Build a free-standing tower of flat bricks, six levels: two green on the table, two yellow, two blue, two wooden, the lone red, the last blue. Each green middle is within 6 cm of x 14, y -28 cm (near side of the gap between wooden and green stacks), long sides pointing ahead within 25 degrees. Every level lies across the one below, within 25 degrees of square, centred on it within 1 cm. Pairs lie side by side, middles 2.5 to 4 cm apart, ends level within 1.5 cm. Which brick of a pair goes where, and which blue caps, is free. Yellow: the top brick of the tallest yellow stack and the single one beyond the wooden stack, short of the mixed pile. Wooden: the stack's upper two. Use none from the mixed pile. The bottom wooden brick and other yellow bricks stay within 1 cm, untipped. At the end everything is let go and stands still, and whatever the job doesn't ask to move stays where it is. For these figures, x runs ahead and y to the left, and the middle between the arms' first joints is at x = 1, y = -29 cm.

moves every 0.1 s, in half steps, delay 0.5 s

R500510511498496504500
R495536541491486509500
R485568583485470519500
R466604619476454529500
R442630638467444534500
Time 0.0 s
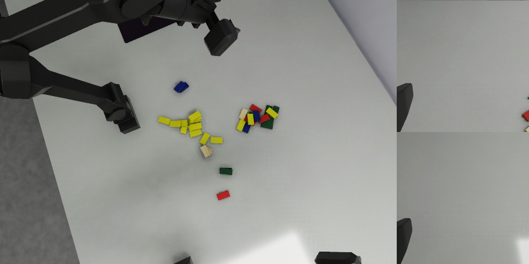C579 R578608200571565528537500407086 L518607336571562533542501409087

R409646648460436535500
R381656637456432535500
R359656619453430531500
R347648591455430528500
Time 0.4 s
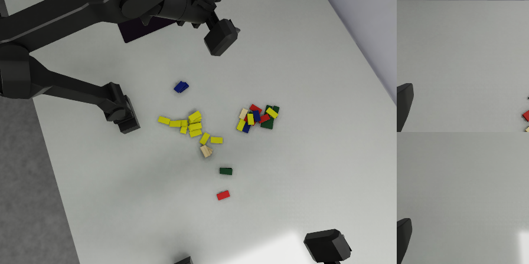C579 R576618211560573532550497413086 L518607336571562533542501409087

R349634562457436522500
R366612534463446519500
R394584516471458511500
R438548505482474505500
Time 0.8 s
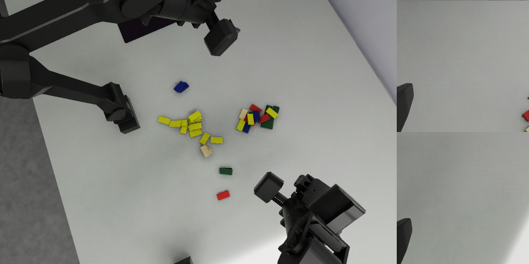C579 R556648239525593528583494445086 L518607336571562533542501409087

R478518501493490501500
hold
hold
hold
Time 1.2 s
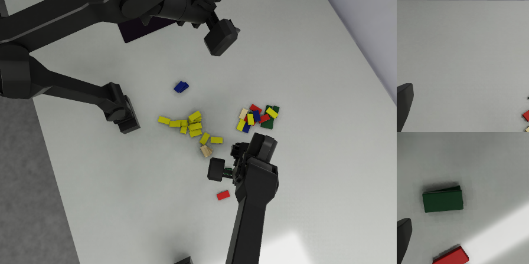C579 R528673250503600505599498486086 L518607336571562533542501409087

hold
hold
hold
R502510501500502500469
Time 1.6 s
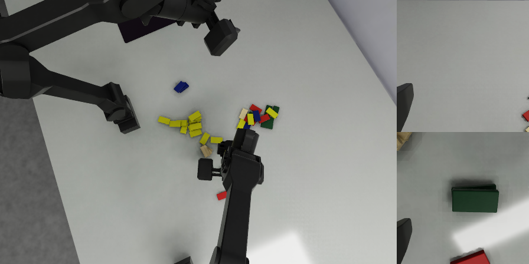C579 R523677250501600500600499494086 L518607336571562533542501409087

R504524502499504502469
R504530500499504502483
R503530499500504500505
R501530498500504500500
R501530498
R500528500
R500524500
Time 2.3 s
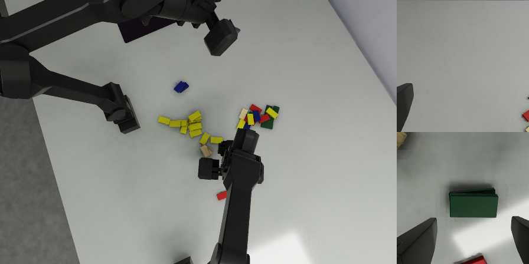C579 R523680250501600500600499492052 L518607336571562533542501409087

R498514499500502500478
R498506499500502500478
R500500500500500500490
hold
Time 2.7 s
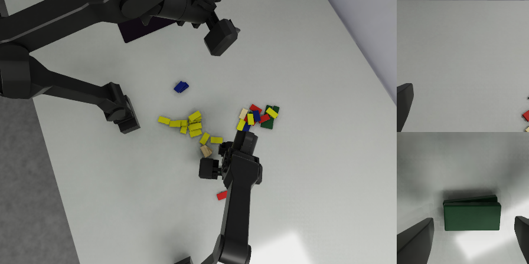C579 R524685250501600500600499490055 L518607336571562533542501409087

hold
hold
R498488499500500500506
R500476500
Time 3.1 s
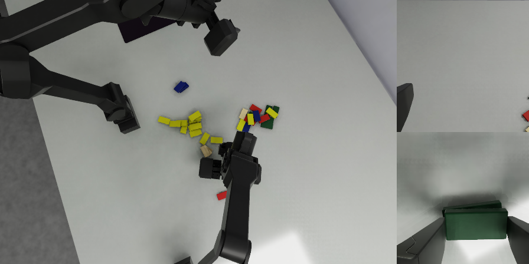C579 R524688250501600500599499489038 L518607336571562533542501409087

R484464502500490500500
R467458500500480500500
R458456501500474500500
R458454501500474500500
R476472500500484500500
R494490499
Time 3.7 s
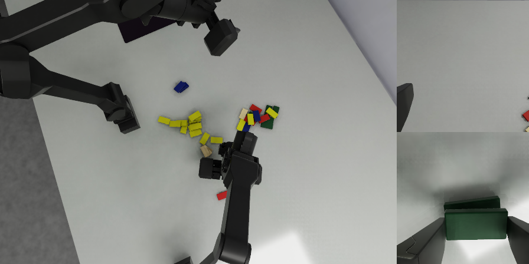C579 R523685250501600500599499490038 L518607336571562533542501409087

hold
hold
hold
hold
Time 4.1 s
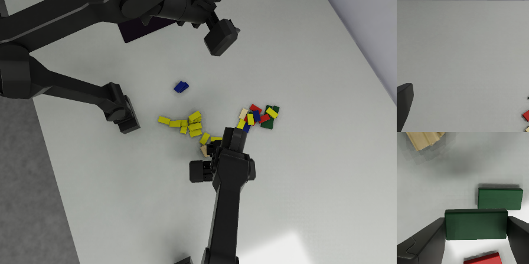C579 R517677250501600500600499504038 L518607336571562533542501409087

R472510505500488500500
R407528511500464500500
R356542508500442500500
R374536498500448500500
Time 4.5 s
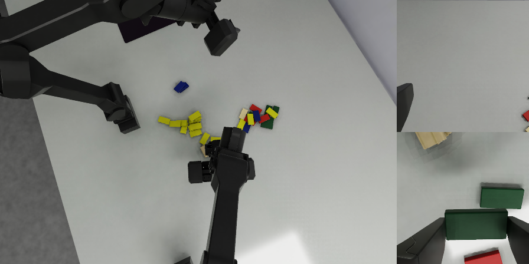C579 R516676250501600500600499507038 L518607336571562533542501409087

R442518493500476500500
R490504498
hold
hold
hold
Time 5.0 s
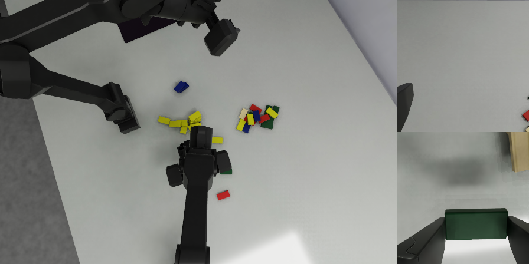C579 R497681252501600501594499533038 L518607336571562533542501409087

hold
R500510500
R500524500
R500530500
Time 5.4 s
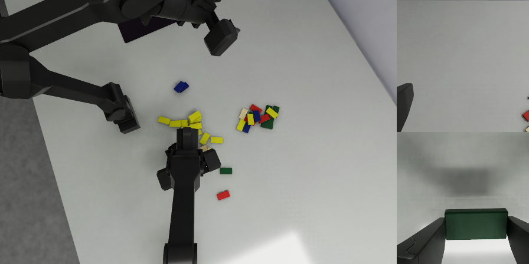C579 R493683251500600501592499539038 L518607336571562533542501409087

R500528500
R500526500
R500516500500500500514
R498506499498500499514
R500500500500500500509
hold
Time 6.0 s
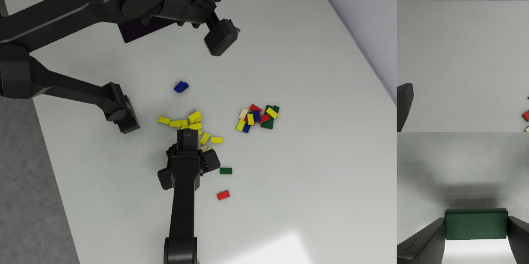C579 R493687251500600501592499539038 L518607336571562533542501409087

hold
hold
hold
R500488500
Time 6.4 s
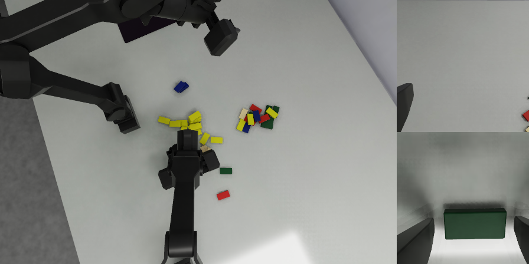C579 R493690251501600501592499539053 L518607336571562533542501409087

R501478498
R521452498500510500500
R538432499500520500500
R547422499500526500500
R547424499500526500500
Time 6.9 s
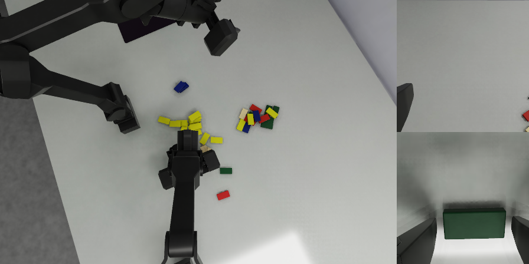C579 R493689251501600501592499539051 L518607336571562533542501409087

R527454499500514500500
R511484500
hold
hold
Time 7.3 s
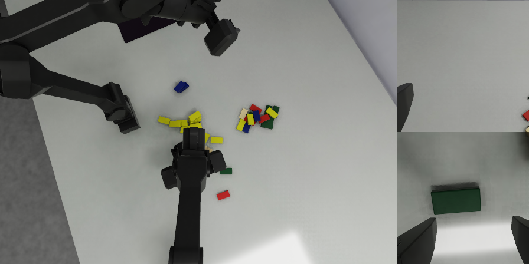C579 R498679251501600500595499531051 L518607336571562533542501409087

hold
hold
R526518505500512500500
R586554508502538501500
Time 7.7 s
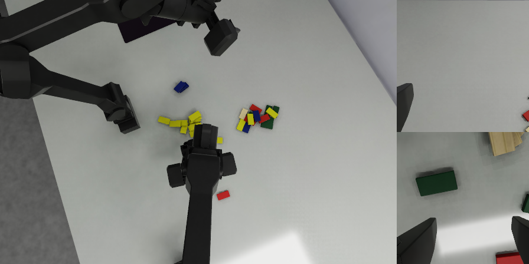C579 R502671251501600500598499522051 L518607336571562533542501409087

R636582500502558501500
R620574491500552500500
R556536492499526502500
R509508500
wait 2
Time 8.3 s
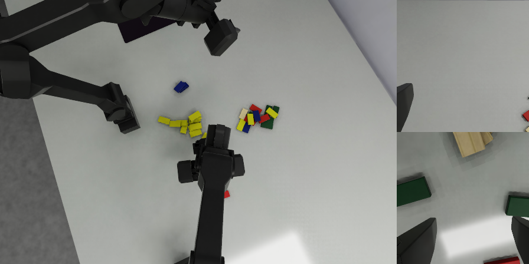C579 R513678252501600501600499507051 L518607336571562533542501409087

hold
hold
R502510501501486498500
R499520502499472497500
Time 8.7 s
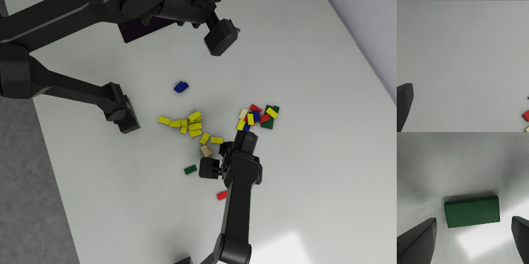C579 R524685250500600500599500489051 L518607336571562533542501409087

R500524500498478499500
R498524499499492502500
R498514499500500500482
R501506498500500500482
R500500500500500500492
R500500500500500500495
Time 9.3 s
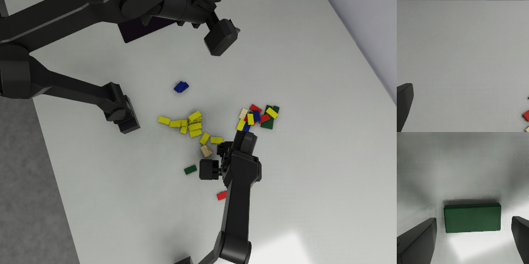C579 R524687251501600501600499500051 L518607336571562533542501409087

R498500499500500500495
R500500500500500500495
R501490498500500500505
R500476500
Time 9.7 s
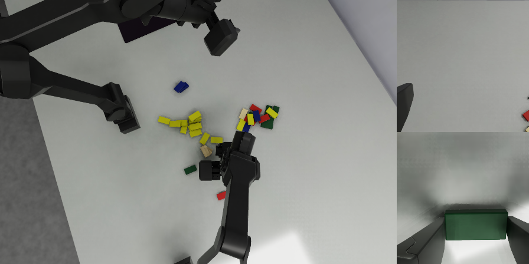C579 R524690251501600500600499502039 L518607336571562533542501409087

R468446492500484500500
R436424487498470499500
R452448489500476500500
R483484494500492500500
hold
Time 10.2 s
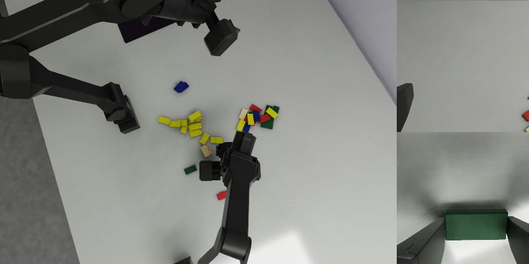C579 R524689250501600500600499502039 L518607336571562533542501409087

hold
hold
hold
hold
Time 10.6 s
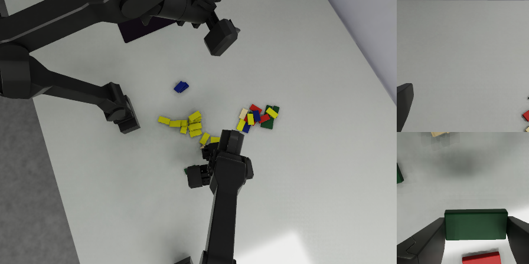C579 R515678249500600500599500516039 L518607336571562533542501409087

R475510497500490500500
R415530488500470500500
R373544476500454500500
R390538472500460500500
R450518484500482500500
R491504496
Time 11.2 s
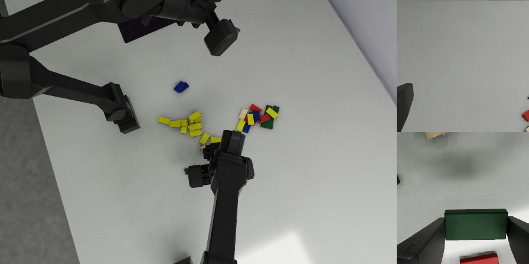C579 R515678249500600500599500516039 L518607336571562533542501409087

hold
hold
hold
R497506501
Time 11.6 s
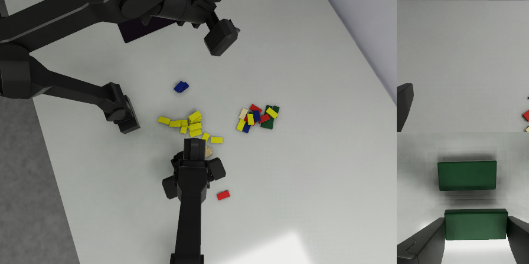C579 R497685245501600500592499538039 L518607336571562533542501409087

R496514498
R496522498
R498526499
R500516500500500500514
R500506500500498500514
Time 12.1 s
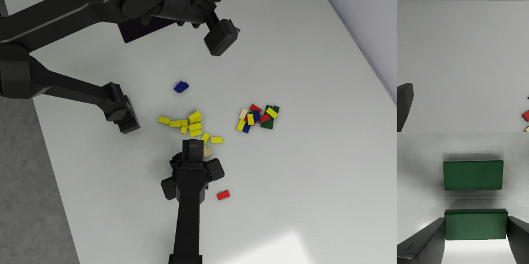C579 R496686244501600500592499539039 L518607336571562533542501409087

R500500500500500500510
hold
hold
hold
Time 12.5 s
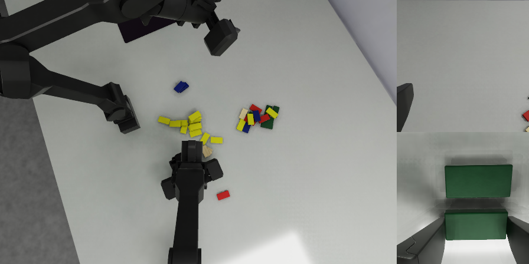C579 R495689244501600501592499540040 L518607336571562533542501409087

hold
R499488497
R500476500
R516444527500482500481
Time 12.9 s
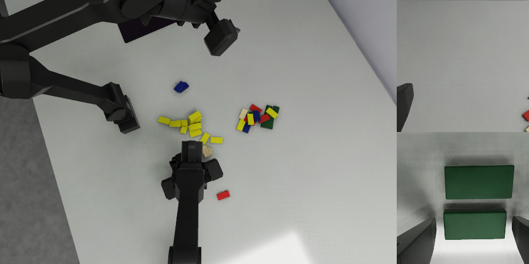C579 R495690244501600501592499540052 L518607336571562533542501409087

R533420554501466498481
R525444542503474499493
R509482513500492500509
hold
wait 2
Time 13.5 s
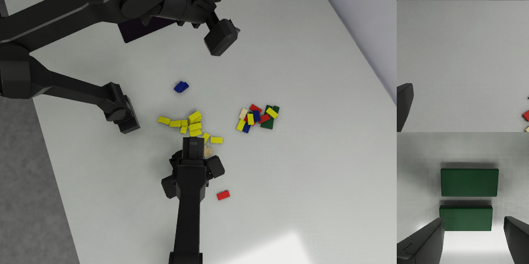C579 R496685246501600501591499542041 L518607336571562533542501409087

hold
R500500504500498500500
R503500512501490498500
R510500522501480498500
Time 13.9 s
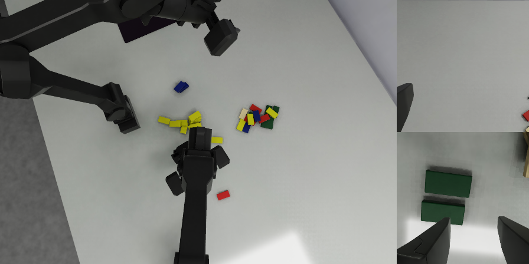C579 R500678250501600500585499553032 L518607336571562533542501409087

R517498532500472500500
R521498542498466499500
R523500547499458497500
R527502552501452498500
R532504552501450498500
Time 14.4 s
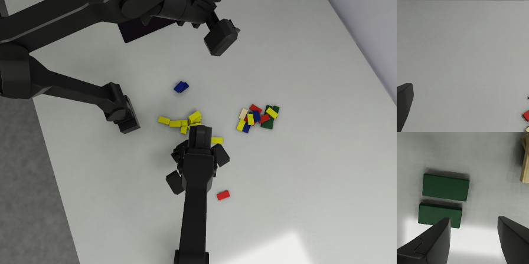C579 R500678252501600501583499556032 L518607336571562533542501409087

R532506552499450497500
R533508548499450497500
R532508545499452497500
R532510541499456497500
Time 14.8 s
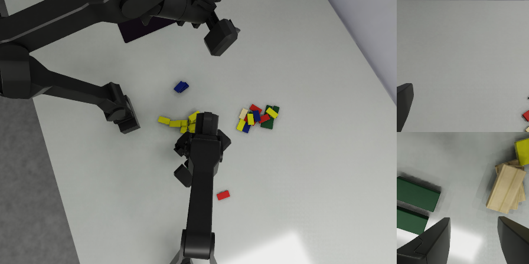C579 R504678261501600501566499575032 L518607336571562533542501409087

R526508534500460500500
R523508526500466500500
R518508519500476500500
R510504511500486500500
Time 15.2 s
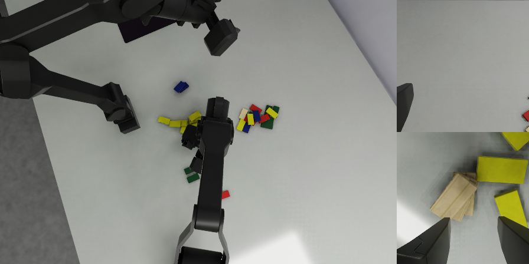C579 R511679270501600501536499593032 L518607336571562533542501409087

R503502503
hold
hold
hold
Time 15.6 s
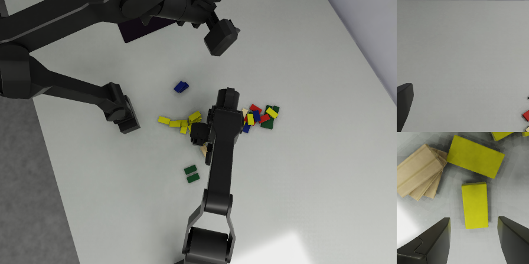C579 R516681276501600501513499599032 L518607336571562533542501409087

hold
R498512499
R498524499500498500500
R499520497
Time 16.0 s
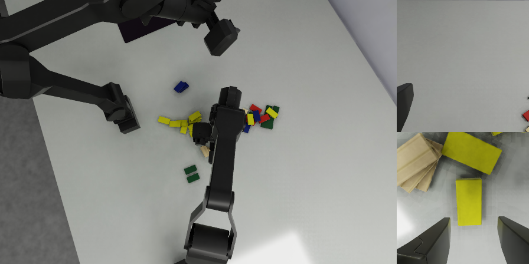C579 R517682277501600500507499600032 L518607336571562533542501409087

R498520499498498499500
R498524499500496500500
R498518499
R498518499
R500518500
R500514500498500499480
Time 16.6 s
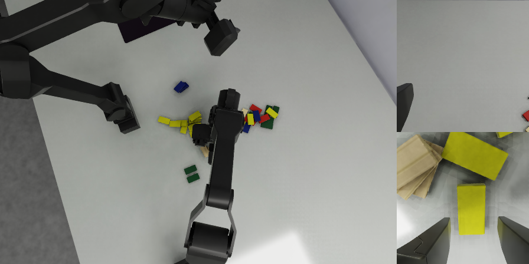C579 R517685277501600500506500600032 L518607336571562533542501409087

R501506498498500499480
R502498501500500500491
R501500498500500500495
R500500500500500500495
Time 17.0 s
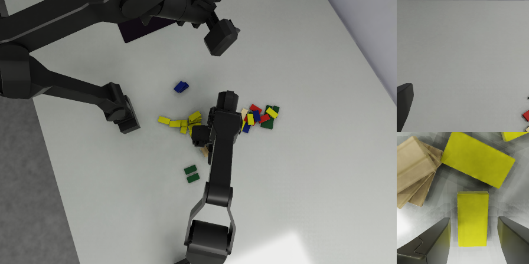C579 R516689277501600501505499600032 L518607336571562533542501409087

R501500498500500500495
R500472500502500501505
R501448498
R486436483501518498500
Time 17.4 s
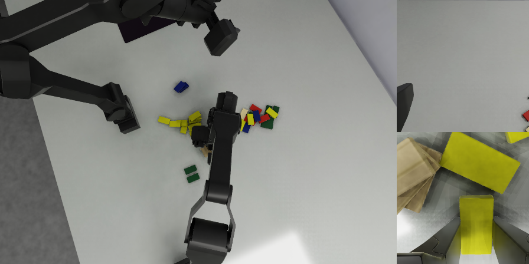C579 R516690277501600500504500600018 L518607336571562533542501409087

R471438463500534500500
R477464474500526500500
R493488492499508502500
hold
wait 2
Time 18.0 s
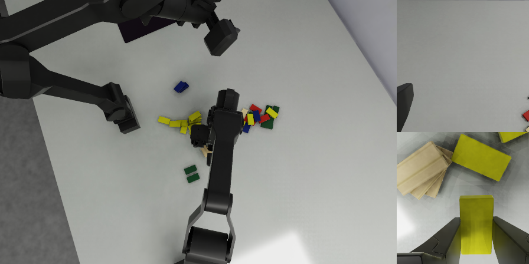C579 R516682276501600500507500600018 L518607336571562533542501409087

hold
R499502497
R492502494500508500500
R485502489500516500500
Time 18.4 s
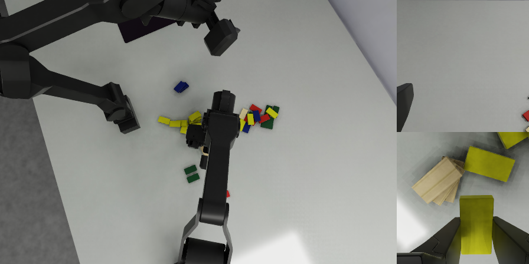C579 R513677273501600500520500598018 L518607336571562533542501409087

R477502483502524501500
R473504477502530501500
R467506472499536502500
R464506468499540502500
R464506464502542501500
R462508459502544501500
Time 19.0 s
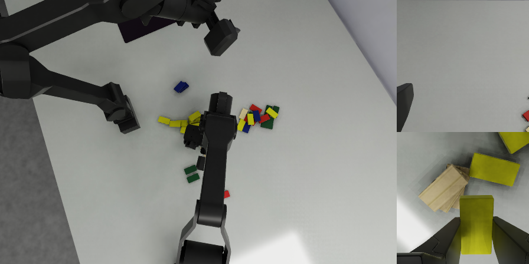C579 R511678271501600500526500597018 L518607336571562533542501409087

R463510455499544502500
R463512455499546502500
R466512454499544502500
R470510454501542503500
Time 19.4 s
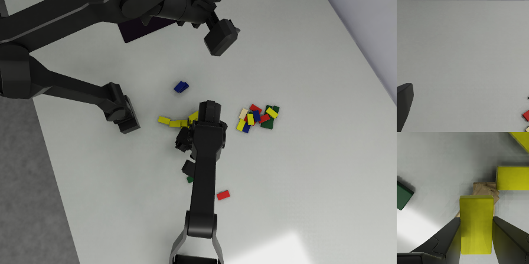C579 R504679265501600500549500587018 L518607336571562533542501409087

R473510457501538503500
R480508462500534500500
R483508468500528500500
R488506477500520500500
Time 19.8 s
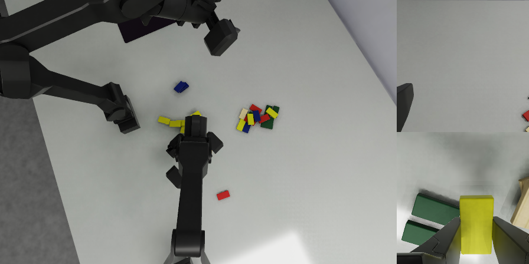C579 R498680258501600500571500571018 L518607336571562533542501409087

R493504486500512500500
R498500495
hold
hold
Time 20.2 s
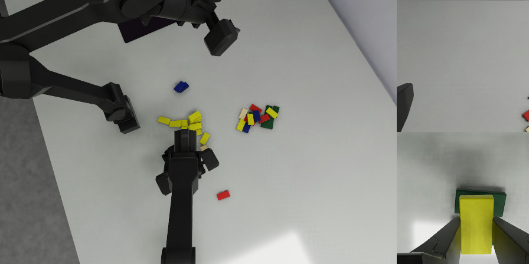C579 R491682249500600500588500547018 L518607336571562533542501409087

hold
hold
R502510501
R503520503
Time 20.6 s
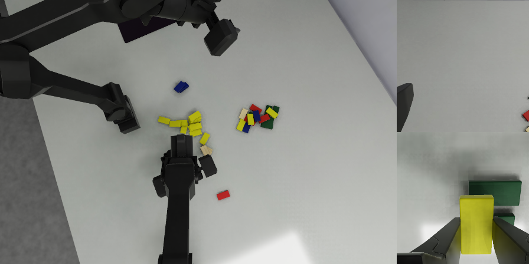C579 R490683246500600500592500540018 L518607336571562533542501409087

R501526503
R501528498
R500516500500500500514
R500506500500500500514
R500500500500500500510
hold
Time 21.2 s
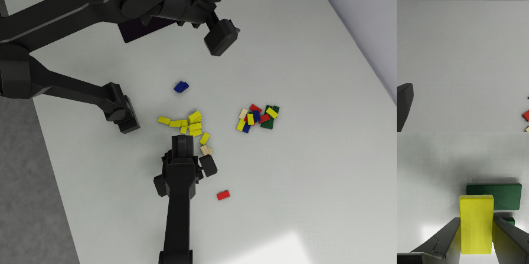C579 R490684247501600500592499540018 L518607336571562533542501409087

hold
hold
hold
R501488498
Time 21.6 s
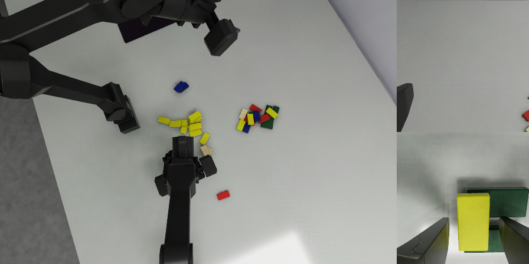C579 R490688247501600500592499540033 L518607336571562533542501409087

R500476500
R523448478500516500521
R545426454502534501521
R536450464499526502511
R510484487500508500500
hold
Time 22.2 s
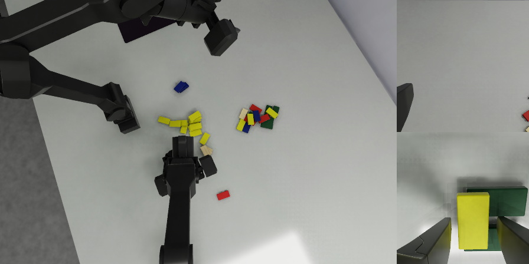C579 R490687247501600500592499540031 L518607336571562533542501409087

hold
hold
hold
R511498496500506500500
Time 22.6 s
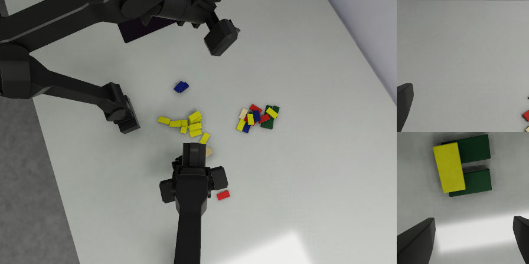C579 R497676240501600500597499525053 L518607336571562533542501409087

R532494488500520500500
R562490473499538502500
R585484457499554502500
R600482440499566502500
R602484425500576500500
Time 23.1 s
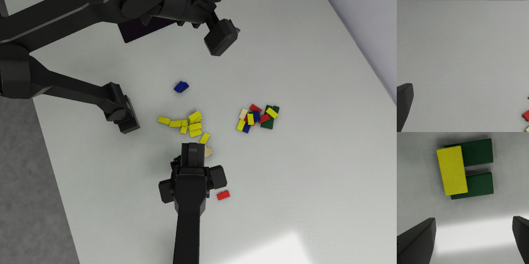C579 R496676241501600501596499527053 L518607336571562533542501409087

R597484410500580500500
R587484403500580500500
R573488401500578500500
R555490406500572500500
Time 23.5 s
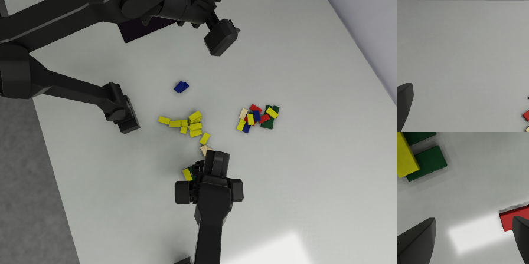C579 R509674235501600500600499498053 L518607336571562533542501409087

R537494418499562502500
R523496438501548503500
R511498461502528501500
R503498484500510500500
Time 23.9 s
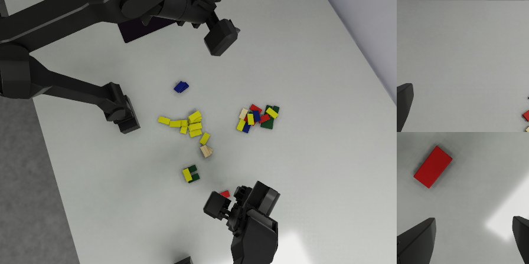C579 R528670217501600500584500446053 L518607336571562533542501409087

hold
hold
hold
hold
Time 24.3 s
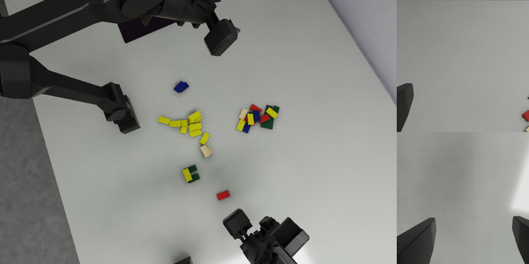C579 R535669202501600500557500418053 L518607336571562533542501409087

hold
L502508496501502503500
L508534486503512512500
L514568473508524526500
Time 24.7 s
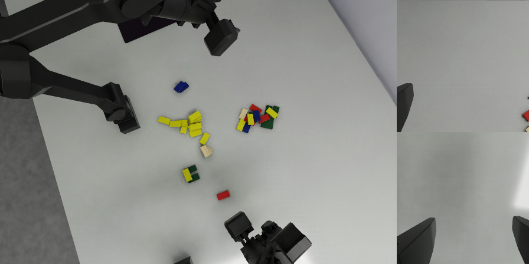C579 R535669201501600500555500416053 L518607336571562533542501409087

L516602459511536538500
L512626444514548548500
L502642433514556552500
L489650423515564555500
L469652418515570555500
L453646420513574554500
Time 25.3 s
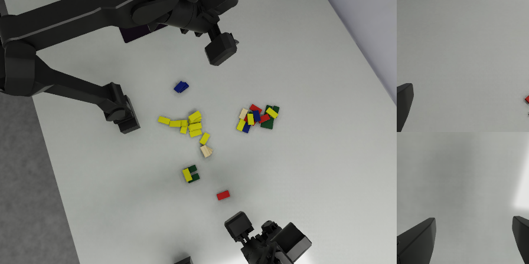C579 R535669201501600500555500416053 L519616333567569528531508405087

L440634425511574553500
L430618431508572550500
L427598443505564542500
L432576456502554534500
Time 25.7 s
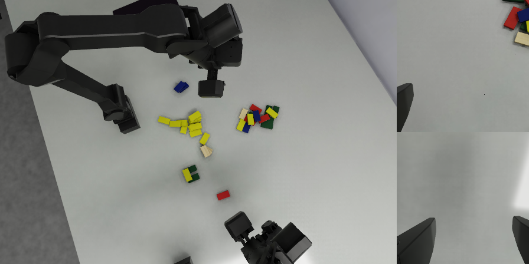C579 R535669201501600500555500416053 L519640321550586514493520402087

L446552469502540525500
L468530483500524515500
L487512494499510506500
hold
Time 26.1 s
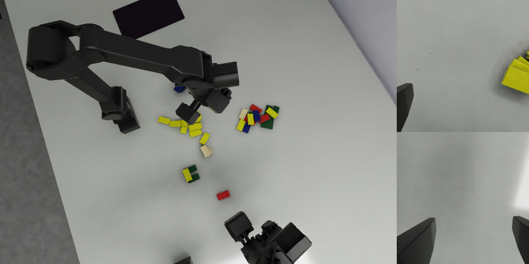C579 R535669201501600500555500416053 L505669304516599502435512425087

hold
hold
hold
L506510496500502500469
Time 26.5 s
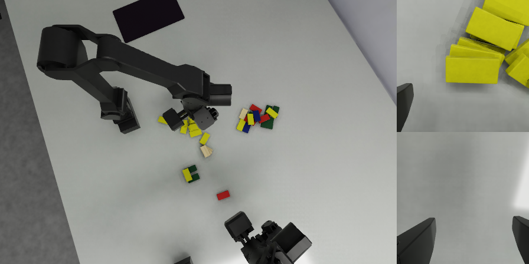C579 R535669201501600500555500416053 L496678299501600500418501443087

L511520494500504500469
L513520495500504500482
L505520498
L503520499
L500512500500500500477
L500504500500500500478
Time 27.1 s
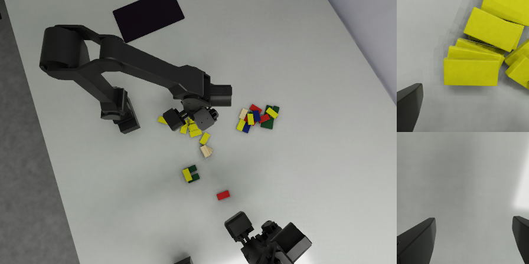C579 R535669201501600500555500416053 L496680299500600500417500444063

L500500500501500498491
L500500500500500500495
L500500500500500500495
L502500501500500500495
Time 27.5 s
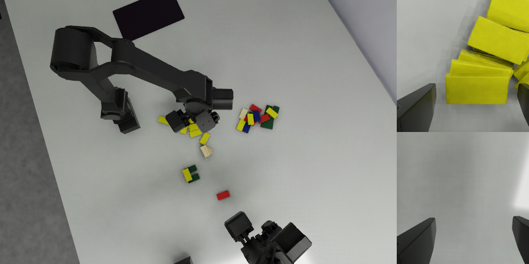C579 R535669201501600500555500416053 L497684298500600500416500445049

L500488500500500500505
L500476500
L500460480500516500500
L498452462500534500500
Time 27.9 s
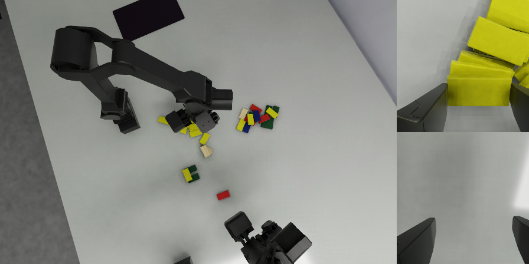C579 R535669201501600500555500416053 L497684298500600500416500446039

L500446452501542498500
L499446453501542498500
L502468472501524498500
L501488492500508500500
hold
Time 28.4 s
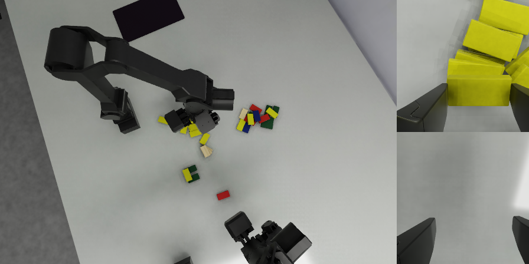C579 R535669201501600500555500416053 L497679296500600500413500451039

hold
hold
hold
L502502496500504500500
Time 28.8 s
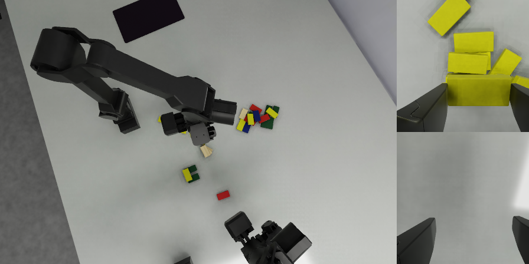C579 R535669201501600500555500416053 L497671289500600500404500473039

L505504485500516500500
L509506471500532500500
L513508457501550498500
L513512447503562499500
L511516437503572499500
L510518428503578499500
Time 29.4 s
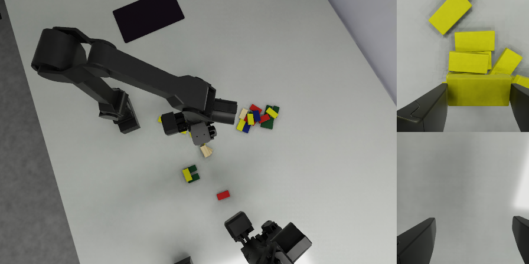C579 R535669201501600500555500416053 L498671288500600500403500474039

L507518422501582498500
L501520419501582498500
L494522421502580501500
L490520425503576499500
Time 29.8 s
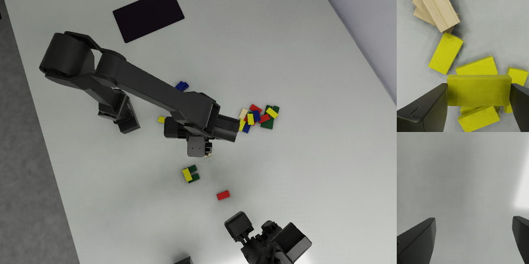C579 R535669201501600500555500416053 L500673279500600500400500510039

L488520433501568498500
L490518445500556500500
L490514458500542500500
L492506474500526500500
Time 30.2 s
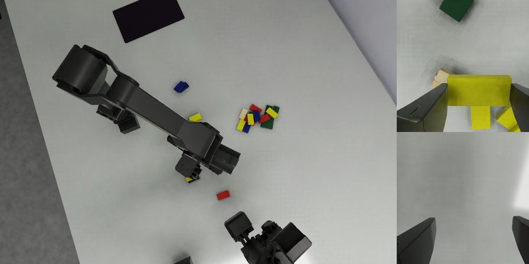C579 R535669201501600500555500416053 L501677264500600500421500561039

L496502489500510500500
hold
hold
hold
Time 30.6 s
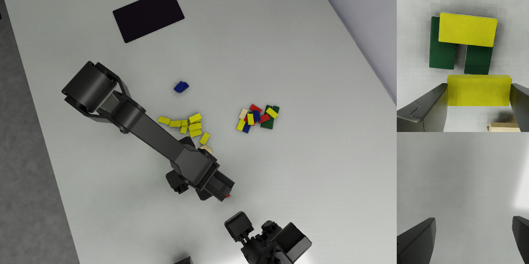C579 R535669201501600500555500416053 L498681252500600501455499589039

hold
hold
L505512498
L508522497
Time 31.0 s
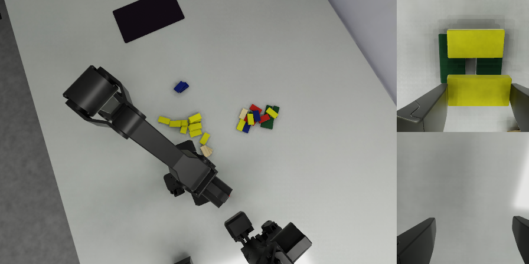C579 R535669201501600500555500416053 L498682249500600501462499592039

L505520498
L501520498
L500522500
L500516500500500500514
L499506502500500500514
L500500500500500500509
L500500500
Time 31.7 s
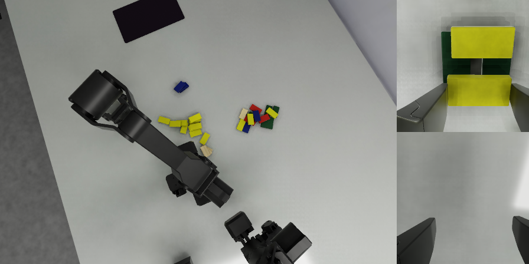C579 R535669201501600500555500416053 L499685249500600500461499592039

hold
hold
hold
L499488502
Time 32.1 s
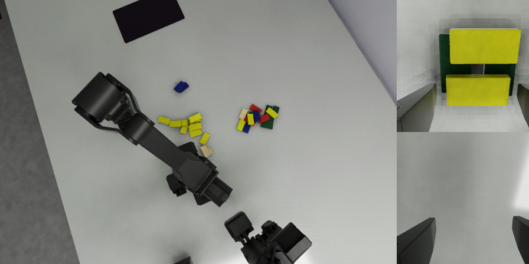C579 R535669201501600500555500416053 L499688249500600500461500592055

L499476502
L497458521500484500500
L493448541500468500500
L488444552500458500500
L488444552500458500500
L493466530498476499500
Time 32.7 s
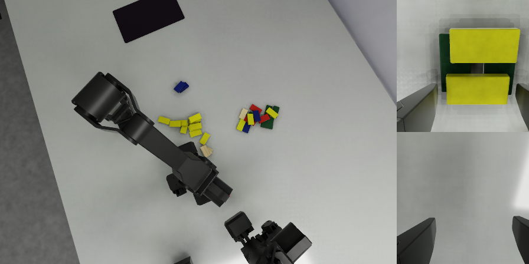C579 R535669201501600500555500416053 L499686249500600501461499592053

L498490510500492500500
hold
hold
hold
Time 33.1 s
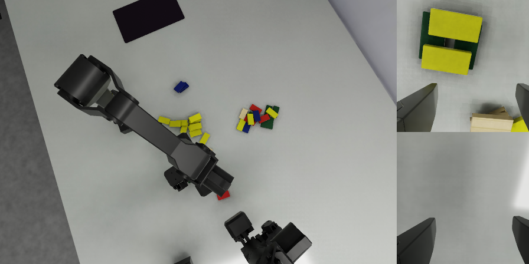C579 R535669201501600500555500416053 L497676257499600501443499582053

hold
L504500506500496500500
L512502527500482500500
L519504555498464499500
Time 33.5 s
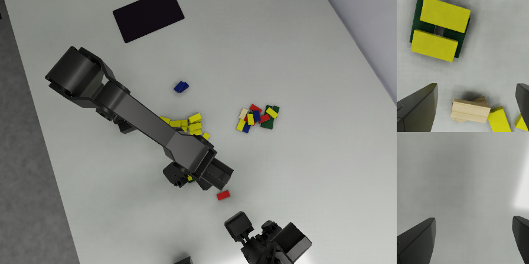C579 R535669201501600500555500416053 L496673259500600501437499578053

L520508582498448499500
L518510602500434500500
L512512619499424502500
L503514631500416500500
L488516633498410499500
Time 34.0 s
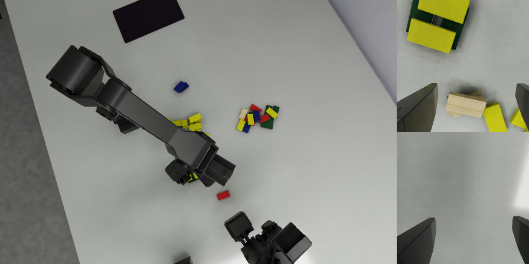C579 R535669201501600500555500416053 L498674263500600501431499573053

L474516631498408499500
L461514625498408499500
L449514613499412502500
L445514598499418502500
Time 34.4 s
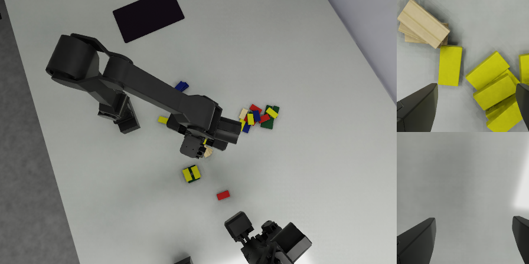C579 R535669201501600500555500416053 L501675280499600501408499540053

L447514579498428499500
L453512560499440497500
L461508544500454500500
L476504524500474500500
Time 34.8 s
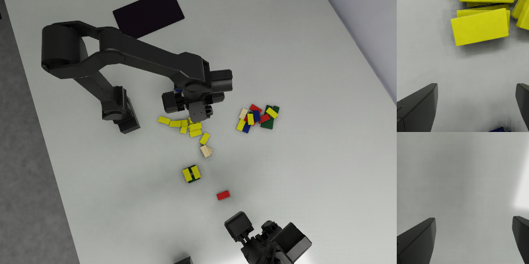C579 R535669201501600500555500416053 L495678309500600500405500470053

L491502509500490500500
hold
hold
hold
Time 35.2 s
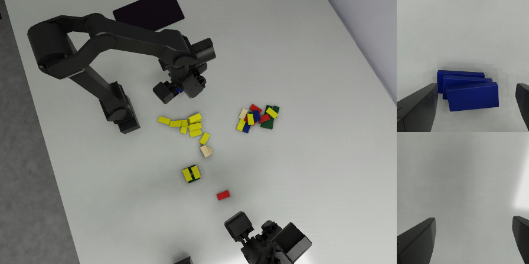C579 R535669201501600500555500416053 L485681324500600500429500430053

hold
hold
L499510502
L500522504
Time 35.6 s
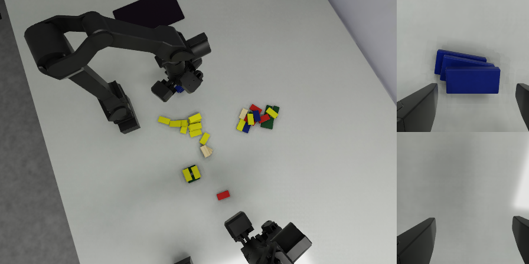C579 R535669201501600500555500416053 L483681326500600500435500424053

L501526503
L501524503
L500514500500500500480
L500504500500500500480
L500500500500500500493
L500500500500500500495
L500500500500500500495
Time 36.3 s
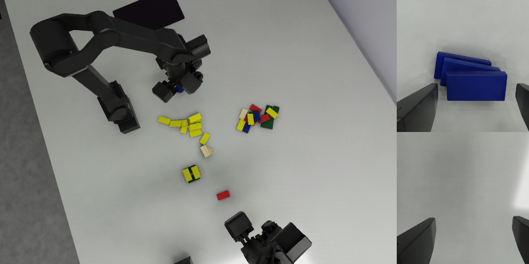C579 R535669201501600500555500416053 L483685327500600500435500424053

L500500500500500500495
L500488500500500500505
L500476500
L504454476500510500500
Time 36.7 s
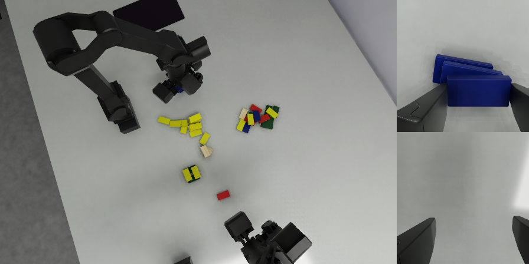C579 R535669201501600500555500416053 L483686327500600500435500424039

L506440452500520500500
L509434441500524500500
L507434440500522500500
L507460464501514498500
L500488489
hold
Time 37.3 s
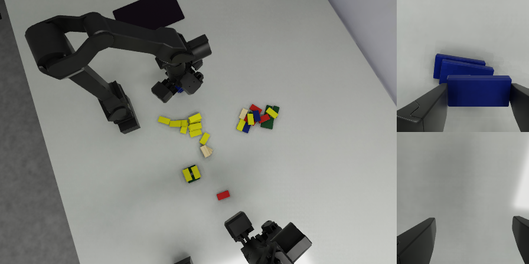C579 R535669201501600500555500416053 L484680324500600500431500427039

hold
hold
hold
L504500495
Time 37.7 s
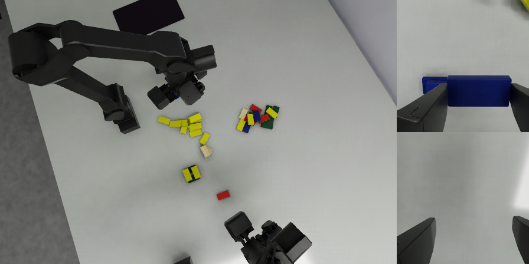C579 R535669201501600500555500416053 L485670315499600500423500436039

L516500485500502500500
L532500468498506499500
L545502448498508499500
L553506427500512500500
L554510408500514500500
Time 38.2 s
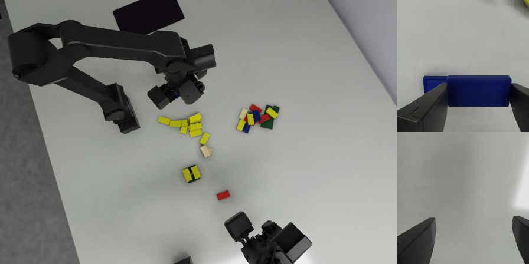C579 R535669201501600500555500416053 L485670315500600500423500436039

L552512390498514499500
L543516375498514499500
L531518363498516499500
L516520356499516502500
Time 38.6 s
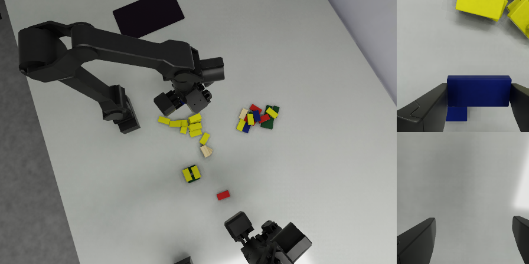C579 R535669201501600500555500416053 L491671307500600500420500440039

L499522355499516502500
L487524363498514499500
L477524380498512499500
L473520400500510500500
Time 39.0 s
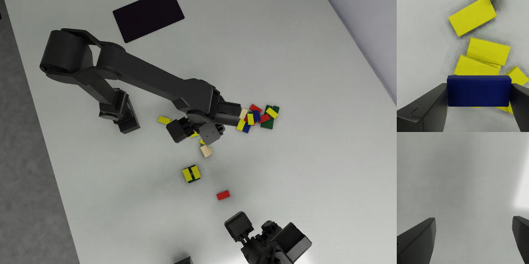C579 R535669201501600500555500416053 L501674285500600500414500449039

L475516425500508500500
L483510455
L495504482
hold
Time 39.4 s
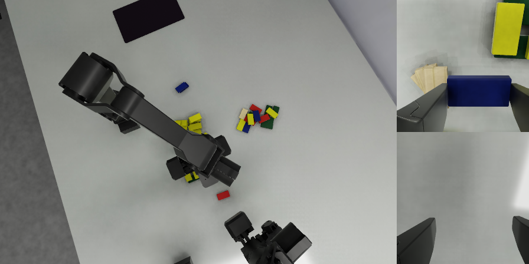C579 R535669201501600500555500416053 L500678257500600500409500458039

hold
hold
hold
hold
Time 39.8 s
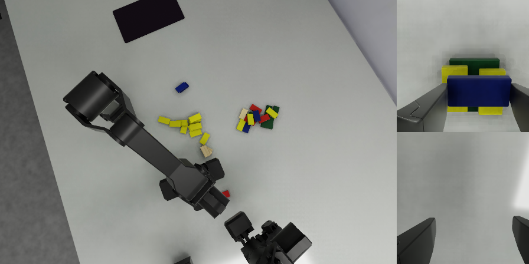C579 R535669201501600500555500416053 L496681245501600500407500463039

hold
L501508503
L500516500
L499524502
L500526500
L499516502502500501514
L499506502502500501514
L500500500500500500509
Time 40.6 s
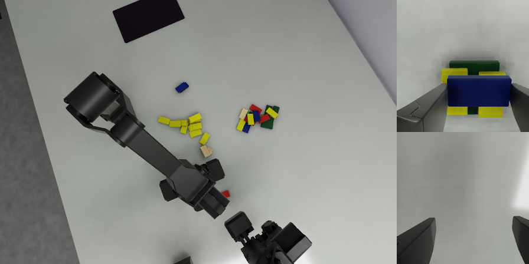C579 R535669201501600500555500416053 L496682244501600500407500462039

hold
hold
hold
hold
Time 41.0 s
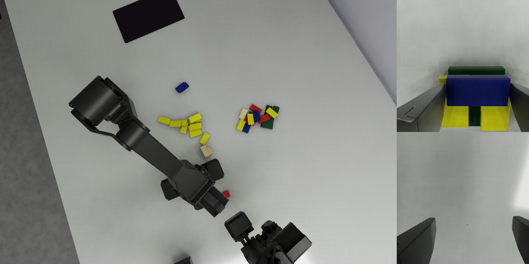C579 R535669201501600500555500416053 L496686245500600500407500462049

L500488500
L497476501
L497458521500492500500
L494448543500482500500
L493442554500476500500
L490442552498476499500
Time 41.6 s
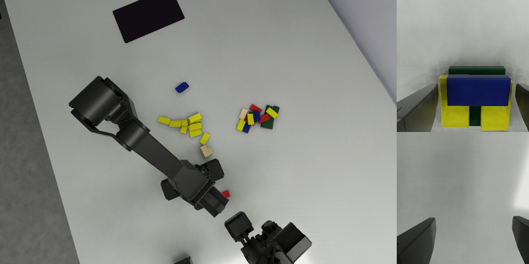C579 R535669201501600500555500416053 L496686245501600500407501462053

L494464532498486499500
L500488511
hold
hold
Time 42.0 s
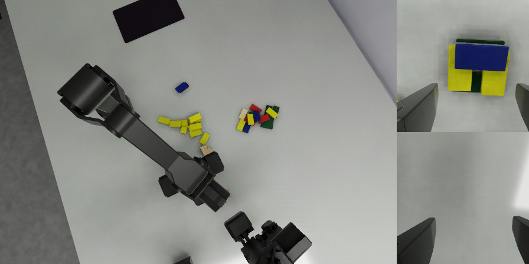C579 R535669201501600500555500416053 L495677250500600500411500455053

hold
hold
L502500505
L510502522500498500500
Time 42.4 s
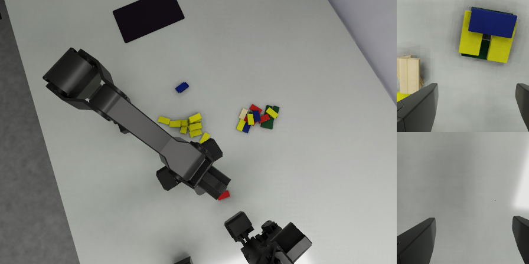C579 R535669201501600500555500416053 L494671255501600500415501447053

L519508546500494500500
L524512568500492500500
L526514588502490501500
L524514603500490500500
L517518617500488500500
L507520626501486498500
L495522629502486501500
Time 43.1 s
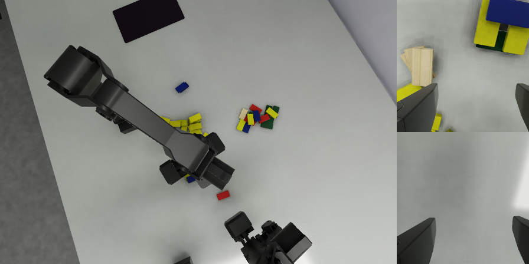C579 R535669201501600500555500416053 L496672259501600500416500446053

L480520627502486501500
L469520622502486501500
L458520613501486498500
L453520599501486498500
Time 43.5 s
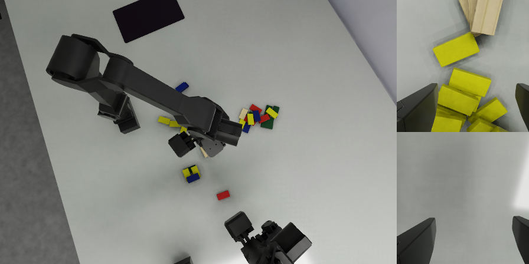C579 R535669201501600500555500416053 L501675282500600500421500439053

L449518584502488501500
L452514568502490501500
L457512553500492500500
L466510537500494500500
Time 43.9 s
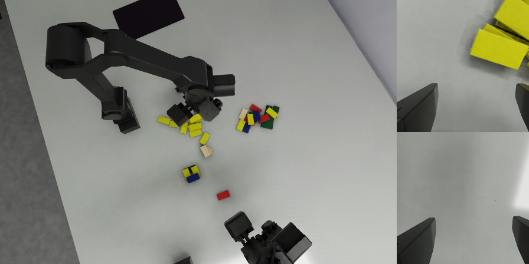C579 R535669201501600500555500416053 L496679307500600500427500431053

L478506521
L492502507
hold
hold
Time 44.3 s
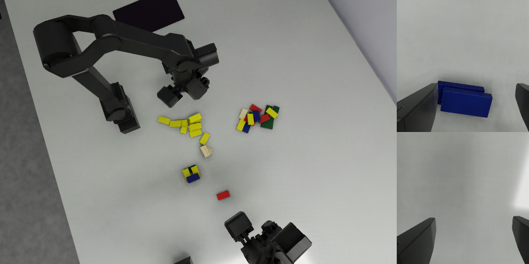C579 R535669201501600500555500416053 L487682323500600500433500426053

hold
hold
L504504502500510500500
L507508503500522500500
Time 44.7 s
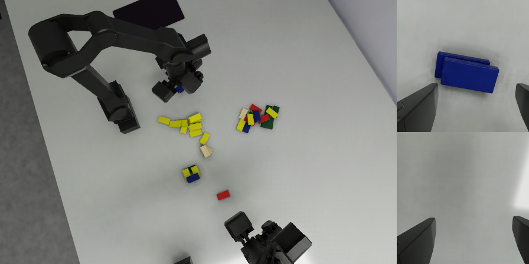C579 R535669201501600500555500416053 L483683326500600500435500424053

L507512503500528500500
L506512501502530501500
L504516500500516500500
L500522500
L498516499499500502481
L498506499500500500481
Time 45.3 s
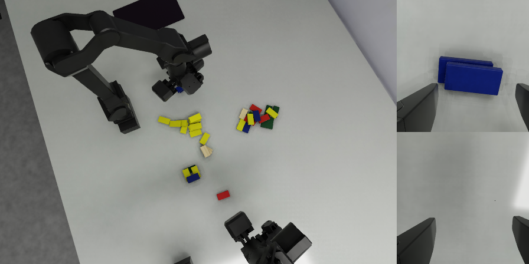C579 R535669201501600500555500416053 L484684327500600500428500431053

L498500499500500500493
L498500499500500500494
L500500500500500500494
L498502499499500502494
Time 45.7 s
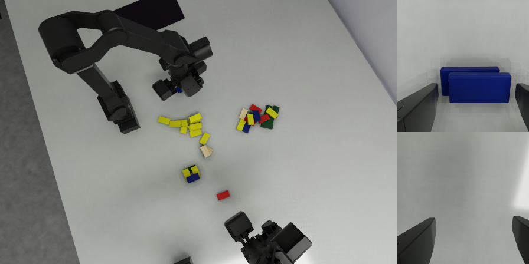C579 R535669201501600500555500416053 L485687327500600500421500439047

L498488499500500500504
L500476500
L504456477500504500500
L505444454500510500500
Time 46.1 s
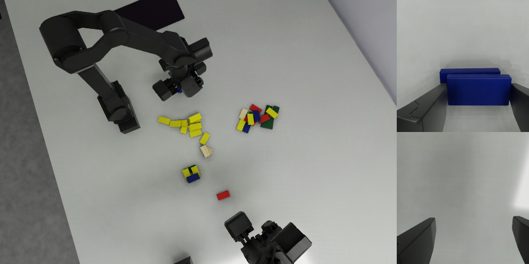C579 R535669201501600500555500416053 L485688327500600500421500439040

L508438442500514500500
L506438443500514500500
L504462467501508498500
L502486490
hold
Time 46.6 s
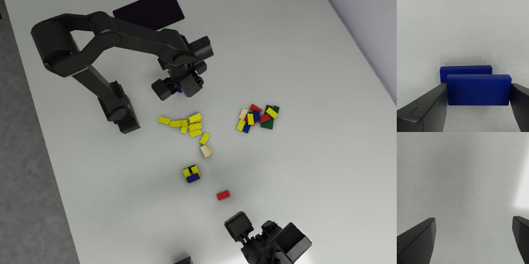C579 R535669201501600500555500416053 L485682324500600500419500441040

hold
hold
L504500495
L514502482500502500500
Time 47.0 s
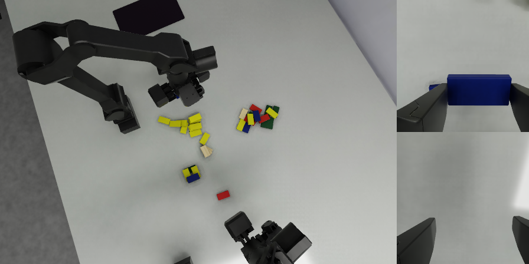C579 R535669201501600500555500416053 L486672315499600500415500447040

L528504462497504501500
L538506440497506501500
L544506421500506500500
L544510402498508499500
L538514386498508499500
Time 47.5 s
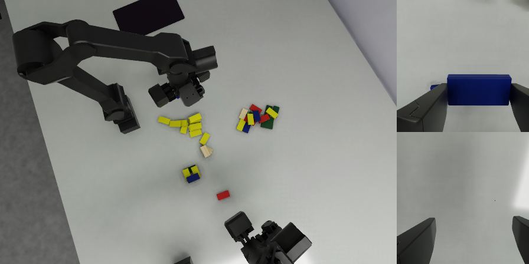C579 R535669201501600500555500416053 L486672315500600500415500447040

L530516371498510499500
L516516362500510500500
L502518365500510500500
L488518372498508499500
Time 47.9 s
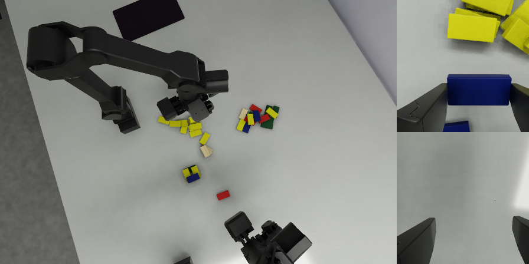C579 R535669201501600500555500416053 L493673305500600500413500450040

L478518383497506501500
L474516401499506502500
L476512428
L484508458500502500500
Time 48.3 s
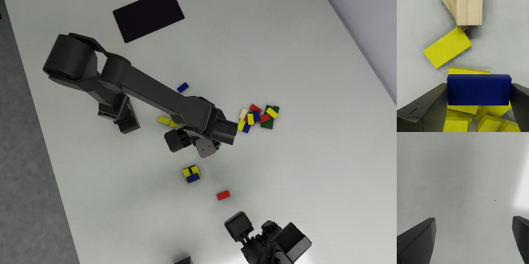C579 R535669201501600500555500416053 L499677277500600500410500457040

L494504484
L500500496
hold
hold
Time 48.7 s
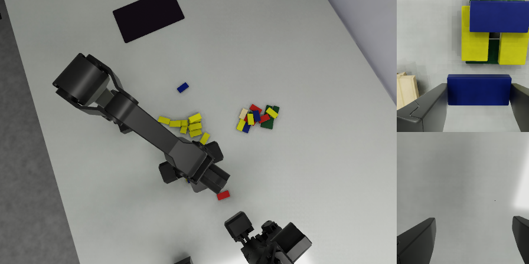C579 R535669201501600500555500416053 L495680257500600500408500461040

hold
hold
hold
L500508500
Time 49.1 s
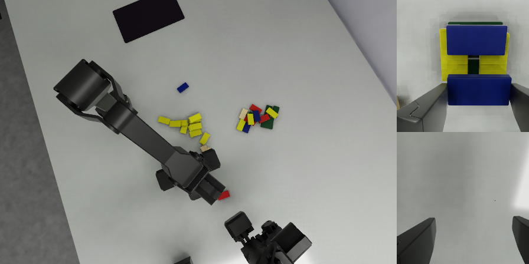C579 R535669201501600500555500416053 L493681252500600500408500462040

L500516500
L499524502
L500526500
L499516502500500500514
L499506502500500500513
L499502502500500500509
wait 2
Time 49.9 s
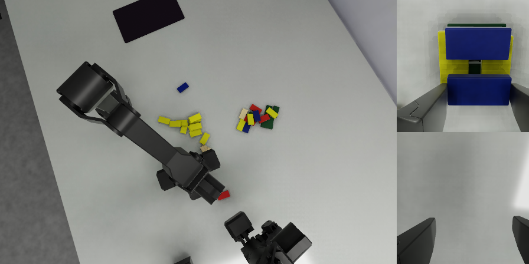C579 R535669201501600500555500416053 L493685252500600500408500462040

hold
hold
L498488499
L500474500
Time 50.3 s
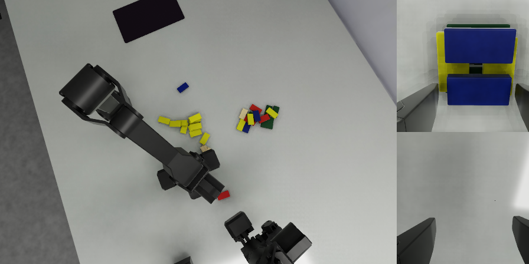C579 R535669201501600500555500416053 L493686252500600500408500462052

L497446531500484500481
L493426565500468500481
L496450549500474500493
L498484514500492500508
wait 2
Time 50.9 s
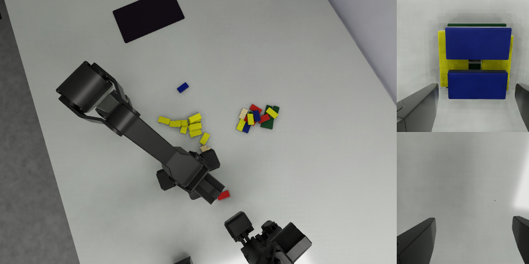C579 R535669201501600500555500416053 L493682252501600500408501461047

hold
hold
hold
hold
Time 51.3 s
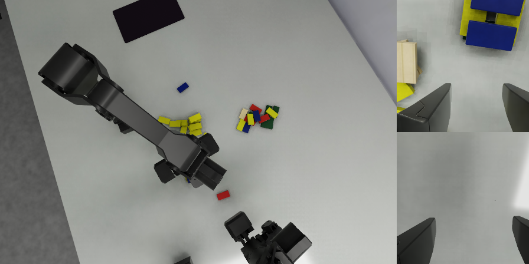C579 R535669201501600500555500416053 L492674260501600500414501449035

hold
L502500505500496500500
L509502519500486500500
L517506540499472502500
L523508561499460502500
L526510580498448499500
L523512596498438499500
L517514609500430500500
L509514616500424500500
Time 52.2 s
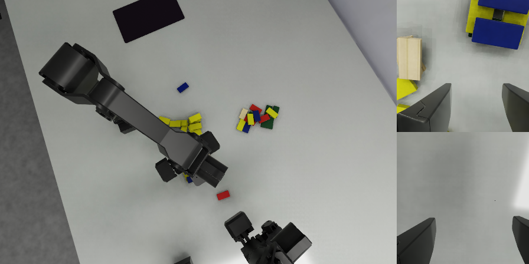C579 R535669201501600500555500416053 L493674261501600500415501447035

L499514620500422500500
L488514620499420502500
L477514615497420501500
L467514608498422499500
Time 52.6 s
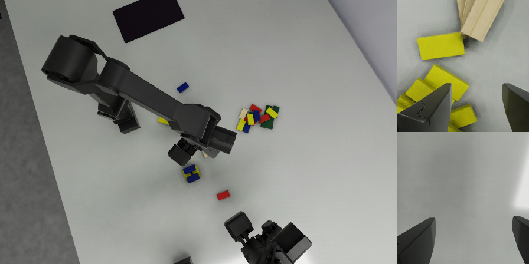C579 R535669201501600500555500416053 L498677279501600500444500417035

L459514596500428500500
L459514582500434500500
L458512569500444500500
L462508555500452500500
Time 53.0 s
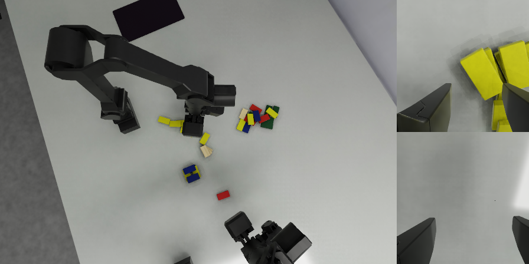C579 R535669201501600500555500416053 L497679302500600500495500400035

L470506537500464500500
L484504521500480500500
L494502508500492500500
hold
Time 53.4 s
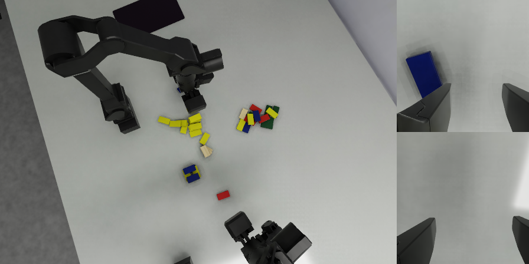C579 R535669201501600500555500416053 L490682320500600500543500410035

hold
hold
hold
R502500510
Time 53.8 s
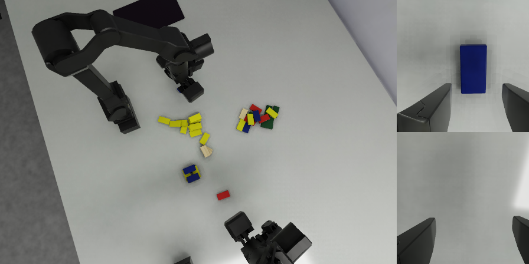C579 R535669201501600500555500416053 L485683326500600501561500421035

R507498534500502500500
R506496569502504501500
R501496601502506501500
R489500631500506500500
R471508652502508501500
R449520661502508501500
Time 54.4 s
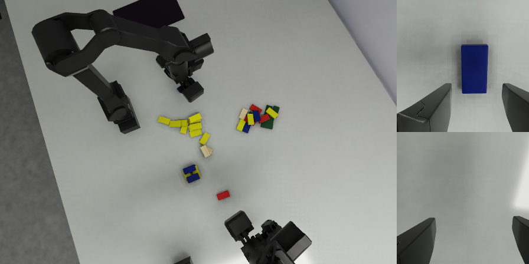C579 R536669203500600500555500417053 L485683326500600500561500421035

R426528660502508501500
R409536650502508501500
R398540630502508501500
R399540604501508503500
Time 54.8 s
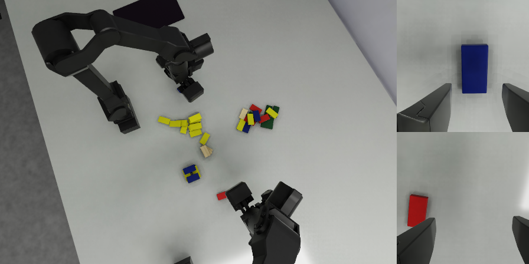C579 R535669224501600500552500415053 L485683326500600501561500421034

R416534574
R448522542
R480508515
R497500503
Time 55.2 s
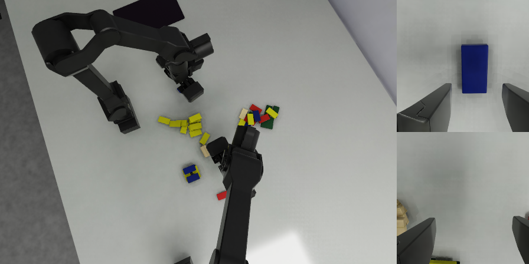C579 R522674252501600501548500412053 L485683326500600501561500421034

hold
hold
hold
R500510500
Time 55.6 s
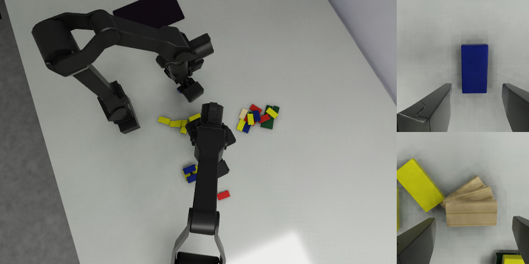C579 R506682268500600501545501410053 L485683326500600500561500421034

R501520498500496500500
R499524497
R498524499
R498514499500500500479
R500506500500500500479
R500502500500500500491
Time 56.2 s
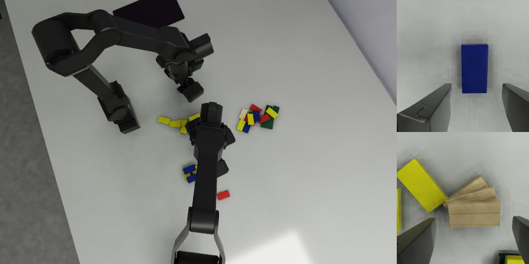C579 R506683268500600501545501410053 L485683326500600500561500421034

hold
hold
hold
R499490497498500499506
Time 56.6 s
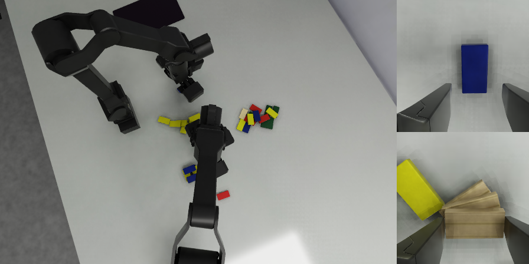C579 R506686268500600501546501411038 L485683326500600500561500421034

R500476500
R491450476500504500500
R480430456500506500500
R486452467
R494486489
hold
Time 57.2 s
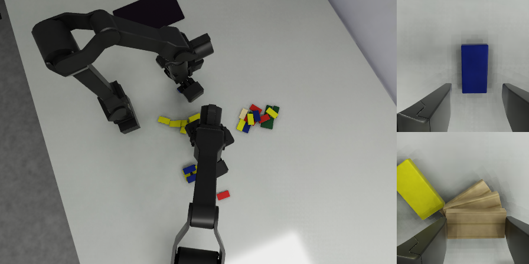C579 R506686268500600501546501411036 L485683326500600500561500421034

hold
hold
R493506486
R476518452500504500500
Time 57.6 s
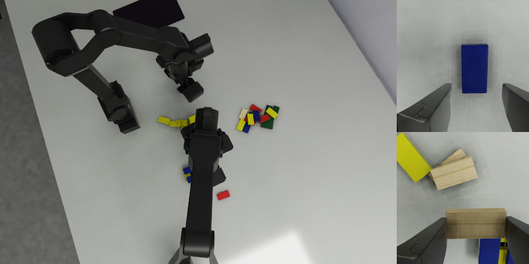C579 R503675262500600500543500410036 L485683326500600501561500421034

R464530424499508502500
R469526431499508502500
R487514466
R497502492
hold
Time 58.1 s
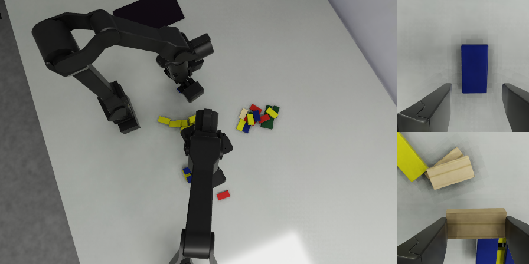C579 R502676260500600501543500410036 L485683326500600501561500421034

hold
hold
hold
R499506502
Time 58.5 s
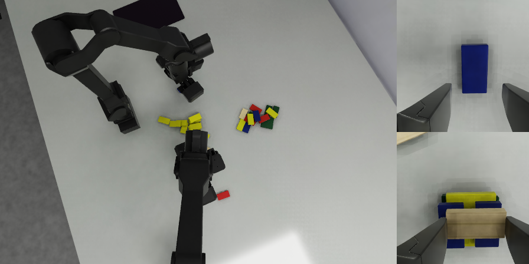C579 R498680249500600500540500408036 L485683326500600501561500421034

R498516499
R498522499
R500526500
R500516500500498500515
R501506498500500500515
R498502499500500500509
R501500498
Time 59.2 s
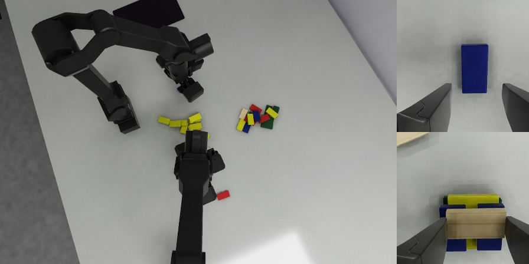C579 R498681250500600501540501408036 L485683326500600501561500421034

hold
hold
hold
R500488500
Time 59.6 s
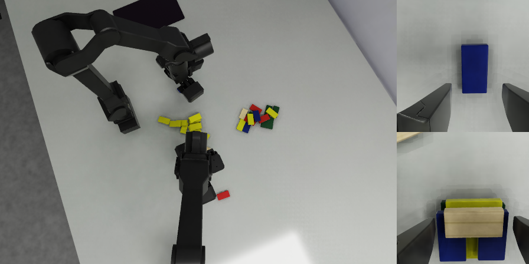C579 R497684250500600501540500408053 L485683326500600501561500421034

R498476499
R510450522500498500500
R521432542500494500500
R516452533
R506486511
hold
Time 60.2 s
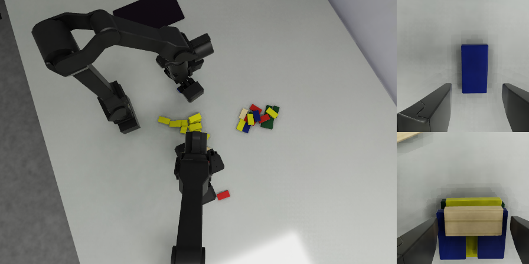C579 R497683250500600501540501408050 L485683326500600501561500421034

hold
hold
hold
R508508517
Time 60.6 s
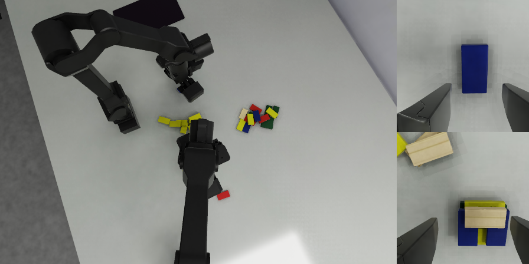C579 R500673255500600501543500410050 L485683326500600501561500421034

R522524554501496498500
R536542580503492499500
R533540568500492500500
R517520532
R503504508
hold
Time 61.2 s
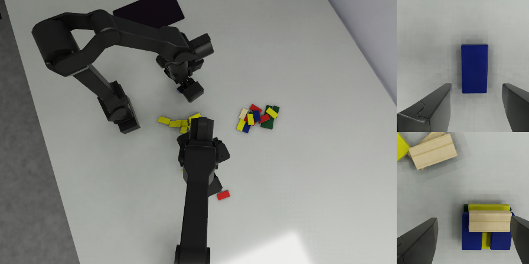C579 R500674256500600500542500409050 L485683326500600501561500421034

hold
hold
hold
R504510502501486498500
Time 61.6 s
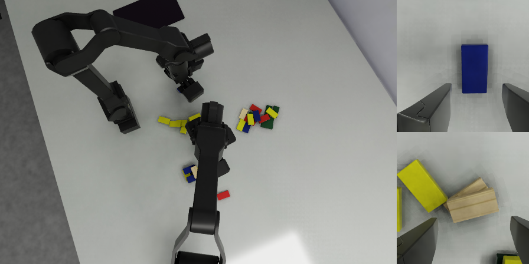C579 R506681268500600501546500411050 L485683326500600501561500421034

R505520504501470498500
R505524502501460498500
R504524502500460500500
R502522501498476499500
R503522499498492499500
R502512501500500500482
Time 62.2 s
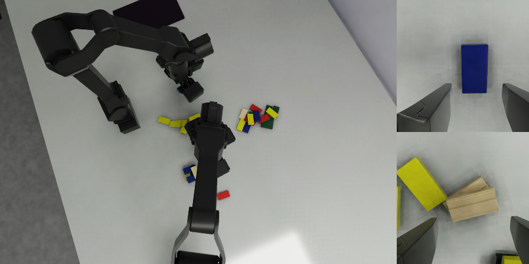C579 R506682268500600501551501414050 L485683326500600501561500421034

R500506500500500500482
R500500500500500500492
R500500500500500500495
R501500498500500500495
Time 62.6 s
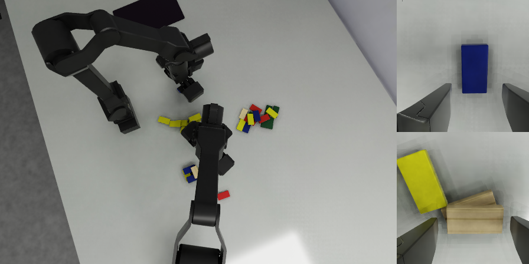C579 R507687268500600501569500427050 L485683326500600501561500421034

R500500500500500500495
R501488498500500500505
R501476498
R481448474500514500500
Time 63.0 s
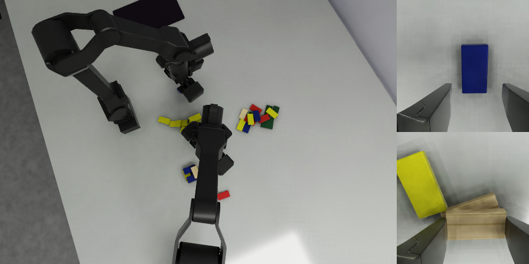C579 R507688268500600501568500427036 L485683326500600501561500421034

R464426449500528500500
R472450461500522500500
R491482485500508500500
hold
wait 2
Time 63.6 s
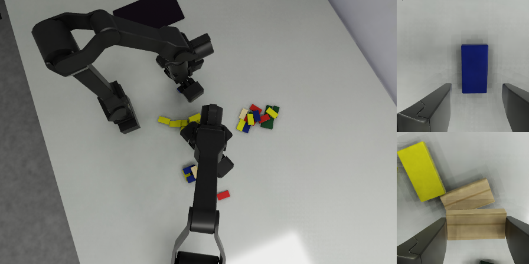C579 R504681265500600501564501423036 L485683326500600501561500421034

hold
R491502491500504500500
R474508471499514502500
R454512446499524502500
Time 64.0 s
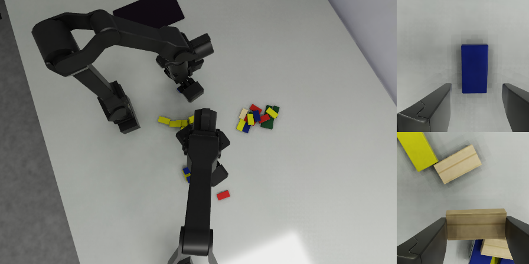C579 R502677262500600501558500419036 L485683326500600501561500421034

R447516432501530503500
R452516432501530503500
R469512453500520500500
R488506479500510500500
R497500497
hold
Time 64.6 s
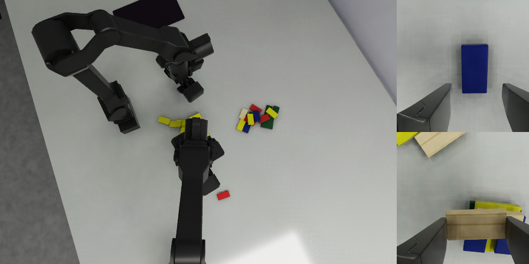C579 R496678255500600500549500413036 L485683326500600501561500421034

hold
hold
hold
hold
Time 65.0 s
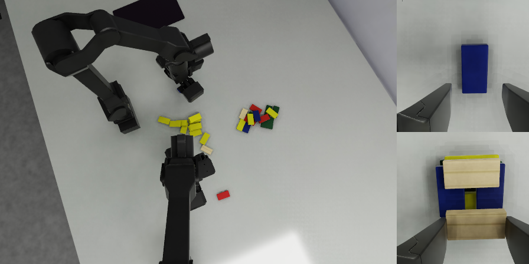C579 R490680247500600501538501408036 L485683326500600501561500421034

R500508500
R502516501500498500500
R502524501
R500526500
R500516500500500500514
R500506500500500500514
R500500500500500500510
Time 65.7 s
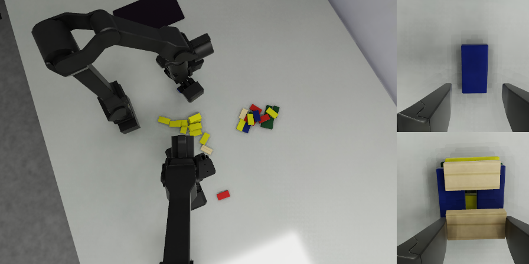C579 R491681247500600501538501408036 L485683326500600501561500421034

hold
hold
hold
hold
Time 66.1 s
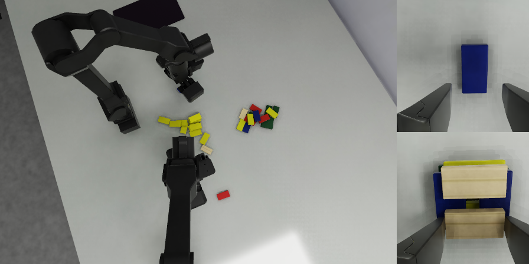C579 R491684247500600501539501408046 L485683326500600501561500421034

R500488500
R500476500
R517462492500500500484
R532454482500502500484
R543450478500502500494
R541450477500502500507
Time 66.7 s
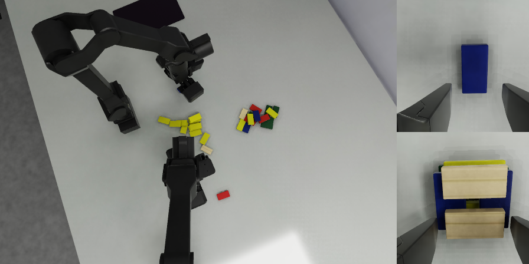C579 R491684247500600501539501408050 L485683326500600501561500421034

R524470486
R506490496
hold
hold
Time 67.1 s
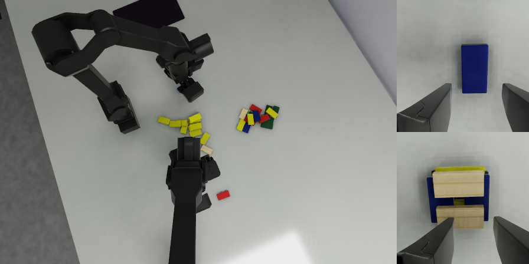C579 R495676245500600501538501408031 L485683326500600501561500421034

hold
hold
R515508496
R554530483499502497500
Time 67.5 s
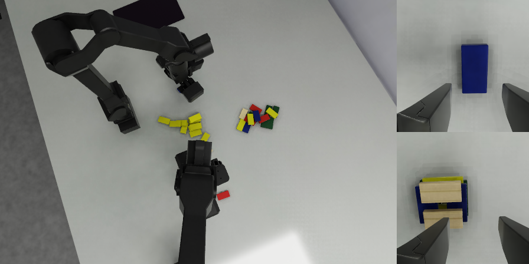C579 R499671242500600501538501408033 L485683326500600501561500421034

R593552465499504497500
R607564447498504499500
R597560441
R562540455500502500500
R525518478
R502504495
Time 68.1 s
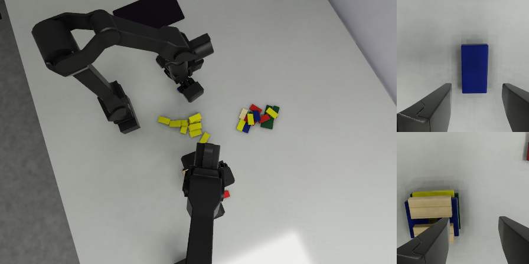C579 R505675240500600501536501407033 L485683326500600501561500421034

hold
hold
hold
hold
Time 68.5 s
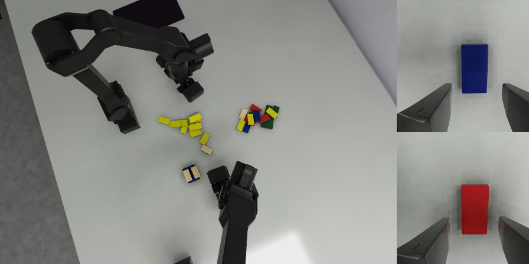C579 R521685231500600500535500406033 L485683326500600501561500421034

R500512500
R500522504
R499526502
R500524500
R500514500500500500479
R499504502500500500479
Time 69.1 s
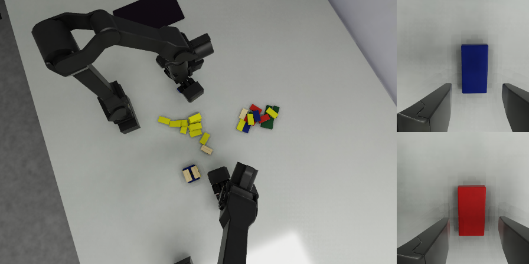C579 R521685230500600500535500406033 L485683326500600501561500421034

R499500502500500500491
R500500500500500500495
R500500500500500500495
R500500500500500500495
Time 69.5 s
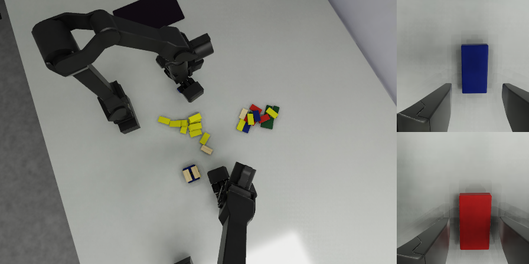C579 R521690231500600501535500406028 L485683326500600501561500421034

R500488500500500500505
R500476500
R487462509
R472456518501498498500
R464454521500496500500
R464454521
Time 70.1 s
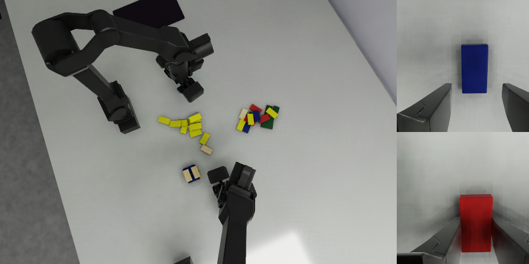C579 R521690231500600501535500406018 L485683326500600501561500421034

R481472513
R493490506
hold
hold
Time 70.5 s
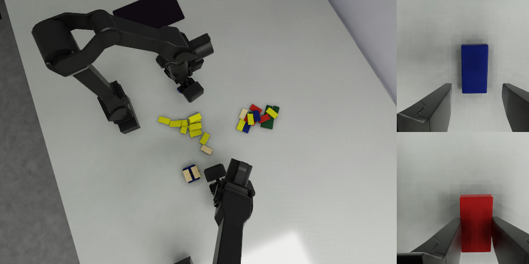C579 R518684232500600500535500406018 L485683326500600501561500421034

hold
R478498519500498500500
R425498559502496501500
R376500585502494501500
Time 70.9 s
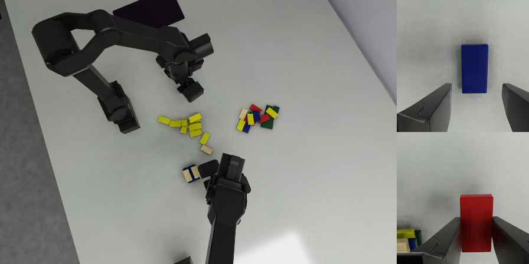C579 R514678235500600500536500407018 L485683326500600501561500421034

R385502566
R441500528
R489500504
hold
hold
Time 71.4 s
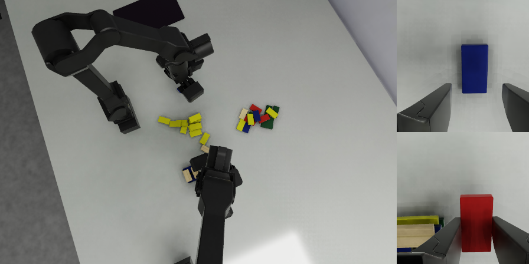C579 R505678242500600501538501408018 L485683326500600501561500421034

hold
R502504501
R500508500
R500510500500498500500
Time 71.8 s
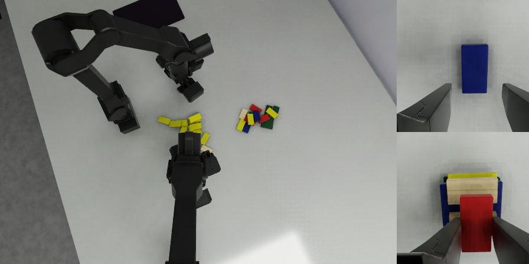C579 R494678248500600501538501408018 L485683326500600501561500421034

R501510498
R501508498
R501508498
R500508500
R500510500
R500510500
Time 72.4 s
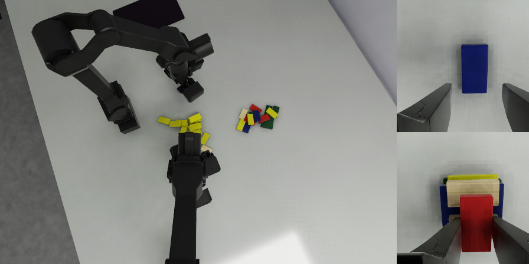C579 R494679248500600501539501408018 L485683326500600501561500421034

R500510500
R500508500
R498504499
hold
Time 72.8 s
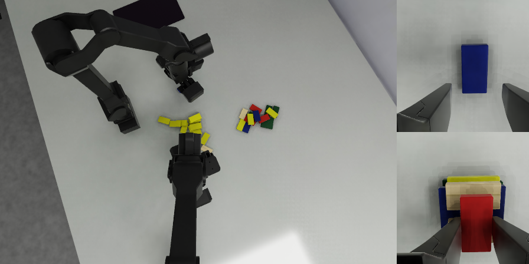C579 R494681248500600501539501408018 L485683326500600501561500421034

hold
hold
R501500498500500500514
R500500500500498500514
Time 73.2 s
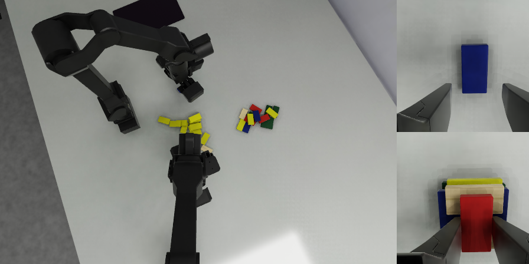C579 R494683248500600501539501408018 L485683326500600501561500421034

R500500500500500500510
hold
hold
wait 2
R501488498
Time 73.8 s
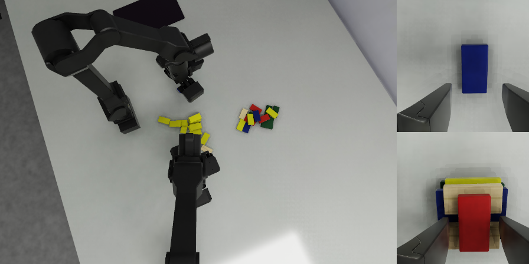C579 R494683248500600501540501408033 L485683326500600501561500421034

R501476498
R523456469500500500538
R544444436500500500539
R556438420498500499525
R554438419
R553438421
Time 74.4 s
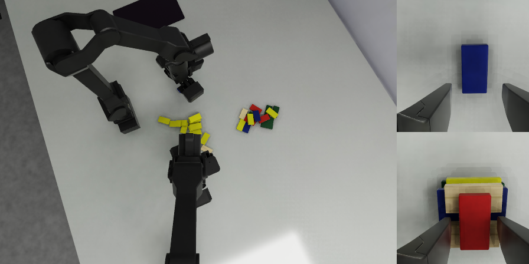C579 R494681248500600501540501408031 L485683326500600501561500421034

R554438419
R554440419
R554440419
R556438420499500497500
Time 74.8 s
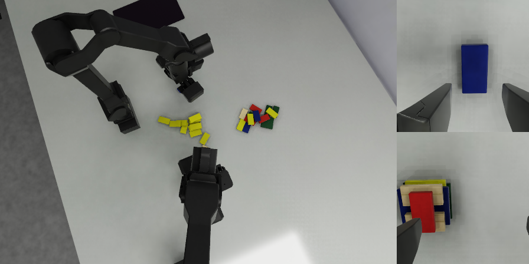C579 R502670236500600501539501408071 L485683326500600501561500421034

R556438420
R555438422
R554438419
R532462453
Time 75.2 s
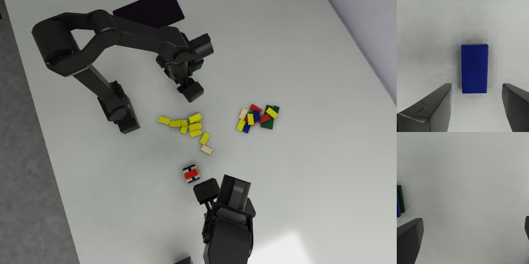C579 R513657220500600501539500408070 L485683326500600501561500421034

R511486485
hold
hold
hold
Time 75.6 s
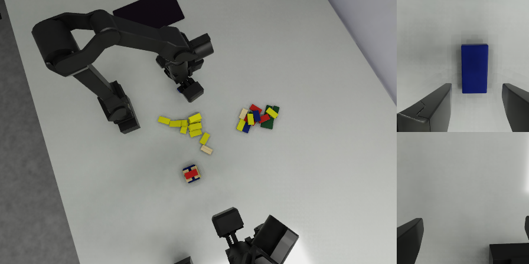C579 R523646206501600500539500408070 L485683326500600501561500421034

hold
L501512503
L505524504500498500500
L506530505500496500500
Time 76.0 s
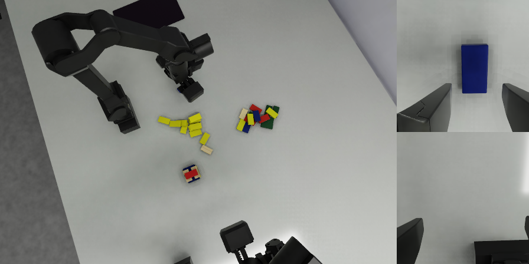C579 R527641200501600500539500408070 L485683326500600501561500421034

L505520502
L500516500
L500518500
L500514500500498500478
L500506500500500500478
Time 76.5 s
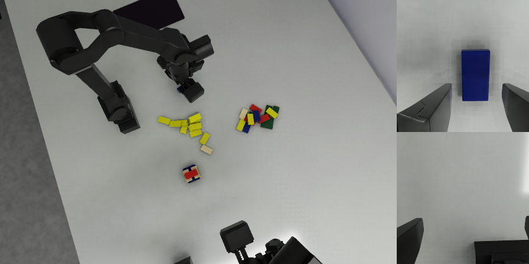C579 R527641200501600500539500408070 L486686327500600501562500421034

L500500500500500500491
L498500499499500502495
L498500499499500502495
L500500500500500500495
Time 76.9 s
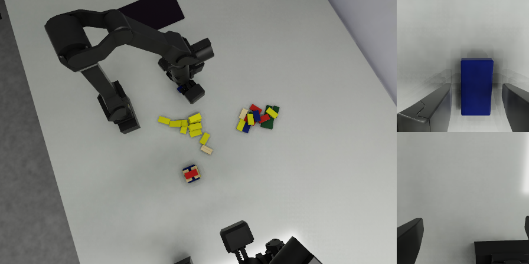C579 R527641200501600500539500408070 L486689327501600501562500422028

L499490502500500500505
L500476500
L503456475500516500500
L504442451500534500500
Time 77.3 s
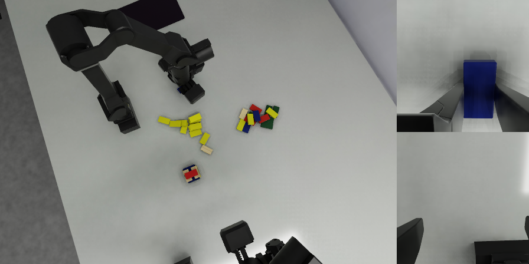C579 R527641200501600500539500408070 L486690327500600501563500422018

L505436441500542500500
L507436442500542500500
L505460465500524500500
L500486489500508500500
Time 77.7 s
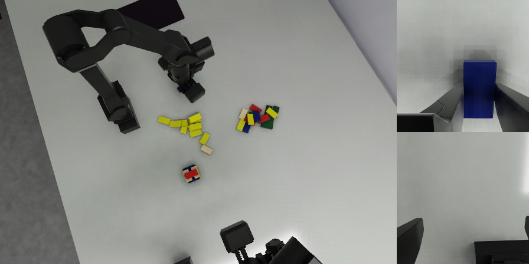C579 R527641200501600500539500408070 L486686326500600501562500421018

hold
hold
hold
hold
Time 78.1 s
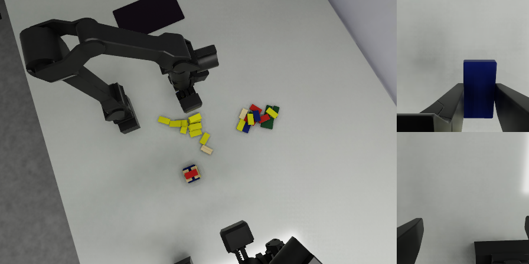C579 R527641200501600500539500408070 L487675316500600500539500408018

L504500495500504500500
L514498482500516500500
L526498466500532500500
L537498447500546500500
L542498427500558500500
L545498409501570498500
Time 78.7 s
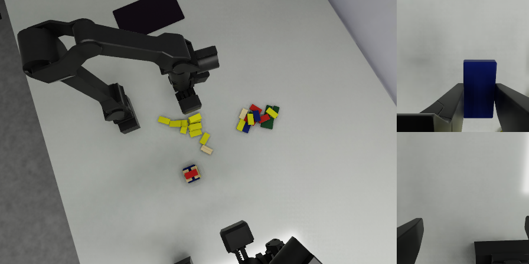C579 R527641200501600500539500408070 L487674315500600500538500407018

L542500392500576500500
L533502377502582501500
L522502369503584499500
L506504365501584498500
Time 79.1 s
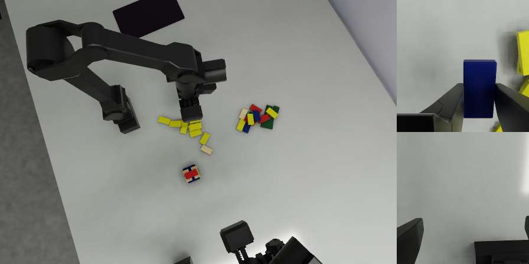C579 R527641200501600500539500408070 L493674307500600500514500401018

L495504366500580500500
L484506374500572500500
L476506388500566500500
L471506408500554500500
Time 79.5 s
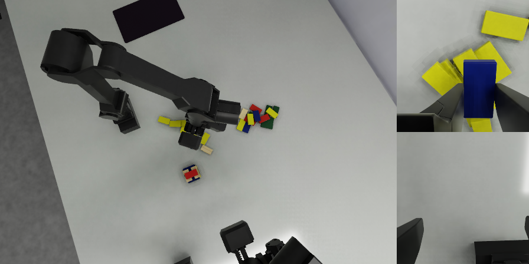C579 R527641200501600500539500408070 L500674285500600500461500408018

L475504429500540500500
L483502460500524500500
L494502484500510500500
L499500497
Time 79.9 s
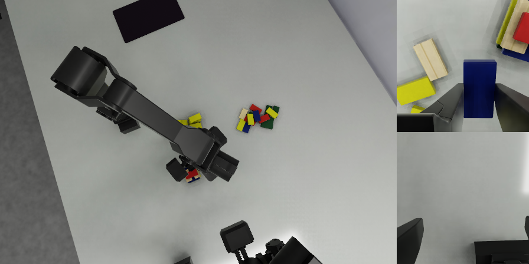C579 R527641200501600500539500408070 L498675260501600500419500441018

hold
hold
hold
hold
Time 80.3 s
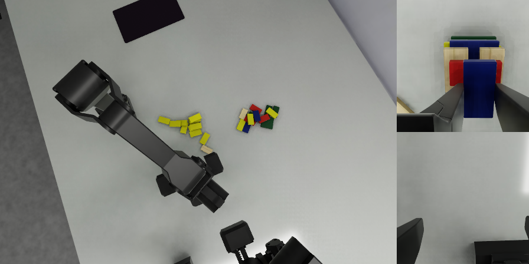C579 R527641200501600500539500408070 L494676248500600500408500462018

L501506498
L501508498
L501510498
L501508498
L501506498
L500506500
L500508500
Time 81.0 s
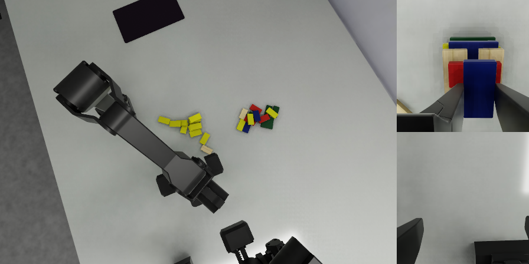C579 R527641200501600500539500408070 L494676248500600500407500463018

L500510500
L500510500
L500510500
L500508500
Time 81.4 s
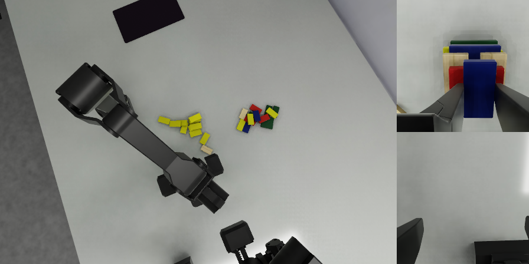C579 R527641200501600500539500408070 L495678248500600500407500463018

hold
hold
hold
hold
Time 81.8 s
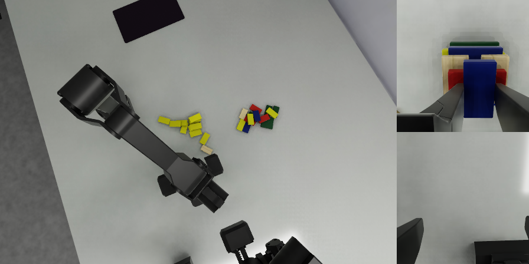C579 R527641200501600500539500408070 L495680248500600500407500463018

L499500502500498500514
L498500499500498500514
L498500499500500500509
hold
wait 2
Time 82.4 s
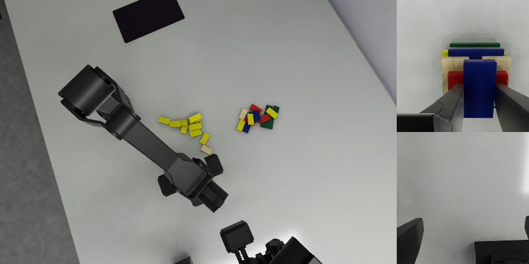C579 R527641200501600500539500408070 L495680248500600500407500463018

hold
L500488500
L500476500
L505444513501500498538
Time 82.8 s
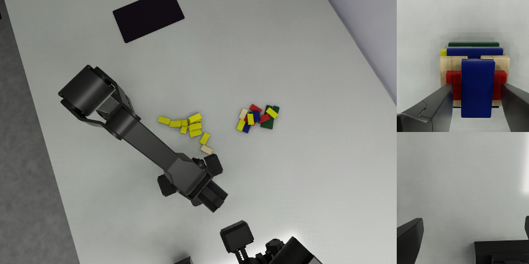C579 R527641200501600500539500408070 L494681248500600500407500462033

L509420528501500498538
L514408533500500500524
L512410536
L513408534
L511408534
L506446520
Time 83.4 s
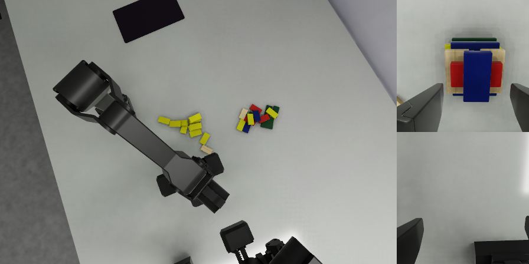C579 R527641200501600500539500408070 L495673249501600499407500462057

L501482507
hold
hold
hold
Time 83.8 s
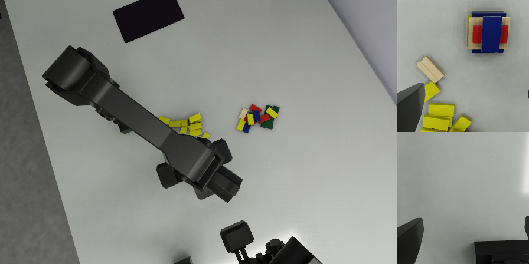C579 R527641200501600500539500408070 L498655256500600500408500462071

hold
hold
hold
hold
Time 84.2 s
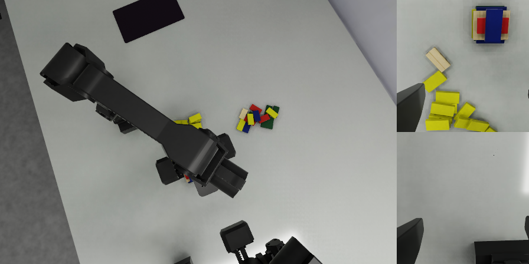C579 R527641200501600500539500408070 L499650258500600500407500462071

hold
hold
hold
hold
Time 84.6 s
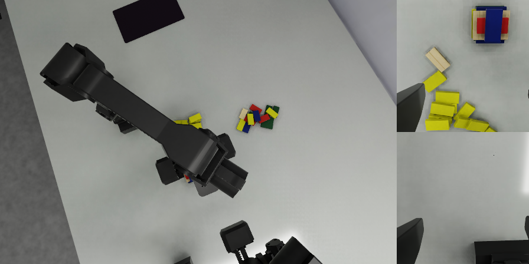C579 R527641200501600500539500408070 L499650258500600500407500462071

hold
hold
hold
hold
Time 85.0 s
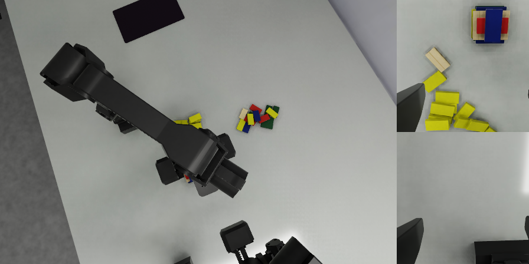C579 R527641200501600500539500408070 L499650258500600500407500462071

done
